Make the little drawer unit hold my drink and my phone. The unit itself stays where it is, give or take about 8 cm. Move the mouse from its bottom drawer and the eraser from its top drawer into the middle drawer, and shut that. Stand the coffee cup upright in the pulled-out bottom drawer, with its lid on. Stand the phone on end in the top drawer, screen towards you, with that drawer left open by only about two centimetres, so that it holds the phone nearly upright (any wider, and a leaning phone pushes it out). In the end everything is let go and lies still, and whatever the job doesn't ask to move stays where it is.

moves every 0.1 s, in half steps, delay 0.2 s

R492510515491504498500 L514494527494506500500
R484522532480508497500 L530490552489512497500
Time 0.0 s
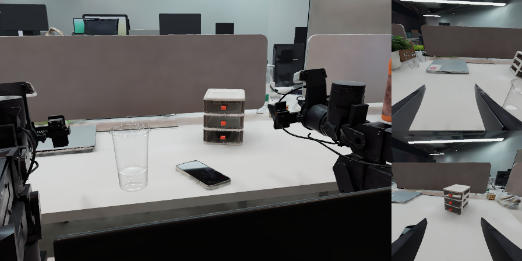C517 R553544448462494592593496537087 L413548412472502596596496528087

R482518539479512500500 L533474563491512498500
R491496526492510502500 L518470539
R489498526493510504500 L518474541499504502500
R480508533488512501500 L526480555494508500500
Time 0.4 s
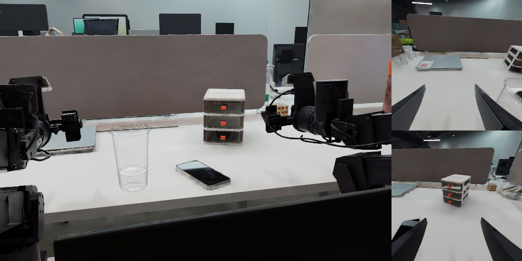C517 R550550453466508594594498534087 L419548421480512597598495520087

R476514538484512501500 L534480567492510500500
R487500527492510502500 L519480542498506501500
R485504527493510504500 L519484542498504501500
R477514534488512501500 L528488554494508500500
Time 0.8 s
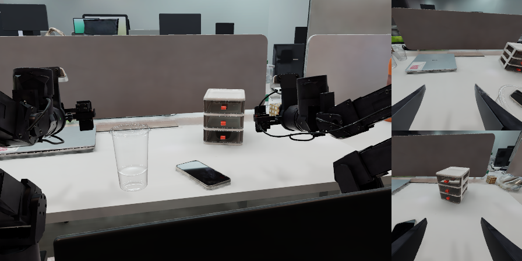C517 R547554458473519594596499528087 L424547430486519597599496515087

R470520540484512503500 L536488567491510498500
R483506526493510504500 L521486542498506499500
R483508526492510502500 L521490542498504499500
R477516534488512501500 L529494556495506497500
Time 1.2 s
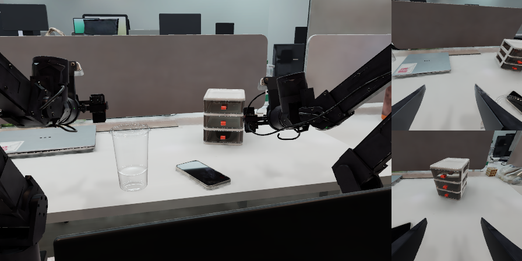C517 R543559465479529593598501521087 L430546441492525596600497509087

R470524540485512500500 L538494566493508498500
R482516524490508501500 L523494541
R483518522492508500500 L523498541496504499500
R477522530489510499500 L528502554493506498500
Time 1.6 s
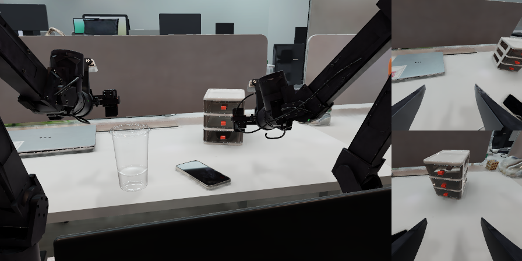C517 R538563471485537592599502515087 L436546451497530595600496505087

R473530535485512500500 L537504564491508498500
R483516522492510500500 L524502539496506499500
R487518518492510500500 L526506538494506500500
R481522526489510499500 L534508551493506498500
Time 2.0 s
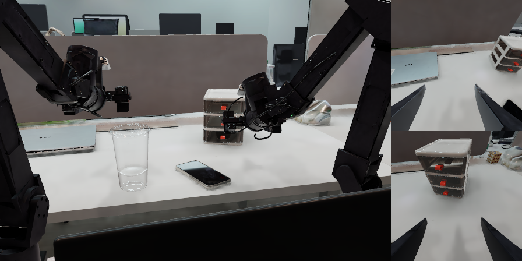C517 R534567476490543590599502510087 L441547460500534594600496502087

R476528532487510500500 L541510561491508498500
R487518518493508498500 L526506538494506500500
R488516516493508498500 L526508538494506500500
R484518523493510498500 L535512550493508498500
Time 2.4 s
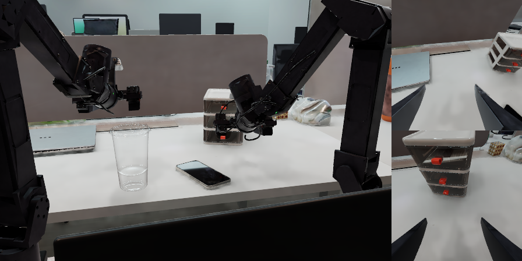C517 R530572481495550587600502504087 L447549470504539592600496497087

R479524529491510498500 L542516559491508498500
R490516515494506500500 L527510536496506499500
R489514514496506499500 L527510536496506499500
R485516521493508498500 L535514548494508500500
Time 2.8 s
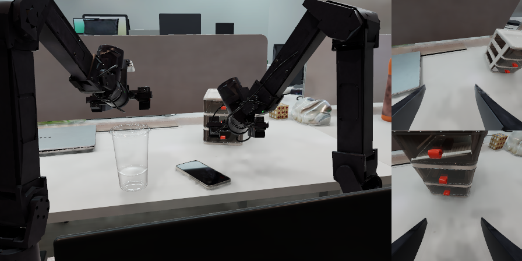C517 R527576485499554584600501500087 L453552478508543590600495494087

R484522525493510498500 L544520558491508498500
R491514513495506497500 L528514533493506498500
R495510512498506499500 L528512533494506500500
R491510519499506498500 L537514548494508500500
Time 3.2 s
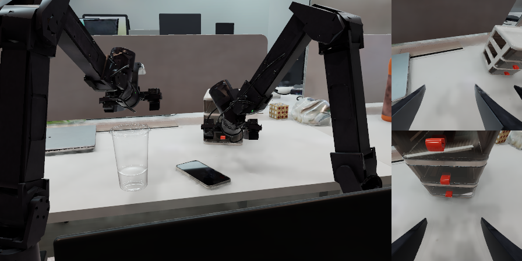C517 R524580489503558582600500496087 L460556487512547587599494489087

R491514526499506498500 L543524556491508498500
R496508516 L530518531494506500500
R498504515499506498500 L527516530494506500500
R497506518501506498500 L536516546496508499500
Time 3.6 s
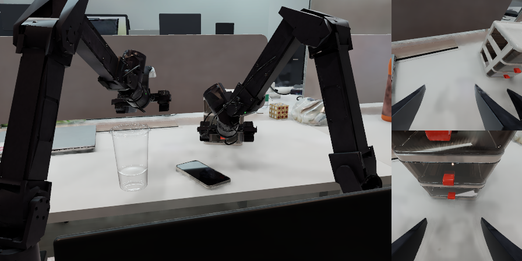C517 R522582493505558581600500494087 L465559495515551585599494486087

R497510520499506498500 L545526554493508498500
R500506513 L531520528494506500500
R499502511 L529518527494506500500
R499504511501504498500 L534514538496506499500
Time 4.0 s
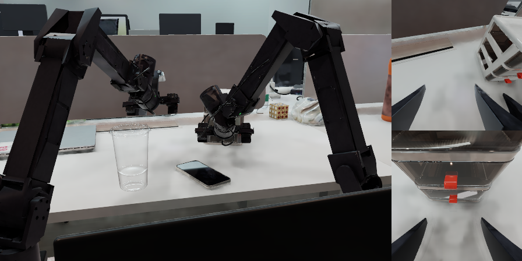C517 R521584496507559580600500492087 L473565504519555582598493482087

R499504511 L534522538494506500500
R501502510 L531522526494506500500
R502500508501504498500 L520510517496506499500
R502498506 L515504516
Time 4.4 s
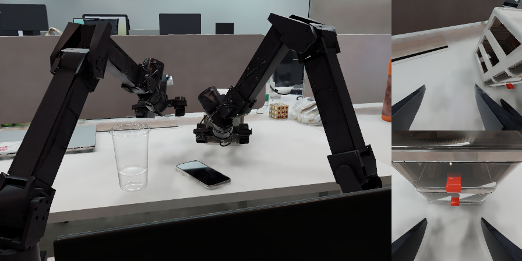C517 R520585498508559580600499491087 L477568510521557580598492480087

R501498504 L515504514498504499500
L514506513
R502498501 L514506511
R501498504 L512502511
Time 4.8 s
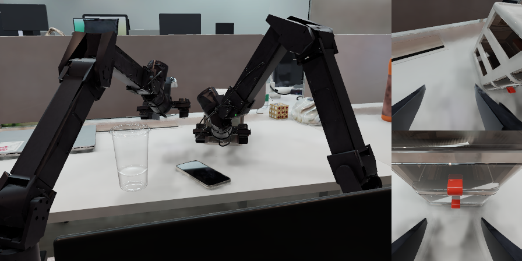C517 R520586499509559580600499490087 L480570514523558578597491478087

L511500509498502499500
L511502509
R502500501499504498500 L510502507
L507500504
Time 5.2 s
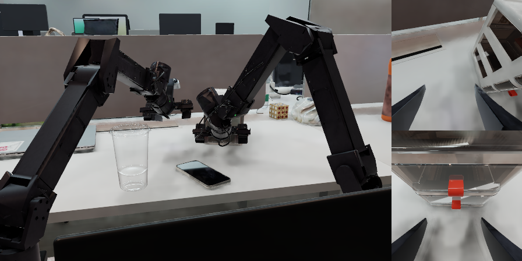C517 R520586499509559580599499490087 L482572516524559577597491477087

L504496501
L501494502
L501492502
L500492500
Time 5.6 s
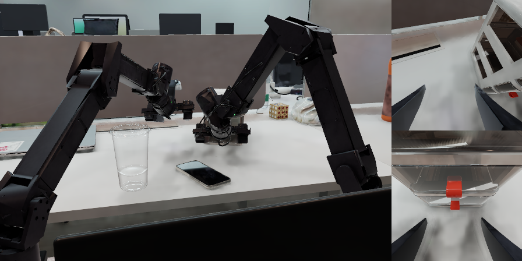C517 R520586499511559580599498488087 L483573517524559577597490476087

L500494500
L500496500
L500494500
L500496500
hold
L500496500
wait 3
R505504526510500499460
R511508553520500498460
R509502543516498499460
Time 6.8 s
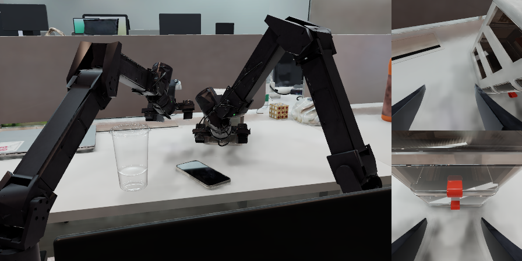C517 R520586500511558581599498488080 L483573517525559577597490476087

R506494521508498500460
R497492505504498501467
R499496502502498501483
R499496502502500499494
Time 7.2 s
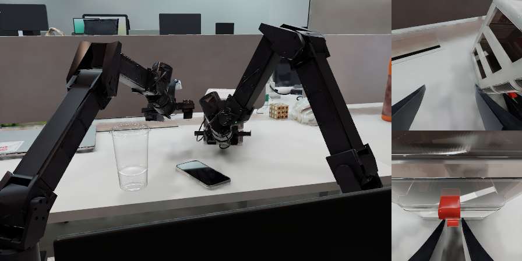C517 R522587505511552585599498488015 L483572517525559577597490476087

R499496502502500499494
R499496502502500499494
R499496502
R497498490496500501490
R496498478490500501490
R494502450478500502490
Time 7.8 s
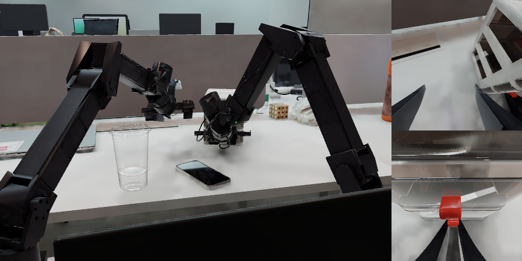C517 R522587505511552585599498488015 L483572517525559577597490476087

R492506429470498503490
R492510415464498504490
R492516409459498504490
R494516423463498502490
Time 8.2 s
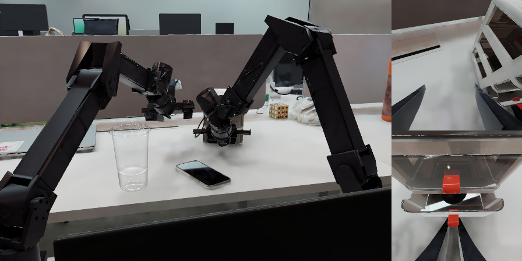C517 R520586497511561578599499487015 L483572517525559577597490476087

R495514426465498502490
R496510428467498501490
R495508433469500501490
R498508444473500502490
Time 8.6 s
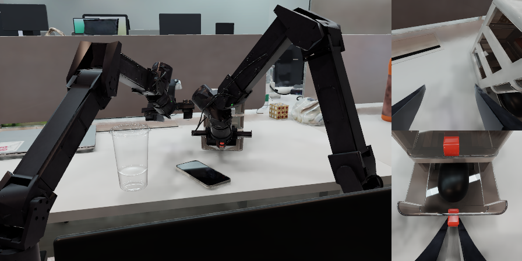C517 R519587483509577564599499488015 L483572517525559577597490476087

R501506452477498500490
R500506456479498500490
R501506460481498499490
R502506464484498501490
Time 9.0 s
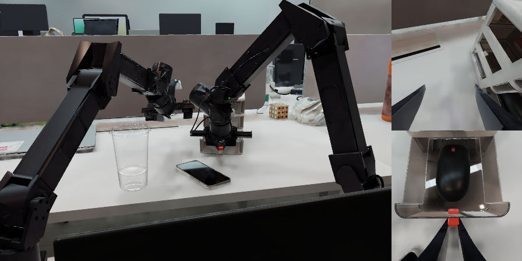C517 R518587476508583555599499488015 L483572517525559577597490476087

R501506466485498500490
R501506468485498500490
R501506468485500500490
R501506468485500498490
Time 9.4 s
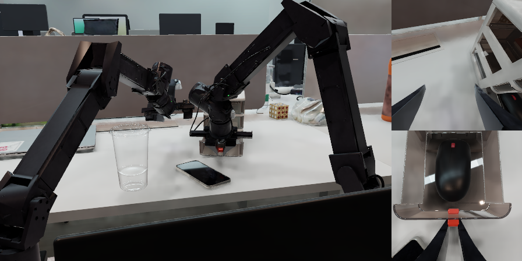C517 R517587473507586551599499488015 L483572517525559577597490476087

R503506474487498500490
R505506480491498498490
R504506484493498498490
R504506486493498498490
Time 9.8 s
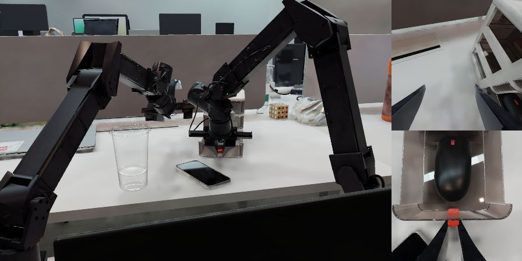C517 R517587471506588548599499488015 L483572517525559577597490476087

R504506486493498498490
R504506484493498498490
R504506486493498498490
R503504489493500498490
R504504493
R503504495
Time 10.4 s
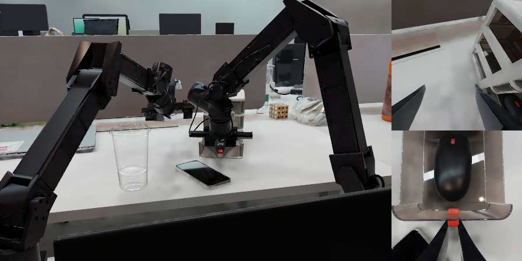C517 R517587470506588546599499488015 L483572517525559577597490476087

R504504499
R504504499
R504504499
R504504499
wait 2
R502498499500500500540
R501494498500500500540
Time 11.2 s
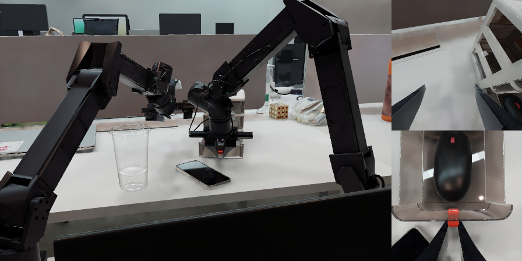C517 R517587469506589545599499488015 L483572517525559577597490476087

R497462497504500501540
R489426497507502504521
R489406518510502505507
R494410537512504505500
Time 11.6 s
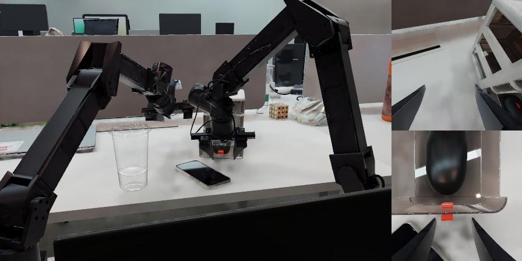C517 R518586466509591542599495490060 L483572517525559577597490476087

R501450560511506503500
R502482579511508503500
R500498577511508501500
R497510568511504503500
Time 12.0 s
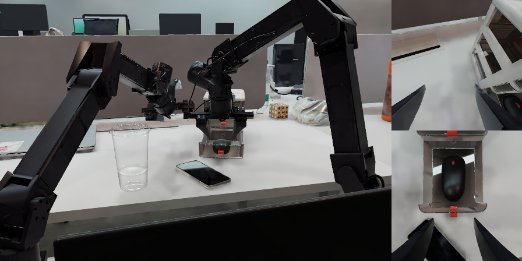C517 R518575472508590543599497488064 L483572517525559577597490476087

R493516560512502505500
R493520554512502505500
R491512548512502505500
R490504543512502505500
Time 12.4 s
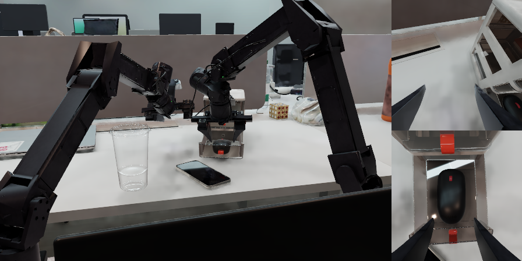C517 R520582483511589543599495485064 L483572517525559577597490476087

R490498536510502505500
R492498529510502505500
R492498523510500505500
R494500521510500505500
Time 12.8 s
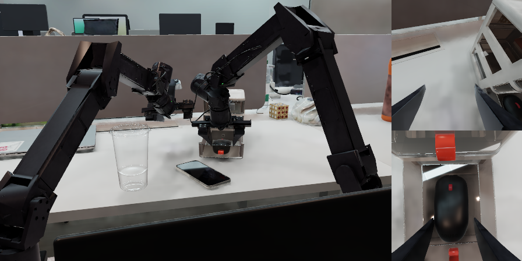C517 R520585486511589544599495484064 L483572517525559577597490476087

R494502521510502505500
R494502521510502505500
R494500521510502505500
R493494519508502506500
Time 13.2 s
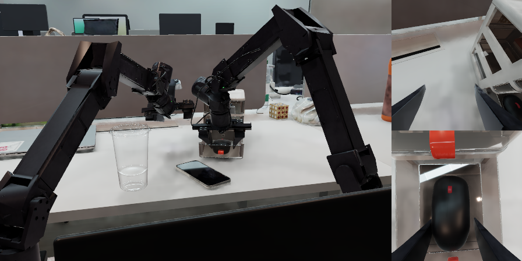C517 R520588487511589544599496485064 L483572517525559577597490476087

R492490517508502506500
R492488515509502504500
R492488515509502504500
R492488515509502504500
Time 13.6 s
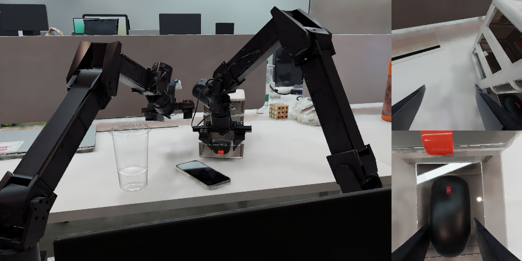C517 R520589487511589544599496485064 L483572517525559577597490476087

R492486515509500504500
R495488512507500502500
R496492509
R497492505
R499494504
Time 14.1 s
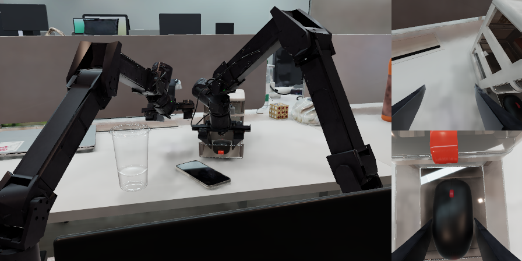C517 R519588489510588546599497484064 L483572517525559577597490476087

R499496502
R499496502
hold
hold
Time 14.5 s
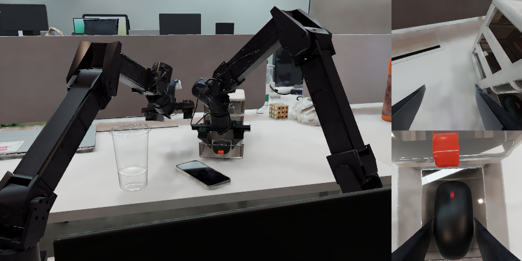C517 R519588489510588547599498484064 L483572517525559577597490476087

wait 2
R500500500500500500476
R502500499500500500476
R500500500500500500487
R500500500500500500486
R500500500500500500486
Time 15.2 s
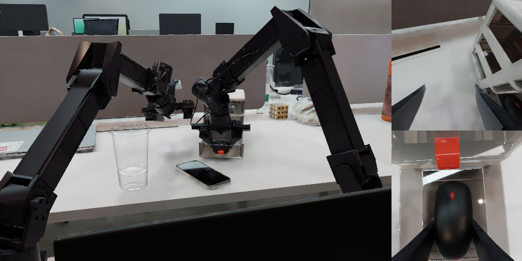C517 R519588489510587547599498484055 L483572517525559577597490476087

R505470496498498501490
R510442493496496501490
R509446495
R503450480492498500490
R500450465485500500490
R495446460486500502490
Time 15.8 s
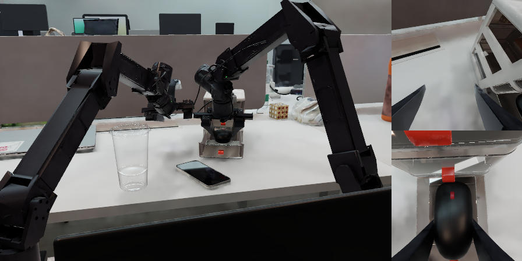C517 R520578489508588547599498486055 L483572517525559577597490476087

R515448466488500501490
R537452470488498501490
R536464479492498500490
R543478496496496501490 L513494473499500502500
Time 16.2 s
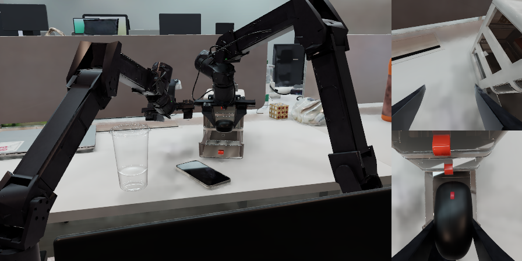C517 R522568483507591540599498487055 L483572517525559577597490476087

R551490504496494501490 L526488447499498504500
R564488511498494501490 L537480435502496506500
R543490510 L531480456
R539492513499494502490 L534488467503494503500
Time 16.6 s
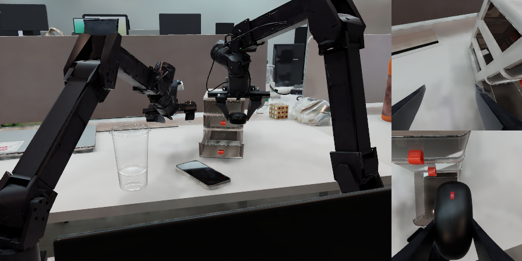C517 R532563482507592538599498488055 L486572510523561576597492477087

R546492516499492502490 L542494467501492504500
R562488521498492501490 L557494458501492504500
R542492515501492502490 L549492467
R538492516499492502490 L546498480503492503500
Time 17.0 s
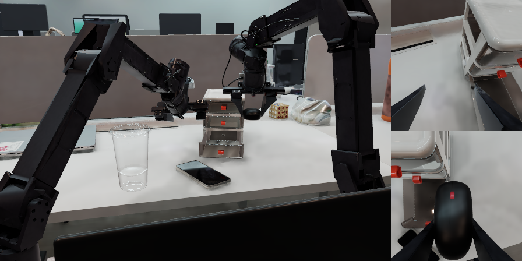C517 R544560485506592538600498490055 L496569501520560577598495479087

R545490520499492504490 L550502487504490505500
R555488525501492502490 L565506487502490506500
R539490520501492502490 L554518484497494505500
R521490515501492502490 L534526496499492504500
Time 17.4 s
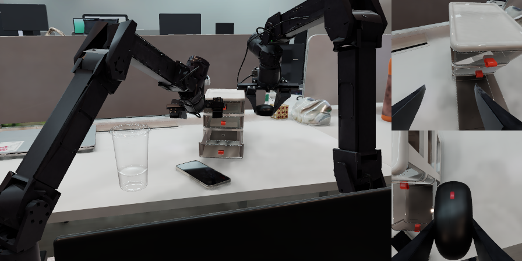C517 R554559489504593538600499493055 L508565498517557581598497482087

R514494511501494504490 L525528507502492506500
R512496507 L526528509502492506500
R510498507 L526526503499494504500
R508496506 L521522502
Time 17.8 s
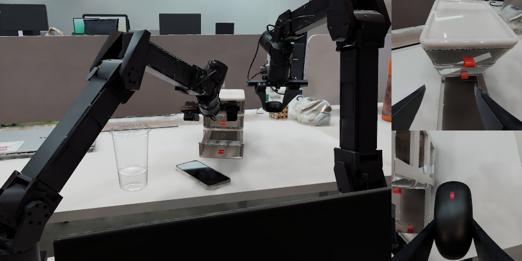C517 R558557491503592538600499496055 L514568498513556582599499485087

R504496507 L513520502499496504500
R502498506501496502490 L509520504499496504500
R502498506 L511520501
R502500506 L513520500499496504500
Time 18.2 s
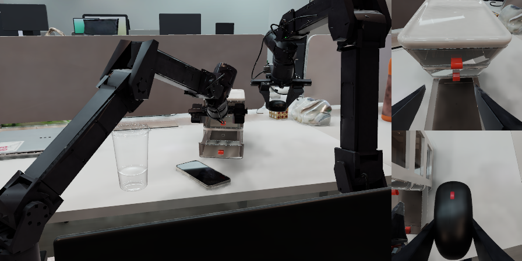C517 R560557492502592539600499497055 L519570499511555583599500487087

R504500505 L511520501
L506520500
L500516500
R497502503 L498514499
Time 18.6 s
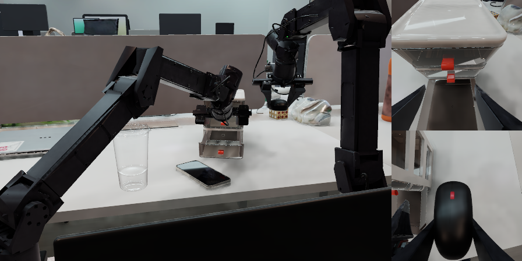C517 R562556492502592539600499497055 L522571499510555583599500488087

R496502501 L498512499
R496502501 L498514499
L498514499
L498512499
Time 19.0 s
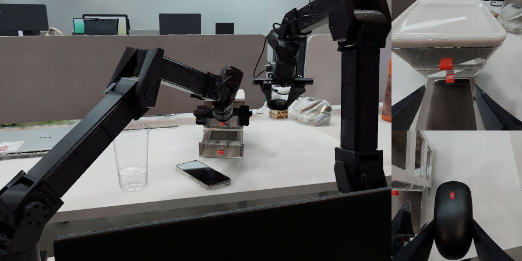C517 R561556492501592539600500498055 L522571499510555583599501488087

L499506498
hold
hold
hold
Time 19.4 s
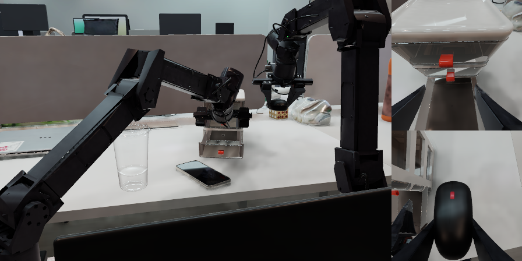C517 R561556492501592539600500498055 L521572499509555583599502489087

hold
L500504521510500499460
L502508541516500499460
L501504533514500498460
L497496518508500500460
L498486509506500498467
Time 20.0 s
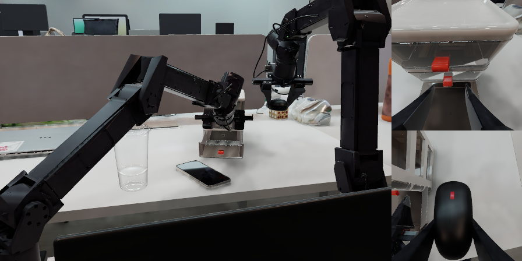C517 R561556492501592539600500498055 L522575503509551586599502489042

L503490503502500499483
L501492502502500499494
L499492502502500499494
L501492502502500499494
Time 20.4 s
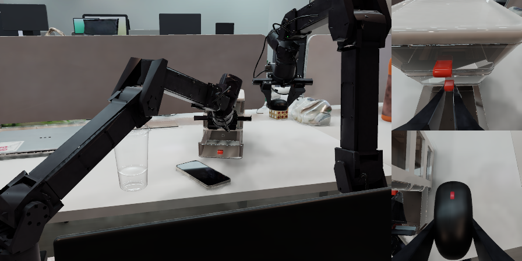C517 R561556492501592539600500498055 L522574504509550586599501489015

L500494500
L499494490492500500490
L496496478484500503490
L492502450472500504490
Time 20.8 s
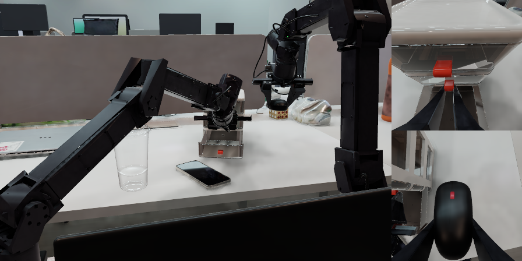C517 R561556492501592539600500498055 L522574504509550586599501489015

L490504430464500506490
L490504430466500506490
L490506436470500505490
L489506443472500504490
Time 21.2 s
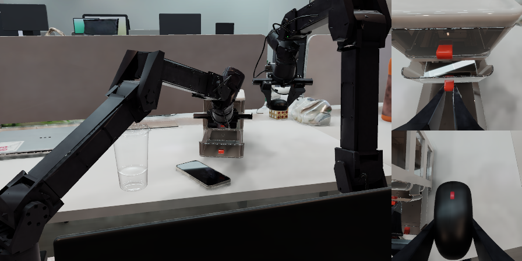C517 R561556492501592539600500498055 L521574496508563577599501489015

L489506443472500504490
L489504434473498506490
L488502431473498506490
L489504434476500505490
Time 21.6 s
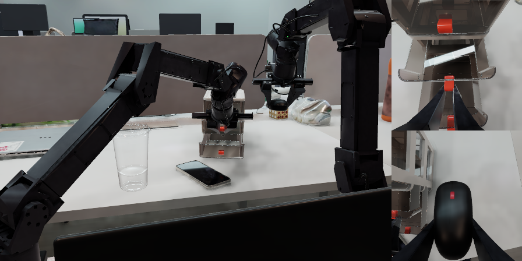C517 R561556492501592539600500498055 L520574486507574566599501489015

L489506449480500504490
L490504459484500503490
L491504461485500504490
L492502465487500504490
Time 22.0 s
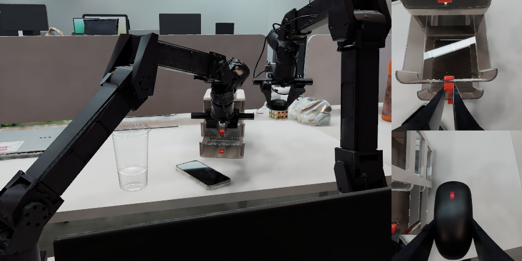C517 R561556492501592539600500498055 L519574477506582557599501489015

L493502469488500503490
L492500473490500503490
L492502473490500503490
L492502473490500503490
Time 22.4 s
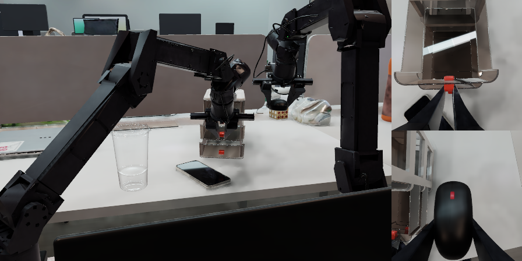C517 R561556492501592539600500498055 L518574472505585552599501489015

L495502474490498503490
L494500481492498502490
L494500485492500502490
L495500489
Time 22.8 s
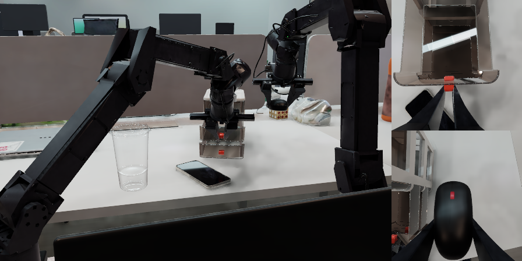C517 R561556492501592539600500498055 L518574469505586550599501489015

L495500491
L496502493
L496502493
L496502493
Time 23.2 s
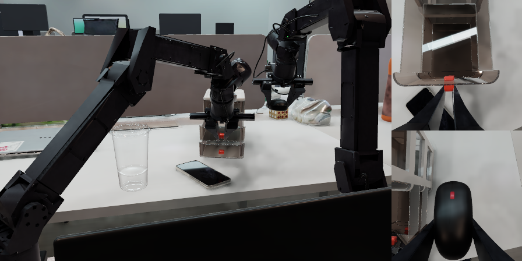C517 R561556492501592539600500498055 L518574469505587549599501489015

L496502495
L497502497
hold
hold
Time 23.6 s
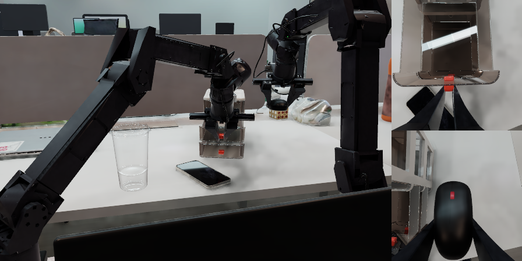C517 R561556492501592539600500498055 L518574468505588548599501489015

hold
hold
L498496501502500501540
L498494499502500501540
R474500489 L496468493502500499540
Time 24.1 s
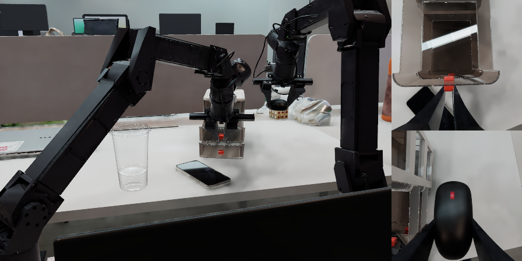C517 R561556492501592539600500498055 L517574468504588547599502489024

R445502476498502499490 L494444485501500498540
R428502467496504499490 L491428482503500497530
R455500476498506499490 L497450488503500497515
R461498480499508498490 L488472472506498498500
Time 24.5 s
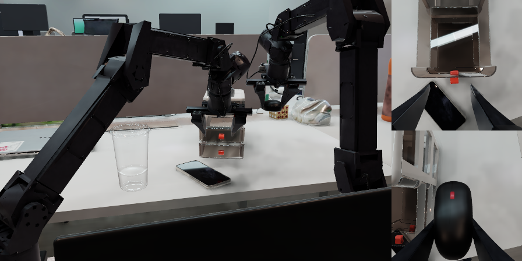C517 R554557490501593538600500499055 L515568466503588548599502489077

R450498479499508498490 L478484452511496501500
R434500473 L479472448516494497500
R433502478498506499490 L483476451521494494500
R439502483499508496490 L478494446522492496500
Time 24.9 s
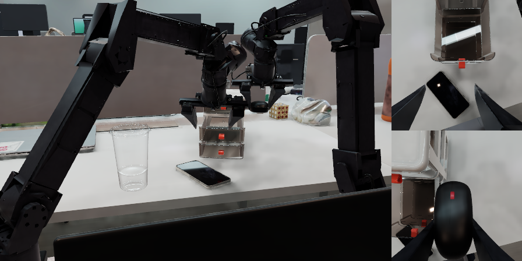C517 R542556485502593536600499497055 L510561456501586551599505491086

R439502484499508496490 L476502447522492496500
R445506491499508498490 L476502447521492494500
R449510496500506500490 L474502447521492494500
R452512499502506499490 L476506447522492496500
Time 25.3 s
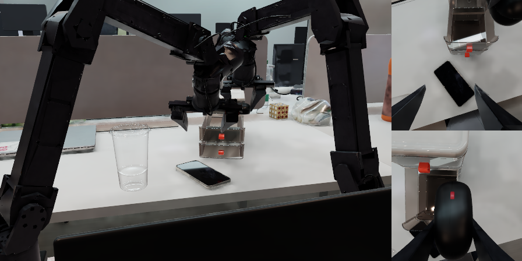C517 R531557482503593535600499494055 L504561445499580560600506494086

R458514506502506501490 L474508447522492496500
R465518510505506503490 L472508446522492496500
R471518515506506505490 L472508446522492496500
R481520520509504510490 L468510447521492494500
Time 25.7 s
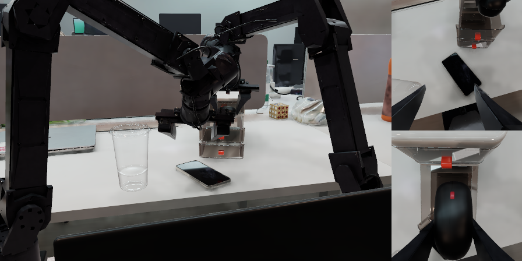C517 R521560483503593535600500491055 L496562432496572570600506499086

R492526523510502514490 L464510448521492494500
R495526526511502516490 L463510451522492496500
R495516526513502515490 L455508455524494495500
R492512523515502514490 L445506460524494495500
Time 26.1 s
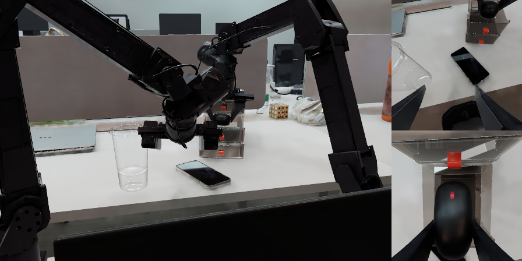C517 R518566485499592538599506490055 L490564422494564577600505503086

R490512517513500515490 L444502466522492496500
R492508517512500513490 L445500475520494496500
R494504514510500512490 L446498480518494497500
R493502512509500510490 L452496487516496497500
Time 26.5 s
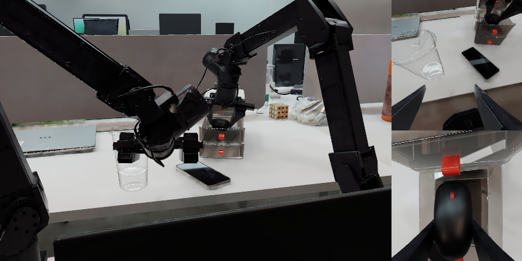C517 R518570489492590544598514489055 L478565414492553584600504507086

R494502508509500508490 L463498488515496500500
R495498506506500507490 L477500492509498502500
R496496507506500505490 L480500495506498500500
R498496507506500505490 L480500497506498500500
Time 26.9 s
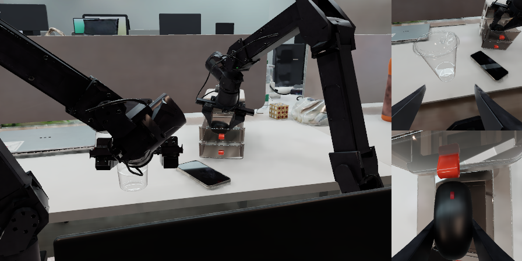C517 R517573490487587547597520489055 L469565410490545589600502510086

R497496505506500505490 L482502497506498500500
R499496504 L485500498506500500500
R497494505 L487500498
R499496504 L487500500504498501500
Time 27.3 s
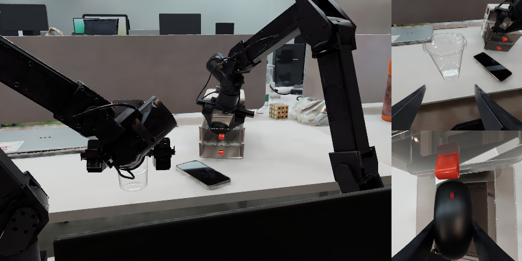C517 R517573491486586548597522490055 L465564409490543590599501510086

R497496503505500503490 L487502500504498501500
R499498502 L489502499
R499496502 L496502499
R499494502 L498502501
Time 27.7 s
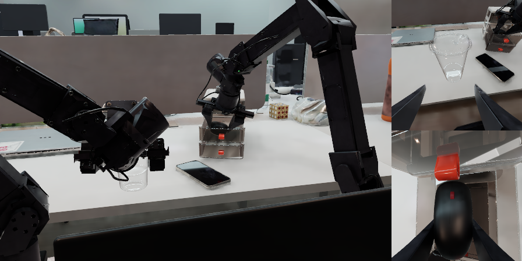C517 R517573491485586549597523490055 L463564409490541591599501510086

R499494502
R498494501
R498494501
hold
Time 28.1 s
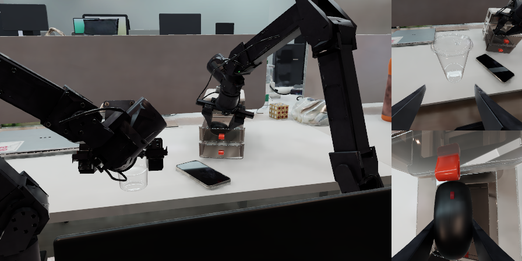C517 R517573491485586549597523490055 L463564409490541591599501511086

hold
hold
hold
hold
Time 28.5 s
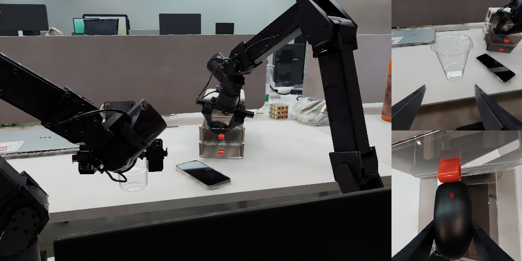C517 R516573491485585550597523490055 L463564409490540591599501511086

R502500501500500500514
R502500501500500500510
R500500500500500500507
R502504499
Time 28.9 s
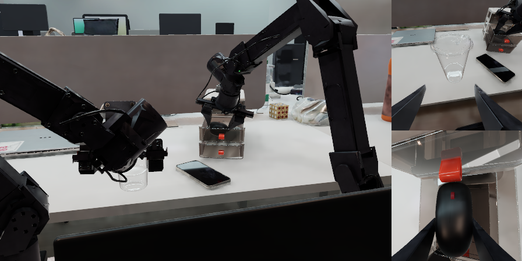C517 R516572491484585551597524490065 L463564409490540591599501511086

R502504499
R502504499
R508480491499500496500
R513456486502502493500
R515452510510502483500
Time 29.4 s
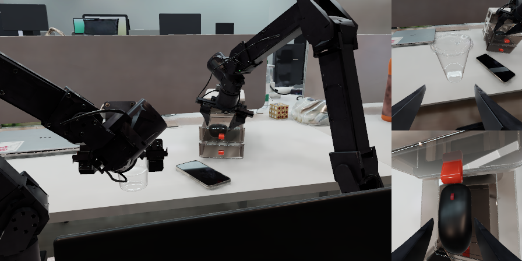C517 R516572491485585550597523490065 L463564409490540591599501511086

R512466534512502478500
R514486540510502476500
R511498522505500482500
R509496518504500486500
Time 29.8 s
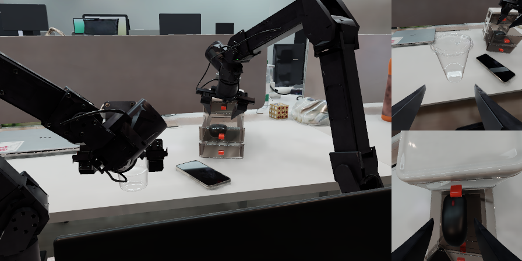C517 R519564495493583556598515490065 L463564409490540591599501511086

R506494521504502486500
R506496521504502486500
R507498517505500488500
R504498513504500491500
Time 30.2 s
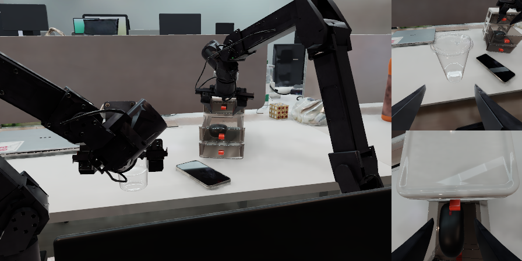C517 R520563499501581559599507490065 L463564409490540591599501511086

R503496516504500491500
R503498516504502491500
R504498513504502491500
R502500508502500493500
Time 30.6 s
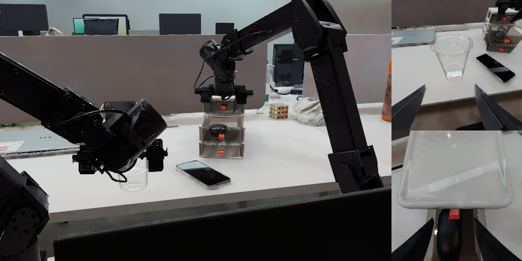C517 R521562503506579562599501489065 L463564409490540591599501511086

hold
hold
hold
hold
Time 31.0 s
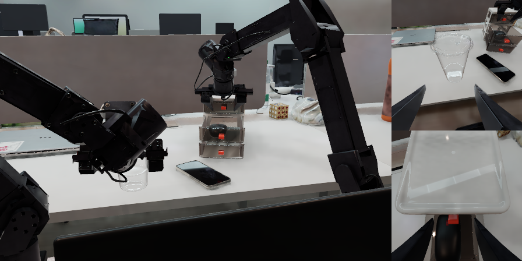C517 R521561503508578562599499489065 L463564409490540591599501511086

hold
hold
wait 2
R502502501500500500460
R504504505500500500460
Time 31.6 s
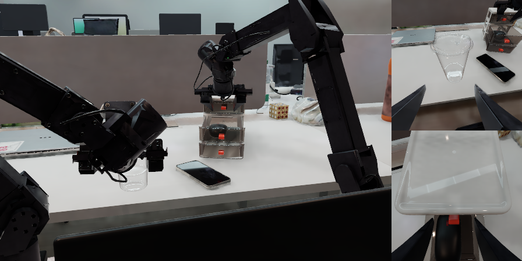C517 R521562504508578562599498489065 L463564409490540591599501511086

R504502505500500500460
R503502503500500500477
R501500504501500502489
R501498502501500502494
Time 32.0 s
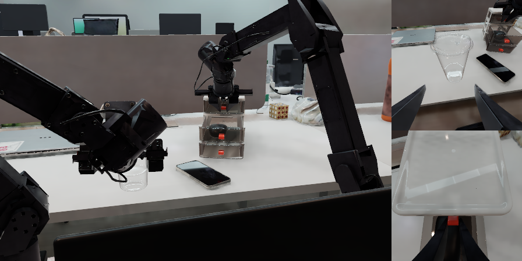C517 R521562504508578562599498490015 L463564409490540591599501511086

R501500502501500502494
R501500502501500502494
R500500492
R497500482
R496500457
R494500437
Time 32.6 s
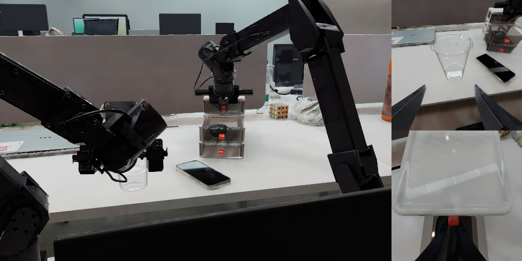C517 R521562503508577563599498490015 L463564409490540591599501511086

R493500427
R493500433
R496500443
R497500461
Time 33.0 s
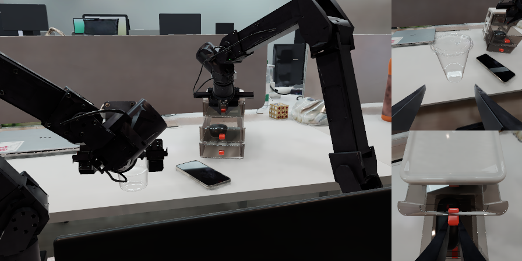C517 R520562491507577563599499490015 L463564409490540591599501511086

R499498467
R499498469
R500498471
R499498475
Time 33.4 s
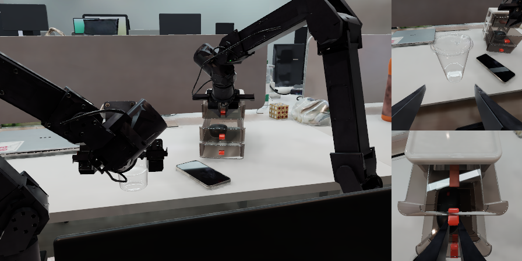C517 R519562486507577563600499490015 L463564409490540591599501511086

R500498479
R500498479
R500498479
R500498479
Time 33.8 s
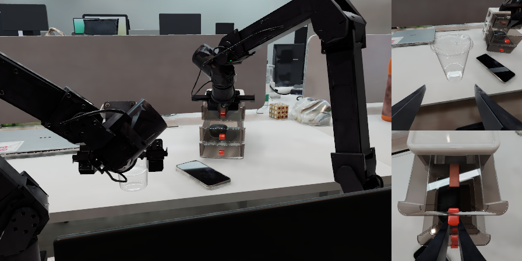C517 R519562482507578563600499490015 L463564409490540591599501511086

R500498485
R502498491
R502498493
R502498493
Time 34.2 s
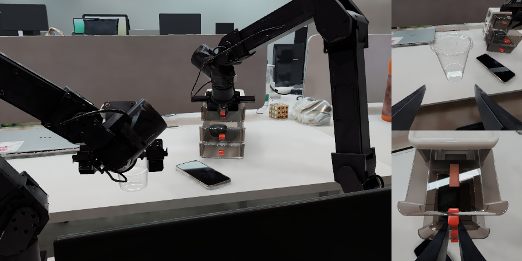C517 R519562480507578563599499490015 L463564409490540591599501511086

R503498495
R503498495
R503498495
R501498498
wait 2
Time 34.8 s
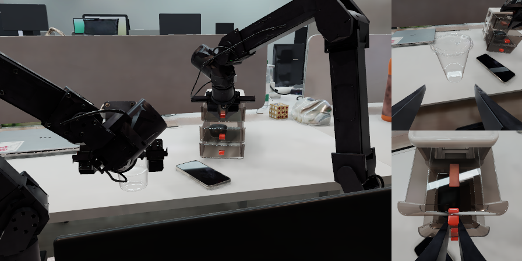C517 R519562479507578562599499490015 L463564409490540591599501511086

hold
R502496501499500498524
R502492501499502498524
R498466494496500501516
R496444485492498502500
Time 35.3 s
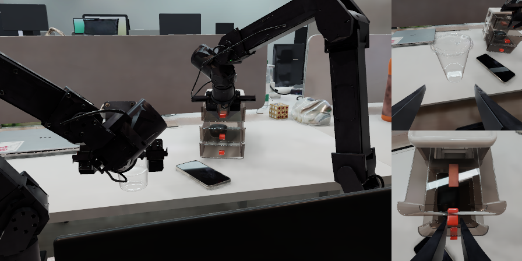C517 R519561479508578562599497490036 L463564409490540591599501511086

R496434495482498503500
R498438509474498503500
R504480536465498502500
R507520552458494500500
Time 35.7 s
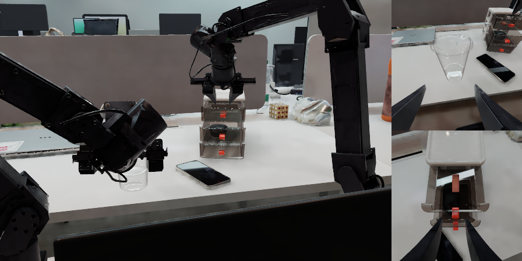C517 R518548479507580559599499490038 L463564409490540591599501511086

R505532538466494499500
R502542529471494502500
R496546530474494505500
R497552534476496505500
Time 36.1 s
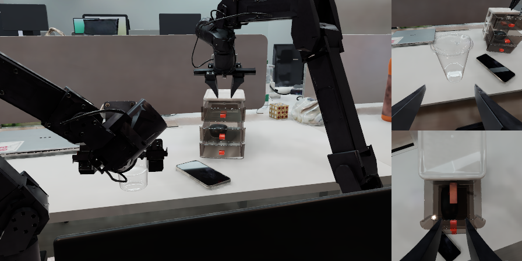C517 R520548489507590543599497490038 L463564409490540591599501511086

R500544527480498502500
R495526512486496502500
R495526504490496503500
R497528503495498504500
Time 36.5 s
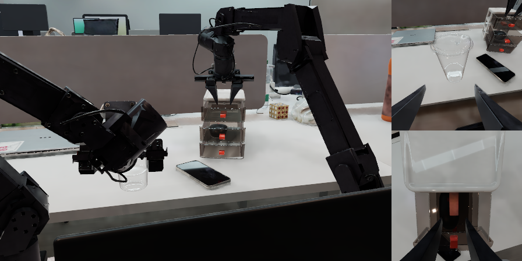C517 R521555495505595532600497491038 L463564409490540591599501511086

R495532506
R493528506
R492520507
R493520504
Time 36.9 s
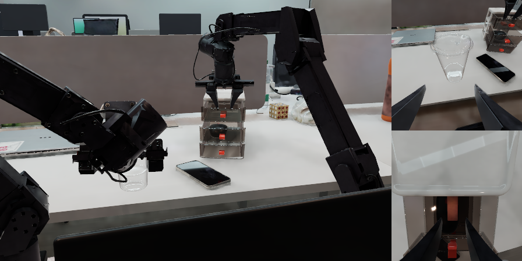C517 R521559496506595530600497492038 L463564409490540591599501511086

R495522504
R495520504
R493512504
R494506502
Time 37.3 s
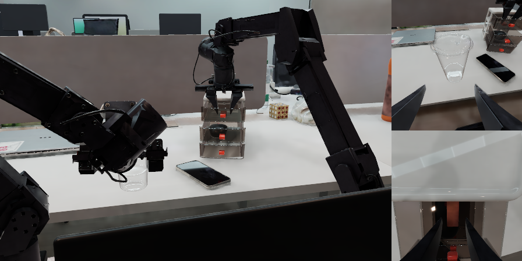C517 R521562496506595530600497492038 L463564409490540591599501511086

R494506500
R494506500
R494506500
R494506500
R496506501
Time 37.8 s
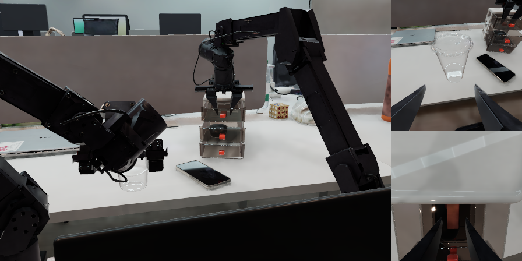C517 R521563497505595530600498492038 L463564409490540591599501511086

R498504501
R500504500
hold
hold
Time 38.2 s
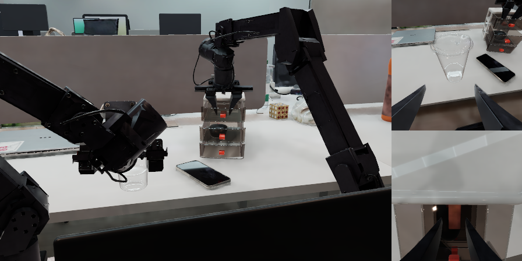C517 R520563497504595530600499492038 L463564409490540591599501511086

hold
hold
R500502500498500501472
R502504499498500501472
R502504499498500501483
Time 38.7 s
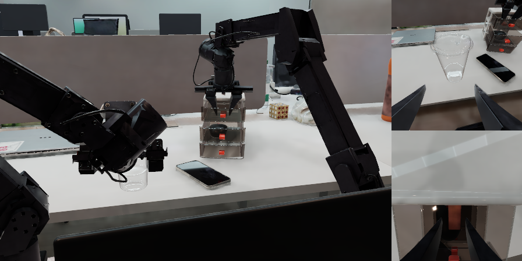C517 R520564497503596529600499492026 L463564409490540591599501511086

R502500499500500500492
R505466476500500500492
R509432452500500500492
R512408421
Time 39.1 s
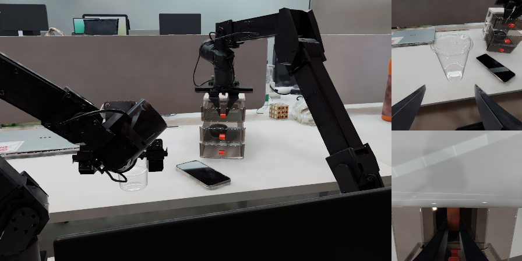C517 R521564497503596529600499492018 L463564409490540591599501511086

R515406408502502499490
R515440410
R516470418
R513484423501506498490
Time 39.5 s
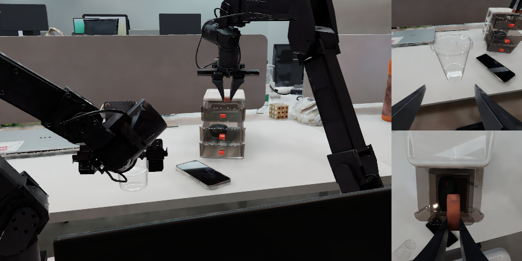C517 R522548483502596529600500493018 L463564409490540591599501511086

R507486452
R504504457
R507524446
R503520453
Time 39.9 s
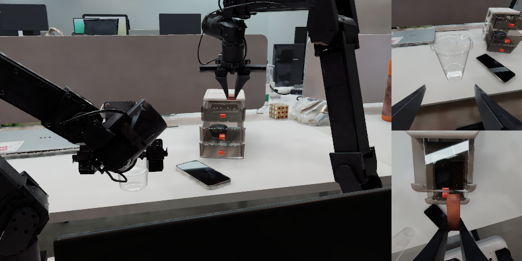C517 R524546470504596529600498492018 L463564409490540591599501511086

R494530495
R493550527504504501490
R492564536
R495540524
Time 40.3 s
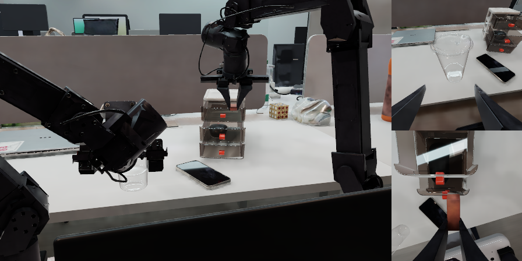C517 R524554464504596529600498491018 L463564409490540591599501511086

R499512540
R503496560
R508498571
R507498560
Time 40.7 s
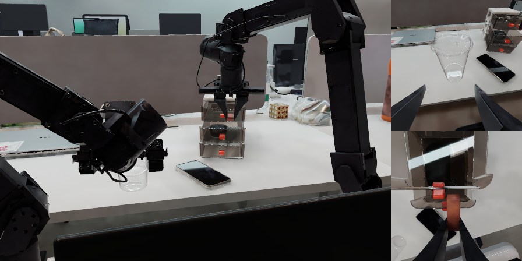C517 R523559472505596529599498490018 L463564409490540591599501511086

R505498544
R506498534
R505498530
R503498526
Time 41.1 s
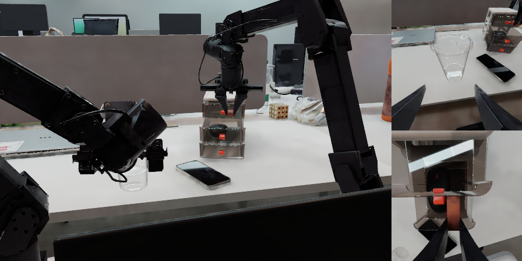C517 R524559481504595530599499490018 L463564409490540591599501511086

R502498522
R501498512
R501498510
R503498512
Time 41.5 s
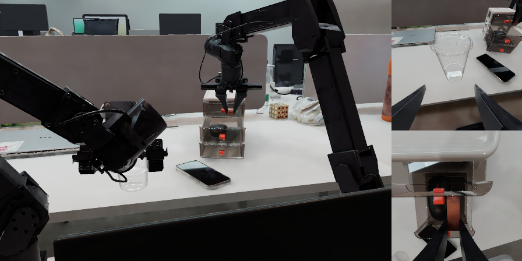C517 R525560486504595530599499490018 L463564409490540591599501511086

R503498516
R501498516
R502498514
R502498508
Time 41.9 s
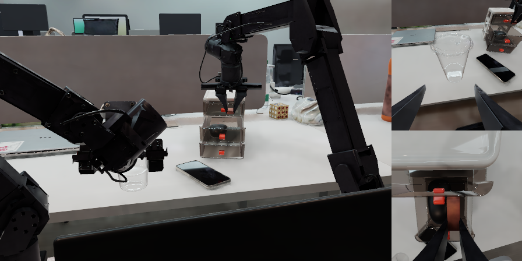C517 R525560488505595529599498490018 L463564409490540591599501511086

hold
hold
hold
R501498502
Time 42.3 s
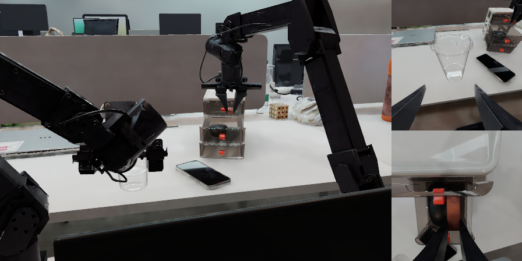C517 R525560490504595529599499490018 L463564409490540591599501511086

R502498506
R501498504
hold
hold
hold
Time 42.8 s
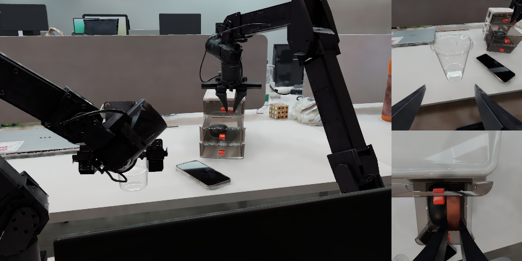C517 R525560490505596529600498490018 L463564409490540591599501511086

R505498474499504498490
R510498443498508494490
R511494430498508494490
R503516447501514489490
R504540465499522484490
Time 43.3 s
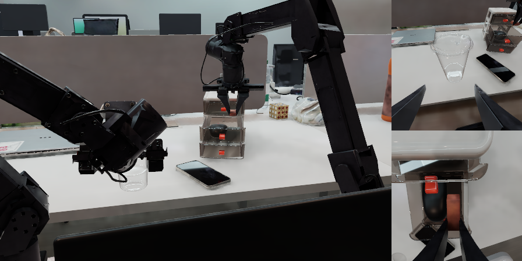C517 R527560484507596528599496488018 L463564409490540591599501511086

R503536482500518487490
R501534496502510493490
R500532506503504497490
R494534508
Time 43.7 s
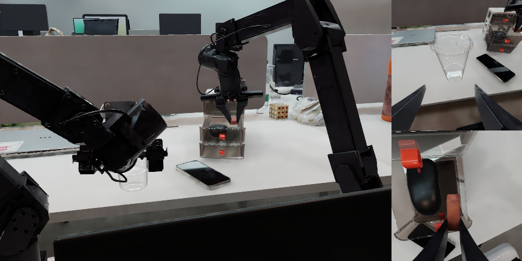C517 R527566478517595526597488479018 L463564409490540591599501511086

R496528507
R497522505
R499520504
R499518504
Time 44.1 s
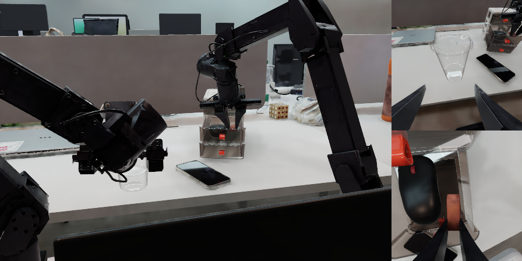C517 R526571479517595527597489479019 L463564409490540591599501511086

R499518502
R501516502501502498490
R501516502
R501510502
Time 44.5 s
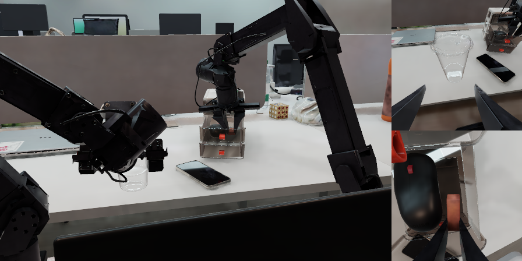C517 R526574480517595527597489479019 L463564409490540591599501511086

R502506499
hold
hold
hold
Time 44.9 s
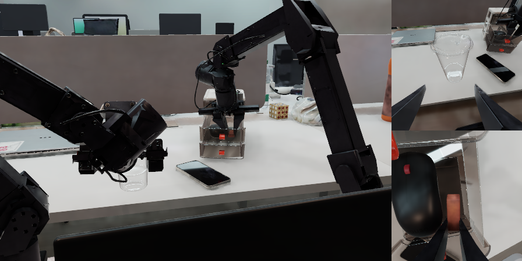C517 R526575480518595527597488478019 L463564409490540591599501511086

hold
hold
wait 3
R500500500502500499514
R500500500502500499511
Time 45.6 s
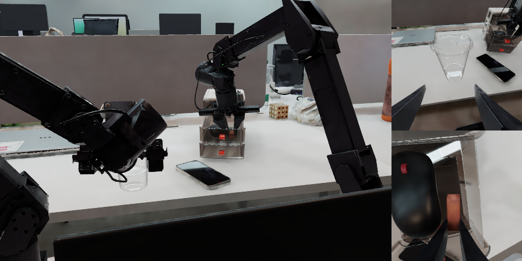C517 R526575480518594527597488478019 L463564409490540591599501511086

R498498501501500502507
hold
hold
hold
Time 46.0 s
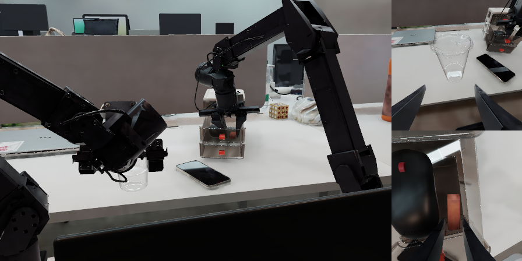C517 R526576480519594528597487478029 L463564409490540591599501511086

R500456500
R499416498500498500500
R480406466506492500500
R461424430511488501500
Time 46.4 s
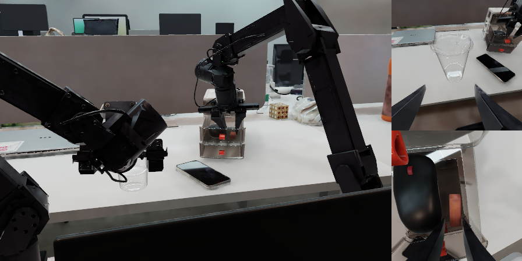C517 R525568481517594529597490478029 L463564409490540591599501511086

R456472419515486502500
R469512430518490503500
R473532443518492503500
R478522467516496504500
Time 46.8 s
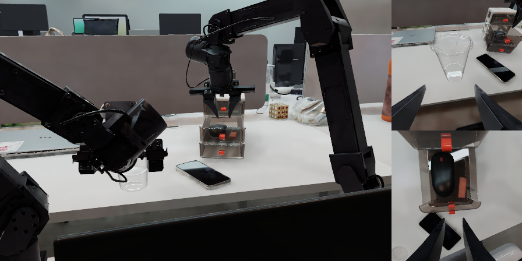C517 R518560467512592538599493486029 L463564409490540591599501511086

R495532504516498504500
R511552530516498504500
R516564541518496503500
R508544533515496502500
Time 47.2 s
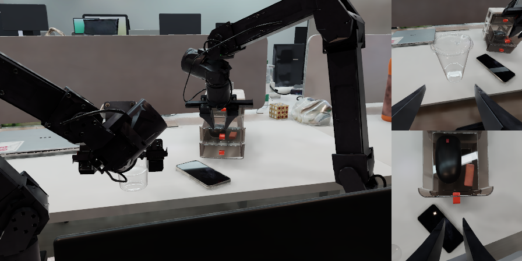C517 R517568464509589546599496488029 L463564409490540591599501511086

R502516549523498500500
R504504570530498497500
R510506583534500494500
R511504586536500494500
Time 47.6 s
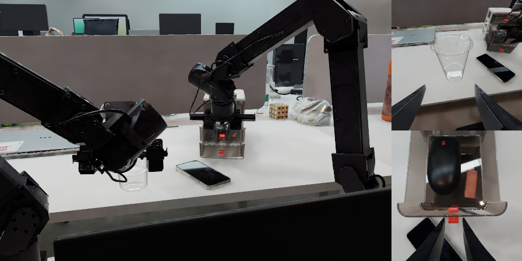C517 R518574472506582556599499490029 L463564409490540591599501511086

R511502586538500493500
R508502585538500495500
R508500579540500495500
R506498569538500495500
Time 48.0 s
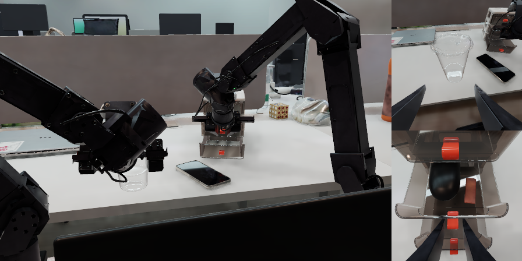C517 R519576485508570571600499490029 L463564409490540591599501511086

R504496549528500496500
R504494541524500497500
R505496538522502496500
R504498536520502496500
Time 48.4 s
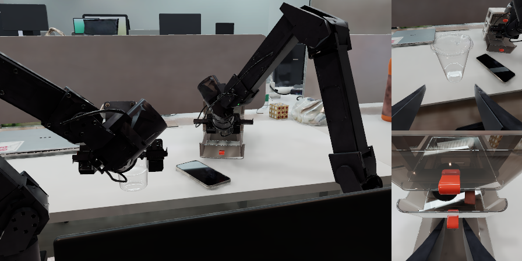C517 R520576496508554584600499491029 L463564409490540591599501511086

R505498530516502497500
R503498518510500499500
R504498515508500498500
R504500515508502498500
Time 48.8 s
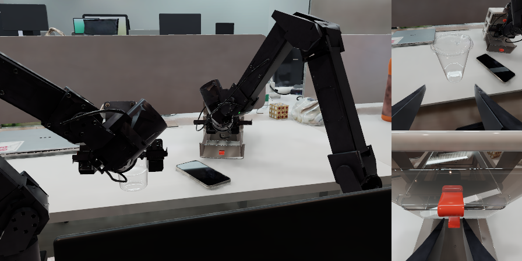C517 R521576501509547588600499490029 L463564409490540591599501511086

R503502518508502498500
R504500520508502498500
R504498520508500500500
R502498514
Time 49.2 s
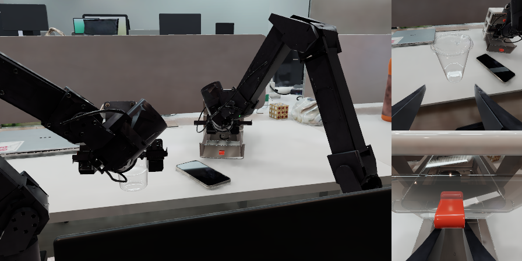C517 R521576504510543590599498490029 L463564409490540591599501511086

R500500508
R499502504
hold
hold
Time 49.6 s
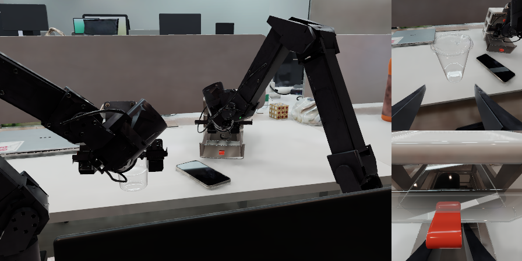C517 R522576505510541591599499490029 L463564409490540591599501511086

R496498472490500501540
R493492442480500502540
R493490440480500502540
R494494437479496500525
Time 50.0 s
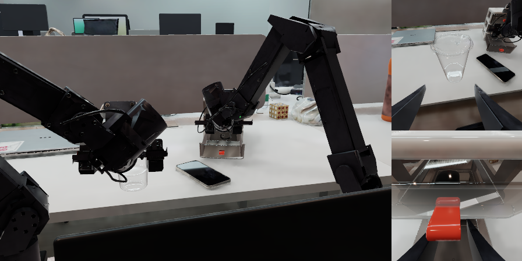C517 R521575501509545589600498490061 L463564409490540591599501511086

R496496428476490497513
R491494432479488498500
R488498431479482498500
R488504424478476496500
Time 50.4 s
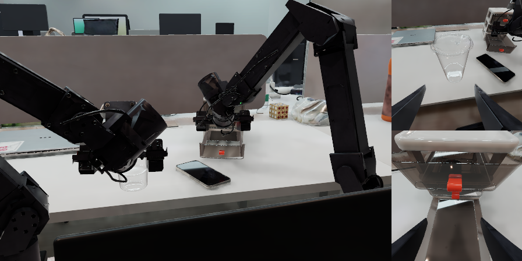C517 R519572491506555584600497494086 L463564409490540591599501511086

R489504441482480497500
R487506441482478495500
R486508431479474492500
R488508445484478494500
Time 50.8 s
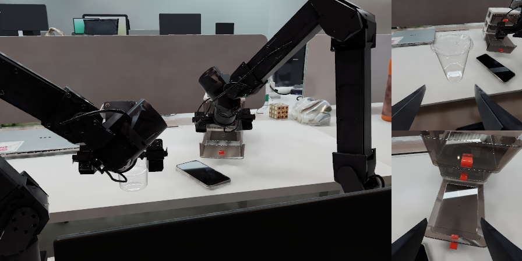C517 R517572478496565576600496509086 L463564409490540591599501511086

R488510443484478494500
R486512431481474493500
R488508445486478494500
R492510444483478492500
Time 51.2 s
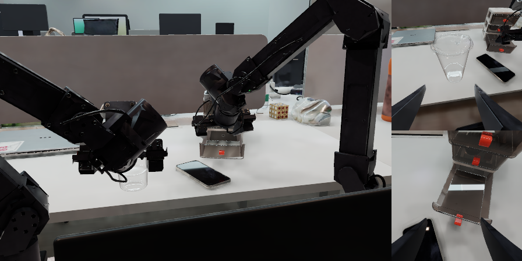C517 R514572467486572568597496524086 L463564409490540591599501511086

R491512432481474493500
R490510445484478494500
R492514450486480494500
R492512450486480494500
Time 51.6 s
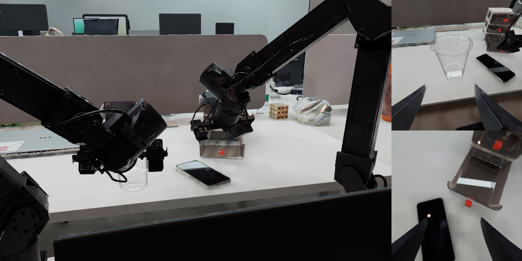C517 R512573458480578559593496537086 L463564409490540591599501511086

R489512447486480494500
R496510464488486495500
R496514472491488496500
R495516476493490496500
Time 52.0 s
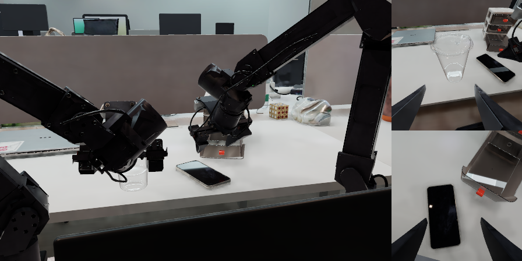C517 R510575449476584549588497548086 L463564409490540591599501511086

R493516477493490496500
R494516481493492496500
R497516482493492496500
R497516482493492498500
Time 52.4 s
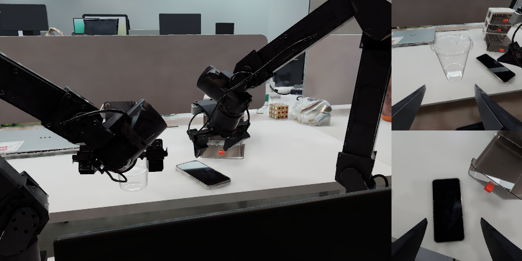C517 R508577446474585545585498552086 L463564409490540591599501511086

R497516482493492498500
R495516483495492497500
R497510488497494497500
R498506494
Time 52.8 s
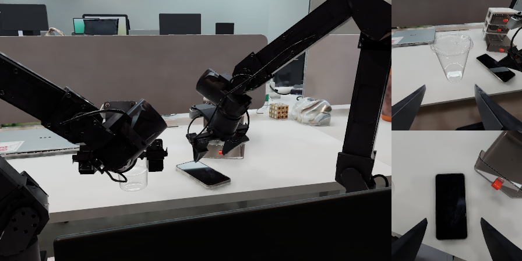C517 R507579444473587542583499556086 L463564409490540591599501511086

R501504496
R501504496
R501502496
R501502496
R501502496
hold
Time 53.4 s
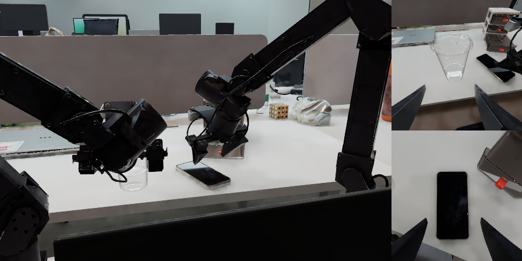C517 R507579443473587541582499557086 L463564409490540591599501511086

hold
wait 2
R491522505
R486538510500498500500
R482540511
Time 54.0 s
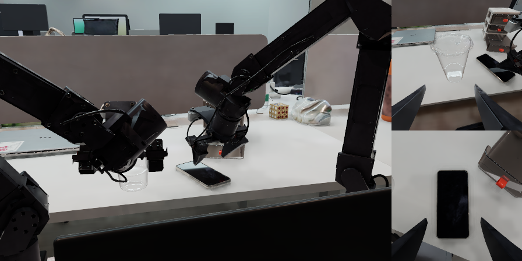C517 R507581443474588540582499557086 L463564409490540591599501511086

R488520510
R492516509
R493518510
R495522510
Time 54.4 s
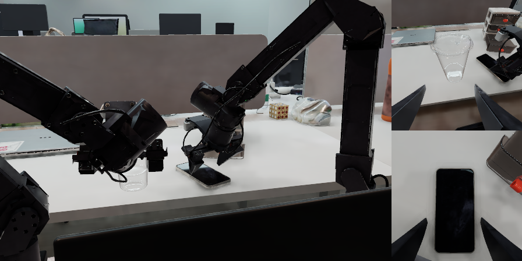C517 R504586444473588540581499558086 L463564409490540591599501511086

R496516507501498502500
R496514507
R496514507
R496514509
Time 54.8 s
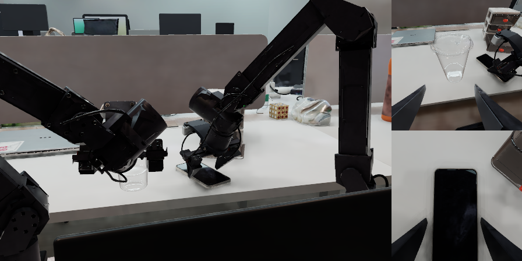C517 R503590446473588539581499559086 L463564409490540591599501511086

R496514509
R498508507
R499504504
R504504501
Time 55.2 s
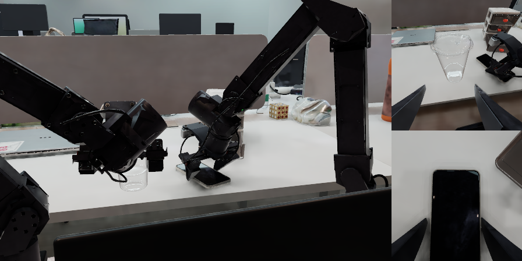C517 R502591447472587540581499559086 L463564409490540591599501511086

R504504501
R504504501
R504504501
R504504501
R504504499
R504504499
R504502499
R504502499
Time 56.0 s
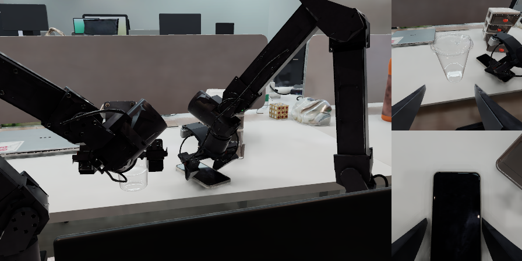C517 R502591447471587540581500559086 L463564409490540591599501511086

R504502499
R504502499
R504502499
R504504501499502498469
R507504502499502498469
R506504500499500498481
R506504500499500498481
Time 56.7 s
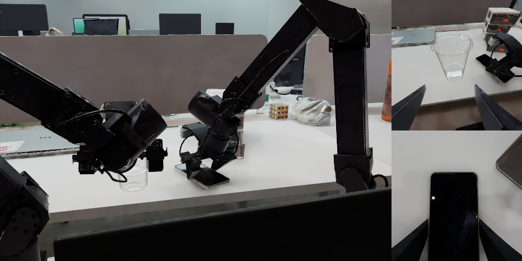C517 R502591447471587540581500559075 L463564409490540591599501511086

R506474498499500498481
R507444494
R504418493
R490398501506500505490
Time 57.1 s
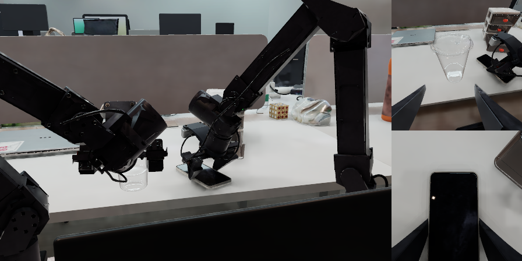C517 R505590446475589537581498559076 L463564409490540591599501511086

R493384510510492497490
R501374516513484488490
R507390523517476478490
R510410528517472474490
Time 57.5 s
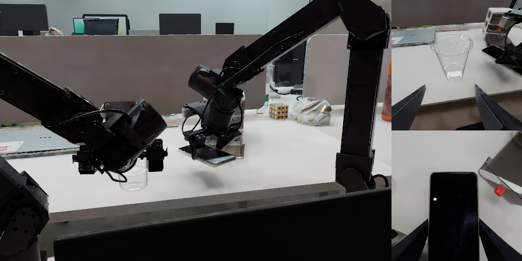C517 R505574446477590538579494561076 L463564409490540591599501511086

R513432532517470472490
R512442534517470472490
R509448537517470472490
R507448538519470472490
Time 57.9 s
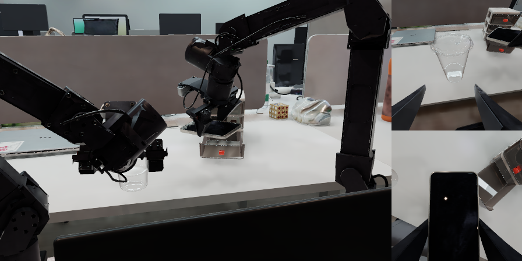C517 R509559451488590542562474574076 L463564409490540591599501511086

R509452537519470472490
R509452539519472472490
R507454540519472472490
R507454540519472472490
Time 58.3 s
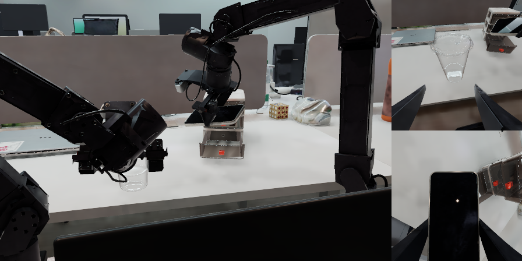C517 R511553456498588547540458582076 L463564409490540591599501511086

R509454539518472470490
R509454539518472470490
R510454541518472470490
R508454541518472470490
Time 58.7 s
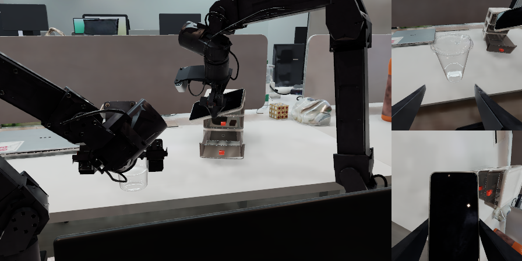C517 R514548462506584553514446583076 L463564409490540591599501511086

R508452541518472470490
R507452540518472470490
R507452540518472470490
R505450540518472470490
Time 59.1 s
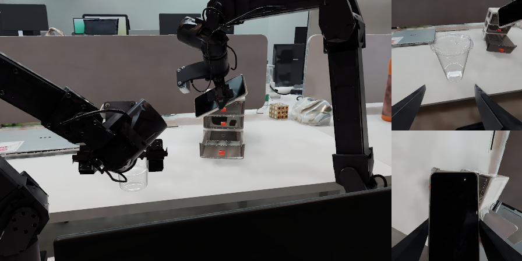C517 R516543468512580559490441580076 L463564409490540591599501511086

R504448543520472469490
R504446543520474469490
R504446543520474469490
R504446543520474469490
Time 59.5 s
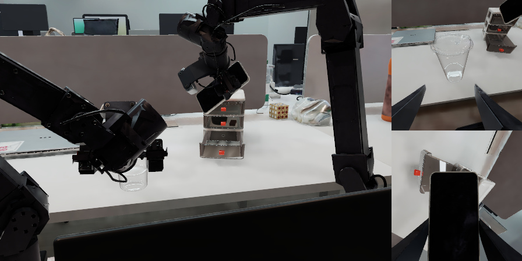C517 R517538473517573566462442573076 L463564409490540591599501511086

R504446543520474469490
R504442543520474469490
R504442541520474469490
R505440540520476469490
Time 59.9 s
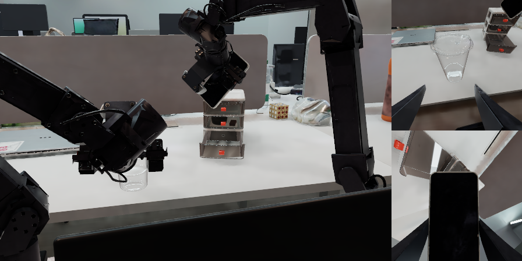C517 R519534480519565574438450560076 L463564409490540591599501511086

R505438538520476469490
R505440538520476467490
R505440538520476467490
R504442541520476469490
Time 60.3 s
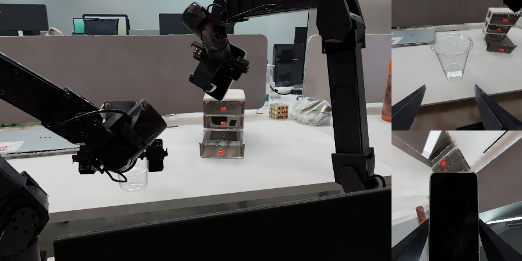C517 R519529486519557580418464545076 L463564409490540591599501511086

R504446541520476469490
R504448541518476470490
R502462543516476468490
R502472541513476473490
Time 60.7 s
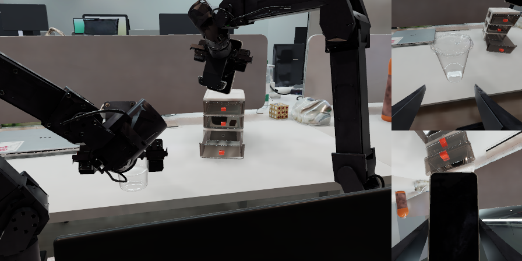C517 R521525493517549586406483528076 L463564409490540591599501511086

R496474530512482484490
R495476520511488495490
R494480516511494501490
R496484514509496504490
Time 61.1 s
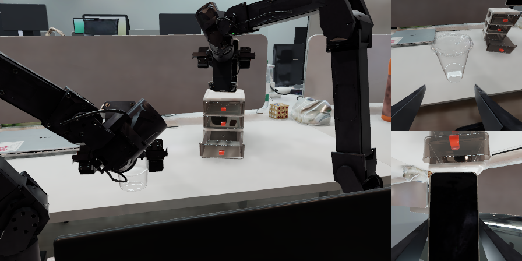C517 R522527499513545588401502514076 L463564409490540591599501511086

R496480514509498504490
R493482512507496504490
R495482512507496504490
R496482514508498506490
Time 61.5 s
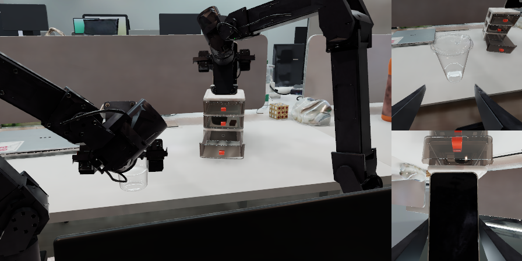C517 R522529500513545588401505512076 L463564409490540591599501511086

R496480514508498506490
R495476510510498507490
R494472508510500507490
R493468506510500507490
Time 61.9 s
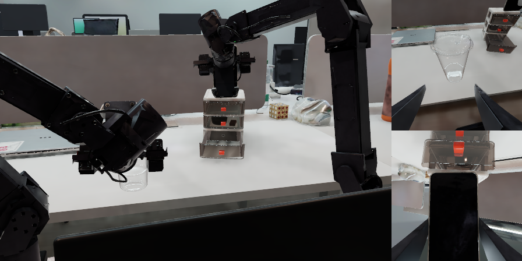C517 R522532501512547588401507510076 L463564409490540591599501511086

R493464506511500509490
R493464506511500509490
R493466506511500509490
R495470506509500508490
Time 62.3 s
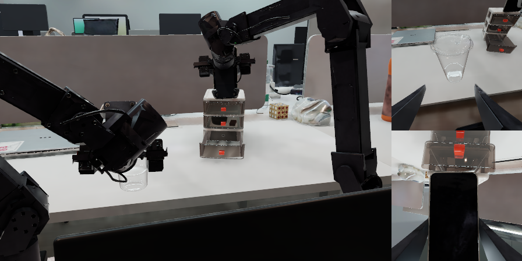C517 R522532502512546588401506510076 L463564409490540591599501511086

R497478503506500505490
R498486501
R500494500
hold
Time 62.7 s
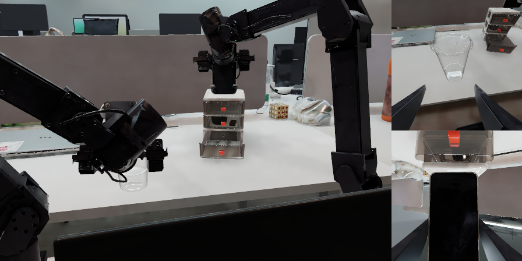C517 R521529502510544589401503510076 L463564409490540591599501511086

hold
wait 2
R501518502502500501490 L500510527
R501534504 L497520555
R502544508 L503524566
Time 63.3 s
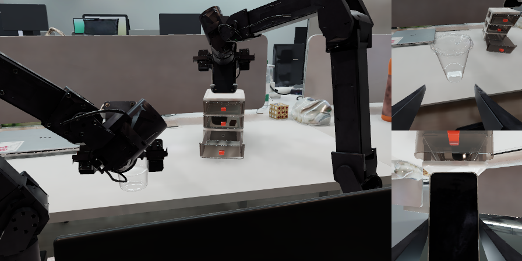C517 R521529502510543590401503510076 L462565410489540591599502511086

R503542510502502501490 L507520567503506497500
R501542512501502502490 L509516558503506497500
R500544513 L508510550503506497500
R500532508 L506504529
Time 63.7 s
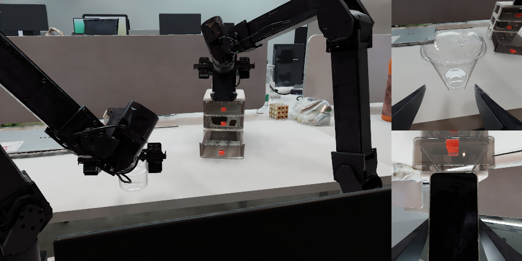C517 R522534503510541591401501510076 L461571421487541590599502513086

R502530506494500500490 L507502525
R500530506492498500490 L506504527
R500534506492498500490 L504504528
R501526504494500500490 L506500519
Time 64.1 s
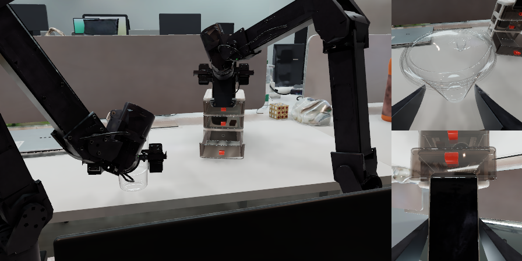C517 R522540505510543590401501510076 L460573427488541590599503512086

R501522502492500500490 L506498515
R501522502488500501490 L507500517
R501522502485500500490 L506500519
R503520503487500500490 L505500517
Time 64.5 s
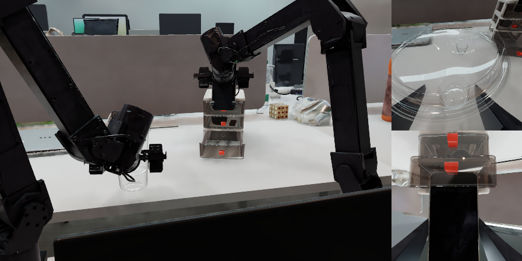C517 R522542505510545589401501510076 L460574430489541591599502512086

R502522501487500500490 L505500517
R502520501487500500490 L504500515
R502516499492500500490 L505498511
R502514499 L506496505
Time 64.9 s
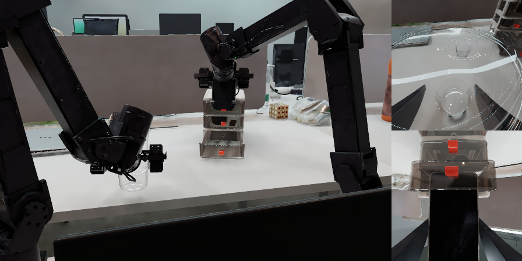C517 R522543506509550586401501510076 L460575432489541590599502512086

R502514499 L507494502
R502514499 L505496503
R502514499 L505496503
R502512499 L507496502
R502508499 L505496503
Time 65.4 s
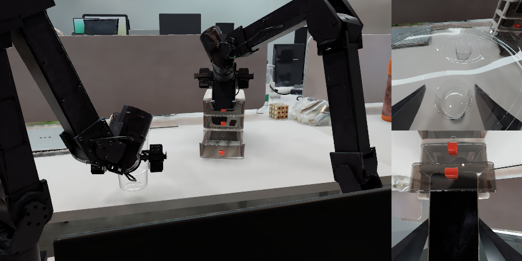C517 R522544506509552585401501510076 L460576433489541591599502511086

R502506499 L502496501
hold
hold
hold
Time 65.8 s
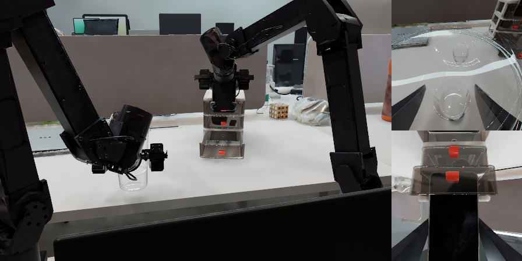C517 R522545506509553585401501510076 L461575433490541591599501511086

hold
R500500500500500500514 L500500500500500500477
R500500500500500500512 L500500500500500500477
R500500500500500500510 L500500500500498500487
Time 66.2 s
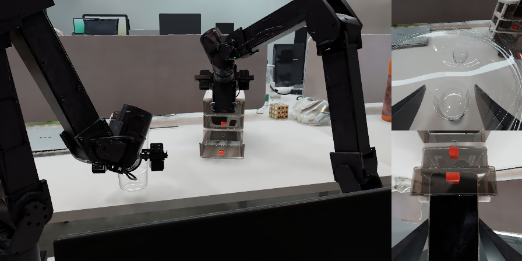C517 R522545506509553584401501510076 L461575433490540591599501510081

L500502500500498500494
L498500501501498502494
L498500501501498502494
L498500501500498500504
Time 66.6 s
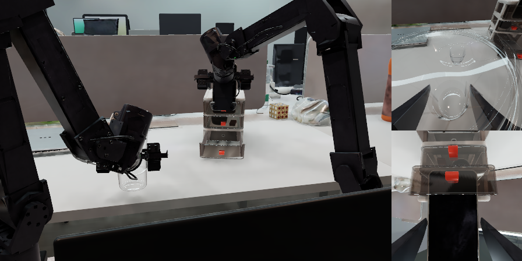C517 R522545506509552585401501510086 L461575433490540591599501510070

R498494486 L498498501
R497486474 L498494499
R499472452 L498488499
R503468441499500502500 L498484501
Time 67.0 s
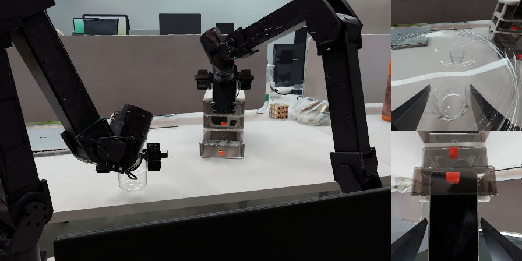C517 R522544504509553585401501510086 L461575433490541591599501511070

R527478442492498509500 L501480504
R549492448489496514500 L503476503
R552502458488494516500 L503478503
R551504462489494518500 L501478504
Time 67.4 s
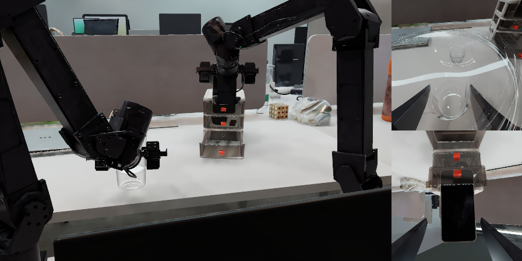C517 R525538495507554584400497510086 L460573433489542590599502511070

R553506461487492520500 L501476504
R559506458487492520500 L501474504
R534506473491492513500 L501480504
R531506472489492514500 L501482504
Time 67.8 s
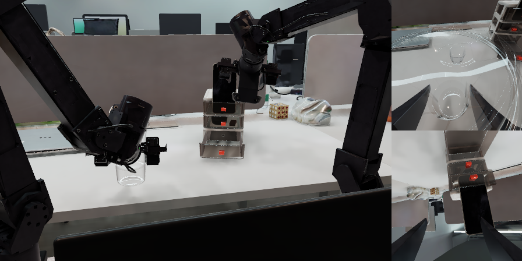C517 R537538487498560580401486508086 L460571433489542590599502511070

R544508466489490518500 L501480504
R559504460487490520500 L503478503
R530506473491490513500 L503482503
R529508471489490512500 L501484504
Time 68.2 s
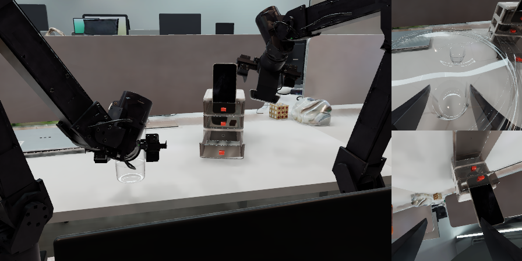C517 R547537482490563577403476507086 L460569433489542590599502511069

R544508464488490516500 L501482504
R553506460489490518500 L502482506
R529508471491490513500 L501484504
R520508475491490511500 L501486504
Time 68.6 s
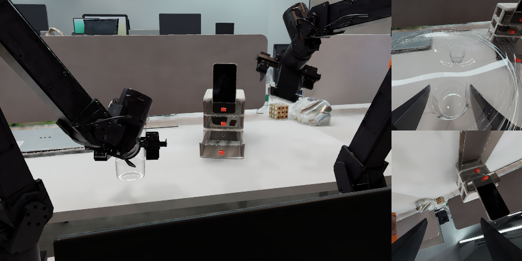C517 R558537475481566573406465507086 L460568433489542590599503511069

R520506477491492511500 L503486503
R521506479493492510500 L504486505
R515506481495492510500 L502486506
R510504485494492508500 L501486504
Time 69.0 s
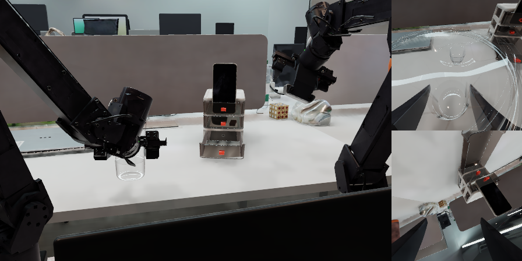C517 R563537472476567570408460506086 L460568433489542590599503511069

R506504486496492507500 L501488504
R505504488496492507500 L501490504
R504502491498494507500 L501494504
R505504488495494506500 L501494502
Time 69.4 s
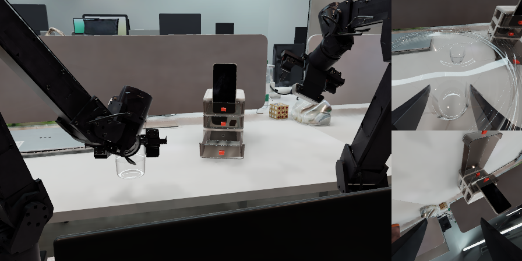C517 R567538470471568568410457505086 L460567433489541590599502511069

R505502488495494506500 L501496502
R500502492497494505500
R493500498499494504500
R491500498
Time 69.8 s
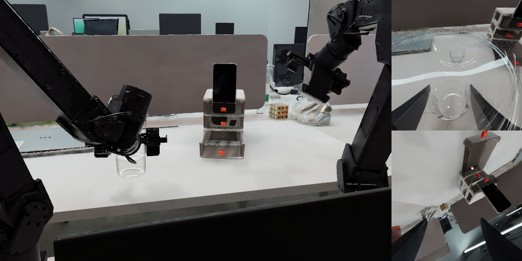C517 R569538468469568566411455506086 L461566433489541591599501511069

R493500498
R494500500
R493500498
R496500499
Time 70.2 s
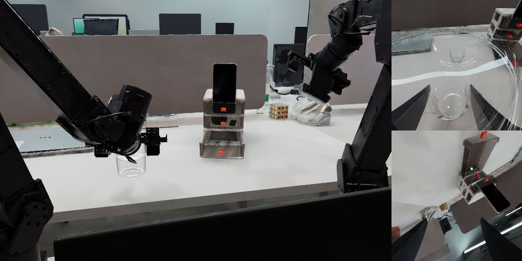C517 R569538468468568566411454505086 L461566434489540591599501511069

hold
hold
hold
hold
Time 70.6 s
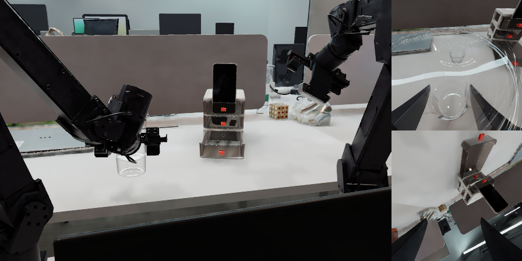C517 R568538468467568565412453504086 L461566434489540591599501511069

L526480524
L549460548
L557464554
L551486547
L541498540495498504500
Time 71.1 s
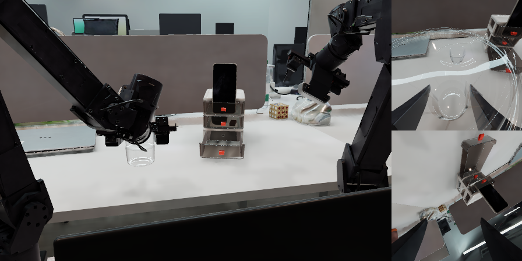C517 R568538468467568565412453504086 L467560440490539591599500511069

L543496541
L546494545
L543496541
L543496541499498502500
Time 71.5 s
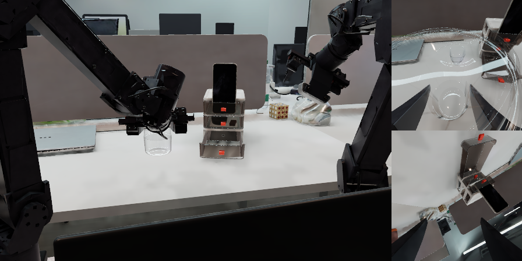C517 R568538468467568565412453504086 L478558451489540591599501511069

L546496545
L543498541
L543498541
L547498547497496503500
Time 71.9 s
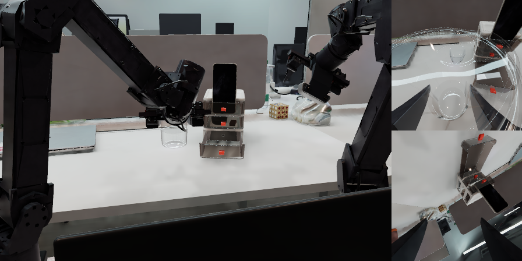C517 R568538468467568565412453504086 L487556460489540591599501512069

L546498543
L545500541
L546500543
L543500540
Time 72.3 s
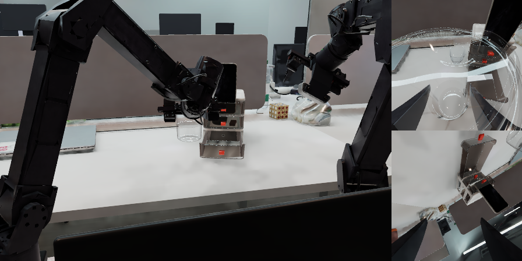C517 R568538468467568565412453504086 L497556470488540591599501513069

L545504539
L547506538
L546506535
L526506519
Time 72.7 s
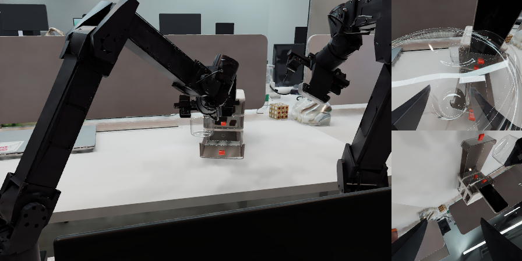C517 R568538468467568565412453504086 L507556479488540591599501513069

L520506511
L522504510
L526504509
L521504506
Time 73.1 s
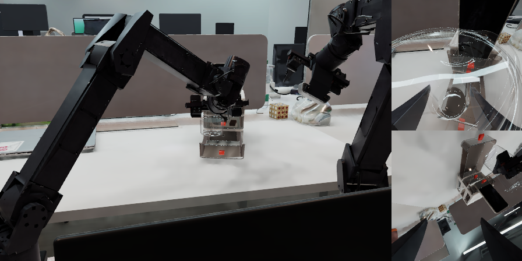C517 R568538468467568565412453504086 L513557483487541591599502513069

L514504504
L511502503
L511502503
L511502503
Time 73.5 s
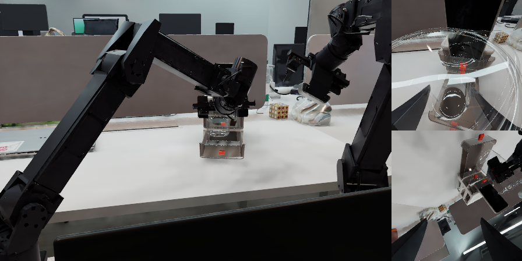C517 R568538468467568565412453504086 L517558485488541590599502513069

L509502504
L507502502
hold
hold
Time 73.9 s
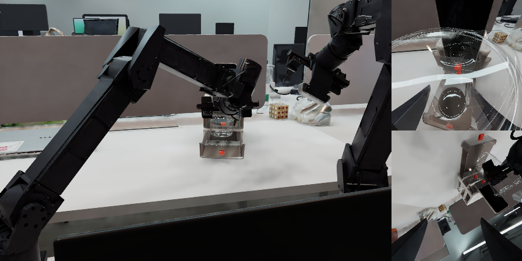C517 R568538468467568565412453504086 L519559486488541590599502513069

L497498497
L497496497
L497498497
L499496498
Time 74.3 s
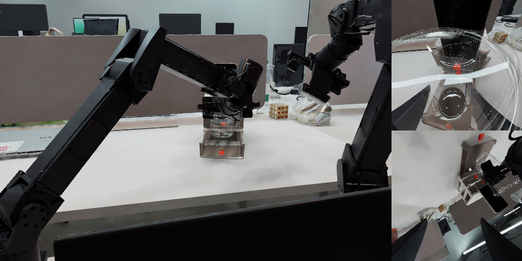C517 R568538468467568565412453504086 L520559486487541590599502513069

hold
hold
L498496501
hold
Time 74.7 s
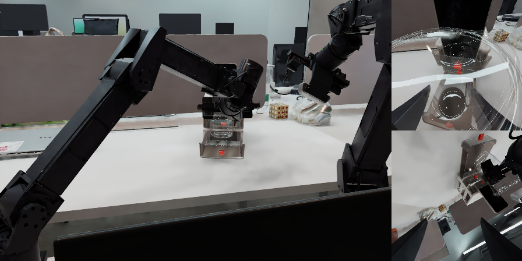C517 R568538468467568565412453504086 L519559486487541590599503513069

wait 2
L500518500
L500536500
L500542500
L501542502
L501540502
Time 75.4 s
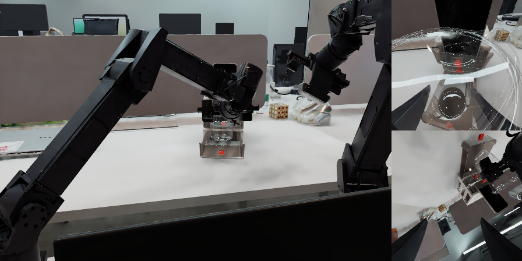C517 R568538468467568565412453504086 L519562486487541590599502513069

L501536502
L501530502
L499528502
L499524502
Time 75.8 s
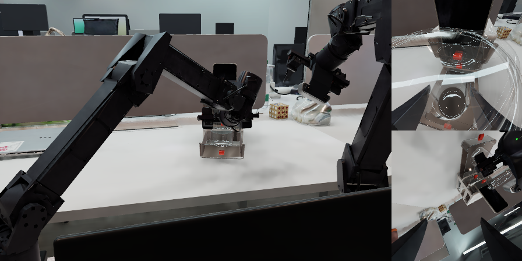C517 R568538468467568565412453504086 L519567486487541590599502513069

L501524502
L500526500
L500530500
L500524500
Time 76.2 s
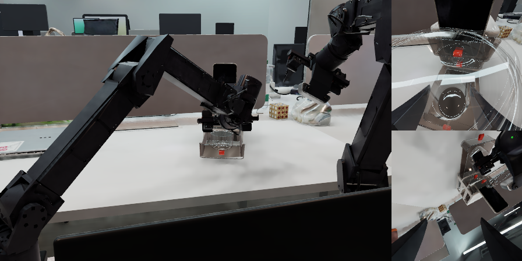C517 R568538468467568565412453504086 L519569486487541590599502514069

L500518500
L500512500
L500512500
L500514500
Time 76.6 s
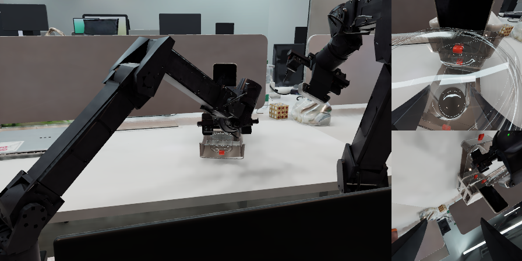C517 R568538468467568565412453504086 L519570486487541590599502514069

L500514500
L500512500
L500506500
hold
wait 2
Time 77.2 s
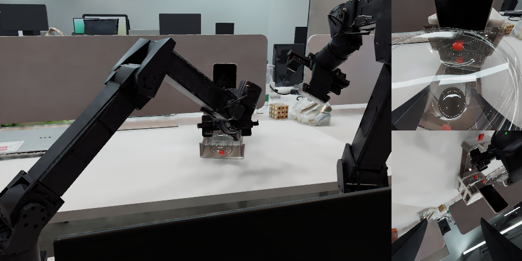C517 R568538468467568565412453504086 L519572486487541590599503514069

L501502502500500500518
L501500502500500500518
L500500500500500500510
L499504498
L499506498
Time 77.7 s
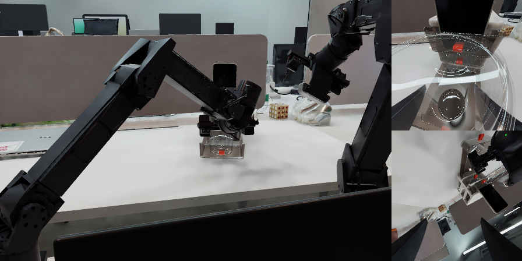C517 R568538468467568565412453504086 L519571486487540591599502514086

L499506498
L499506498
L502498485
L504492472
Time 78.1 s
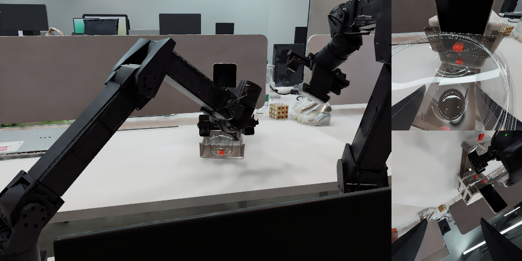C517 R568538468467568565412453504086 L519571486486540590599502514086

L508478456
L509462452
L506460450
L505466455
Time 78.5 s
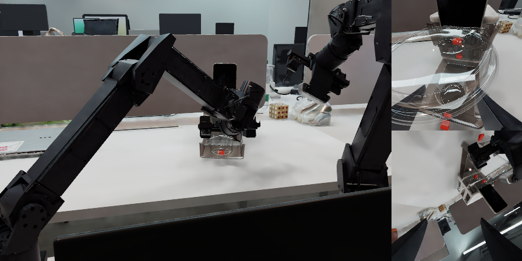C517 R568538468467568565412453504086 L520570480487541590599504513086

L503474462
L502482477
L499486482
L498486480
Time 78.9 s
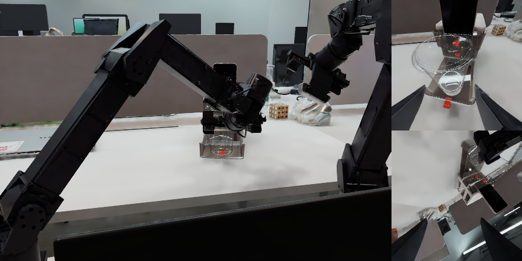C517 R568538468467568565412453504086 L522565472487541590599503513086

L502482479
L503482480
L499486484
L498488486
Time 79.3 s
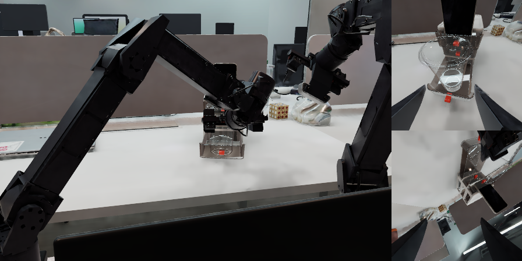C517 R568538468467568565412453504086 L522563469487541590599503513086

L500486485
L500488485
L499490490
L498494494
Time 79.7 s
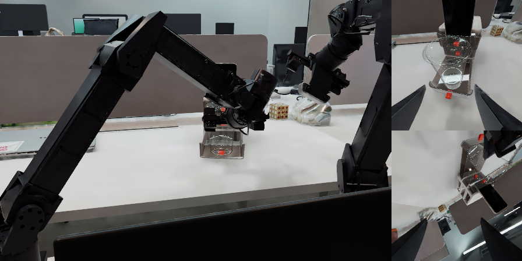C517 R568538468467568565412453504086 L522562467487541590599503513086

L498494499
L498494499
L499492498
L498494499
L499494498
L499496498
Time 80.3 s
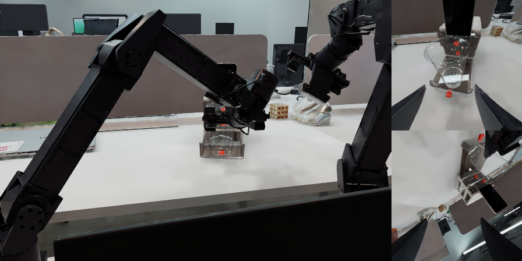C517 R568538468467568565412453504086 L522561466487541590599503513086

hold
hold
hold
hold
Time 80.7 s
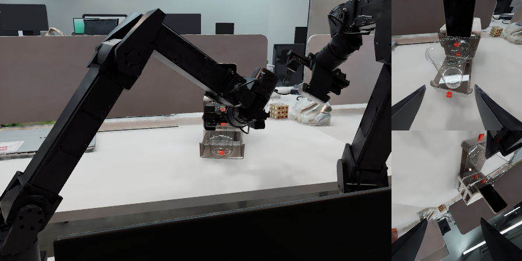C517 R568538468467568565412453504086 L522561466486541590599503514086

hold
hold
hold
hold
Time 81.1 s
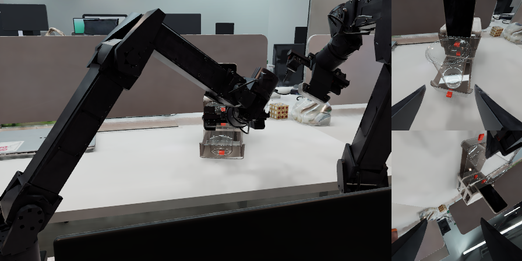C517 R568538468467568565412453504086 L522561466486541590599503514086

hold
hold
hold
hold
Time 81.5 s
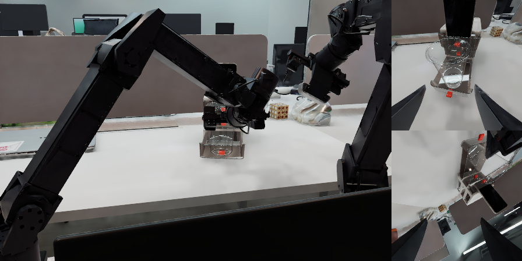C517 R568538468467568565412453504086 L522561466486541590599503514086

hold
hold
hold
hold
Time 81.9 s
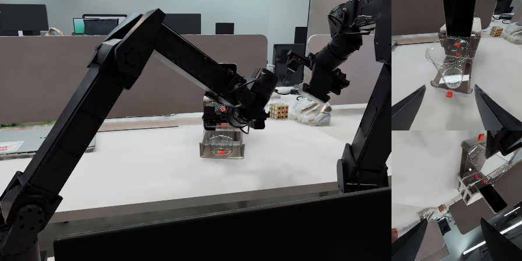C517 R568538468467568565412453504086 L522561466486541590599503514086

done
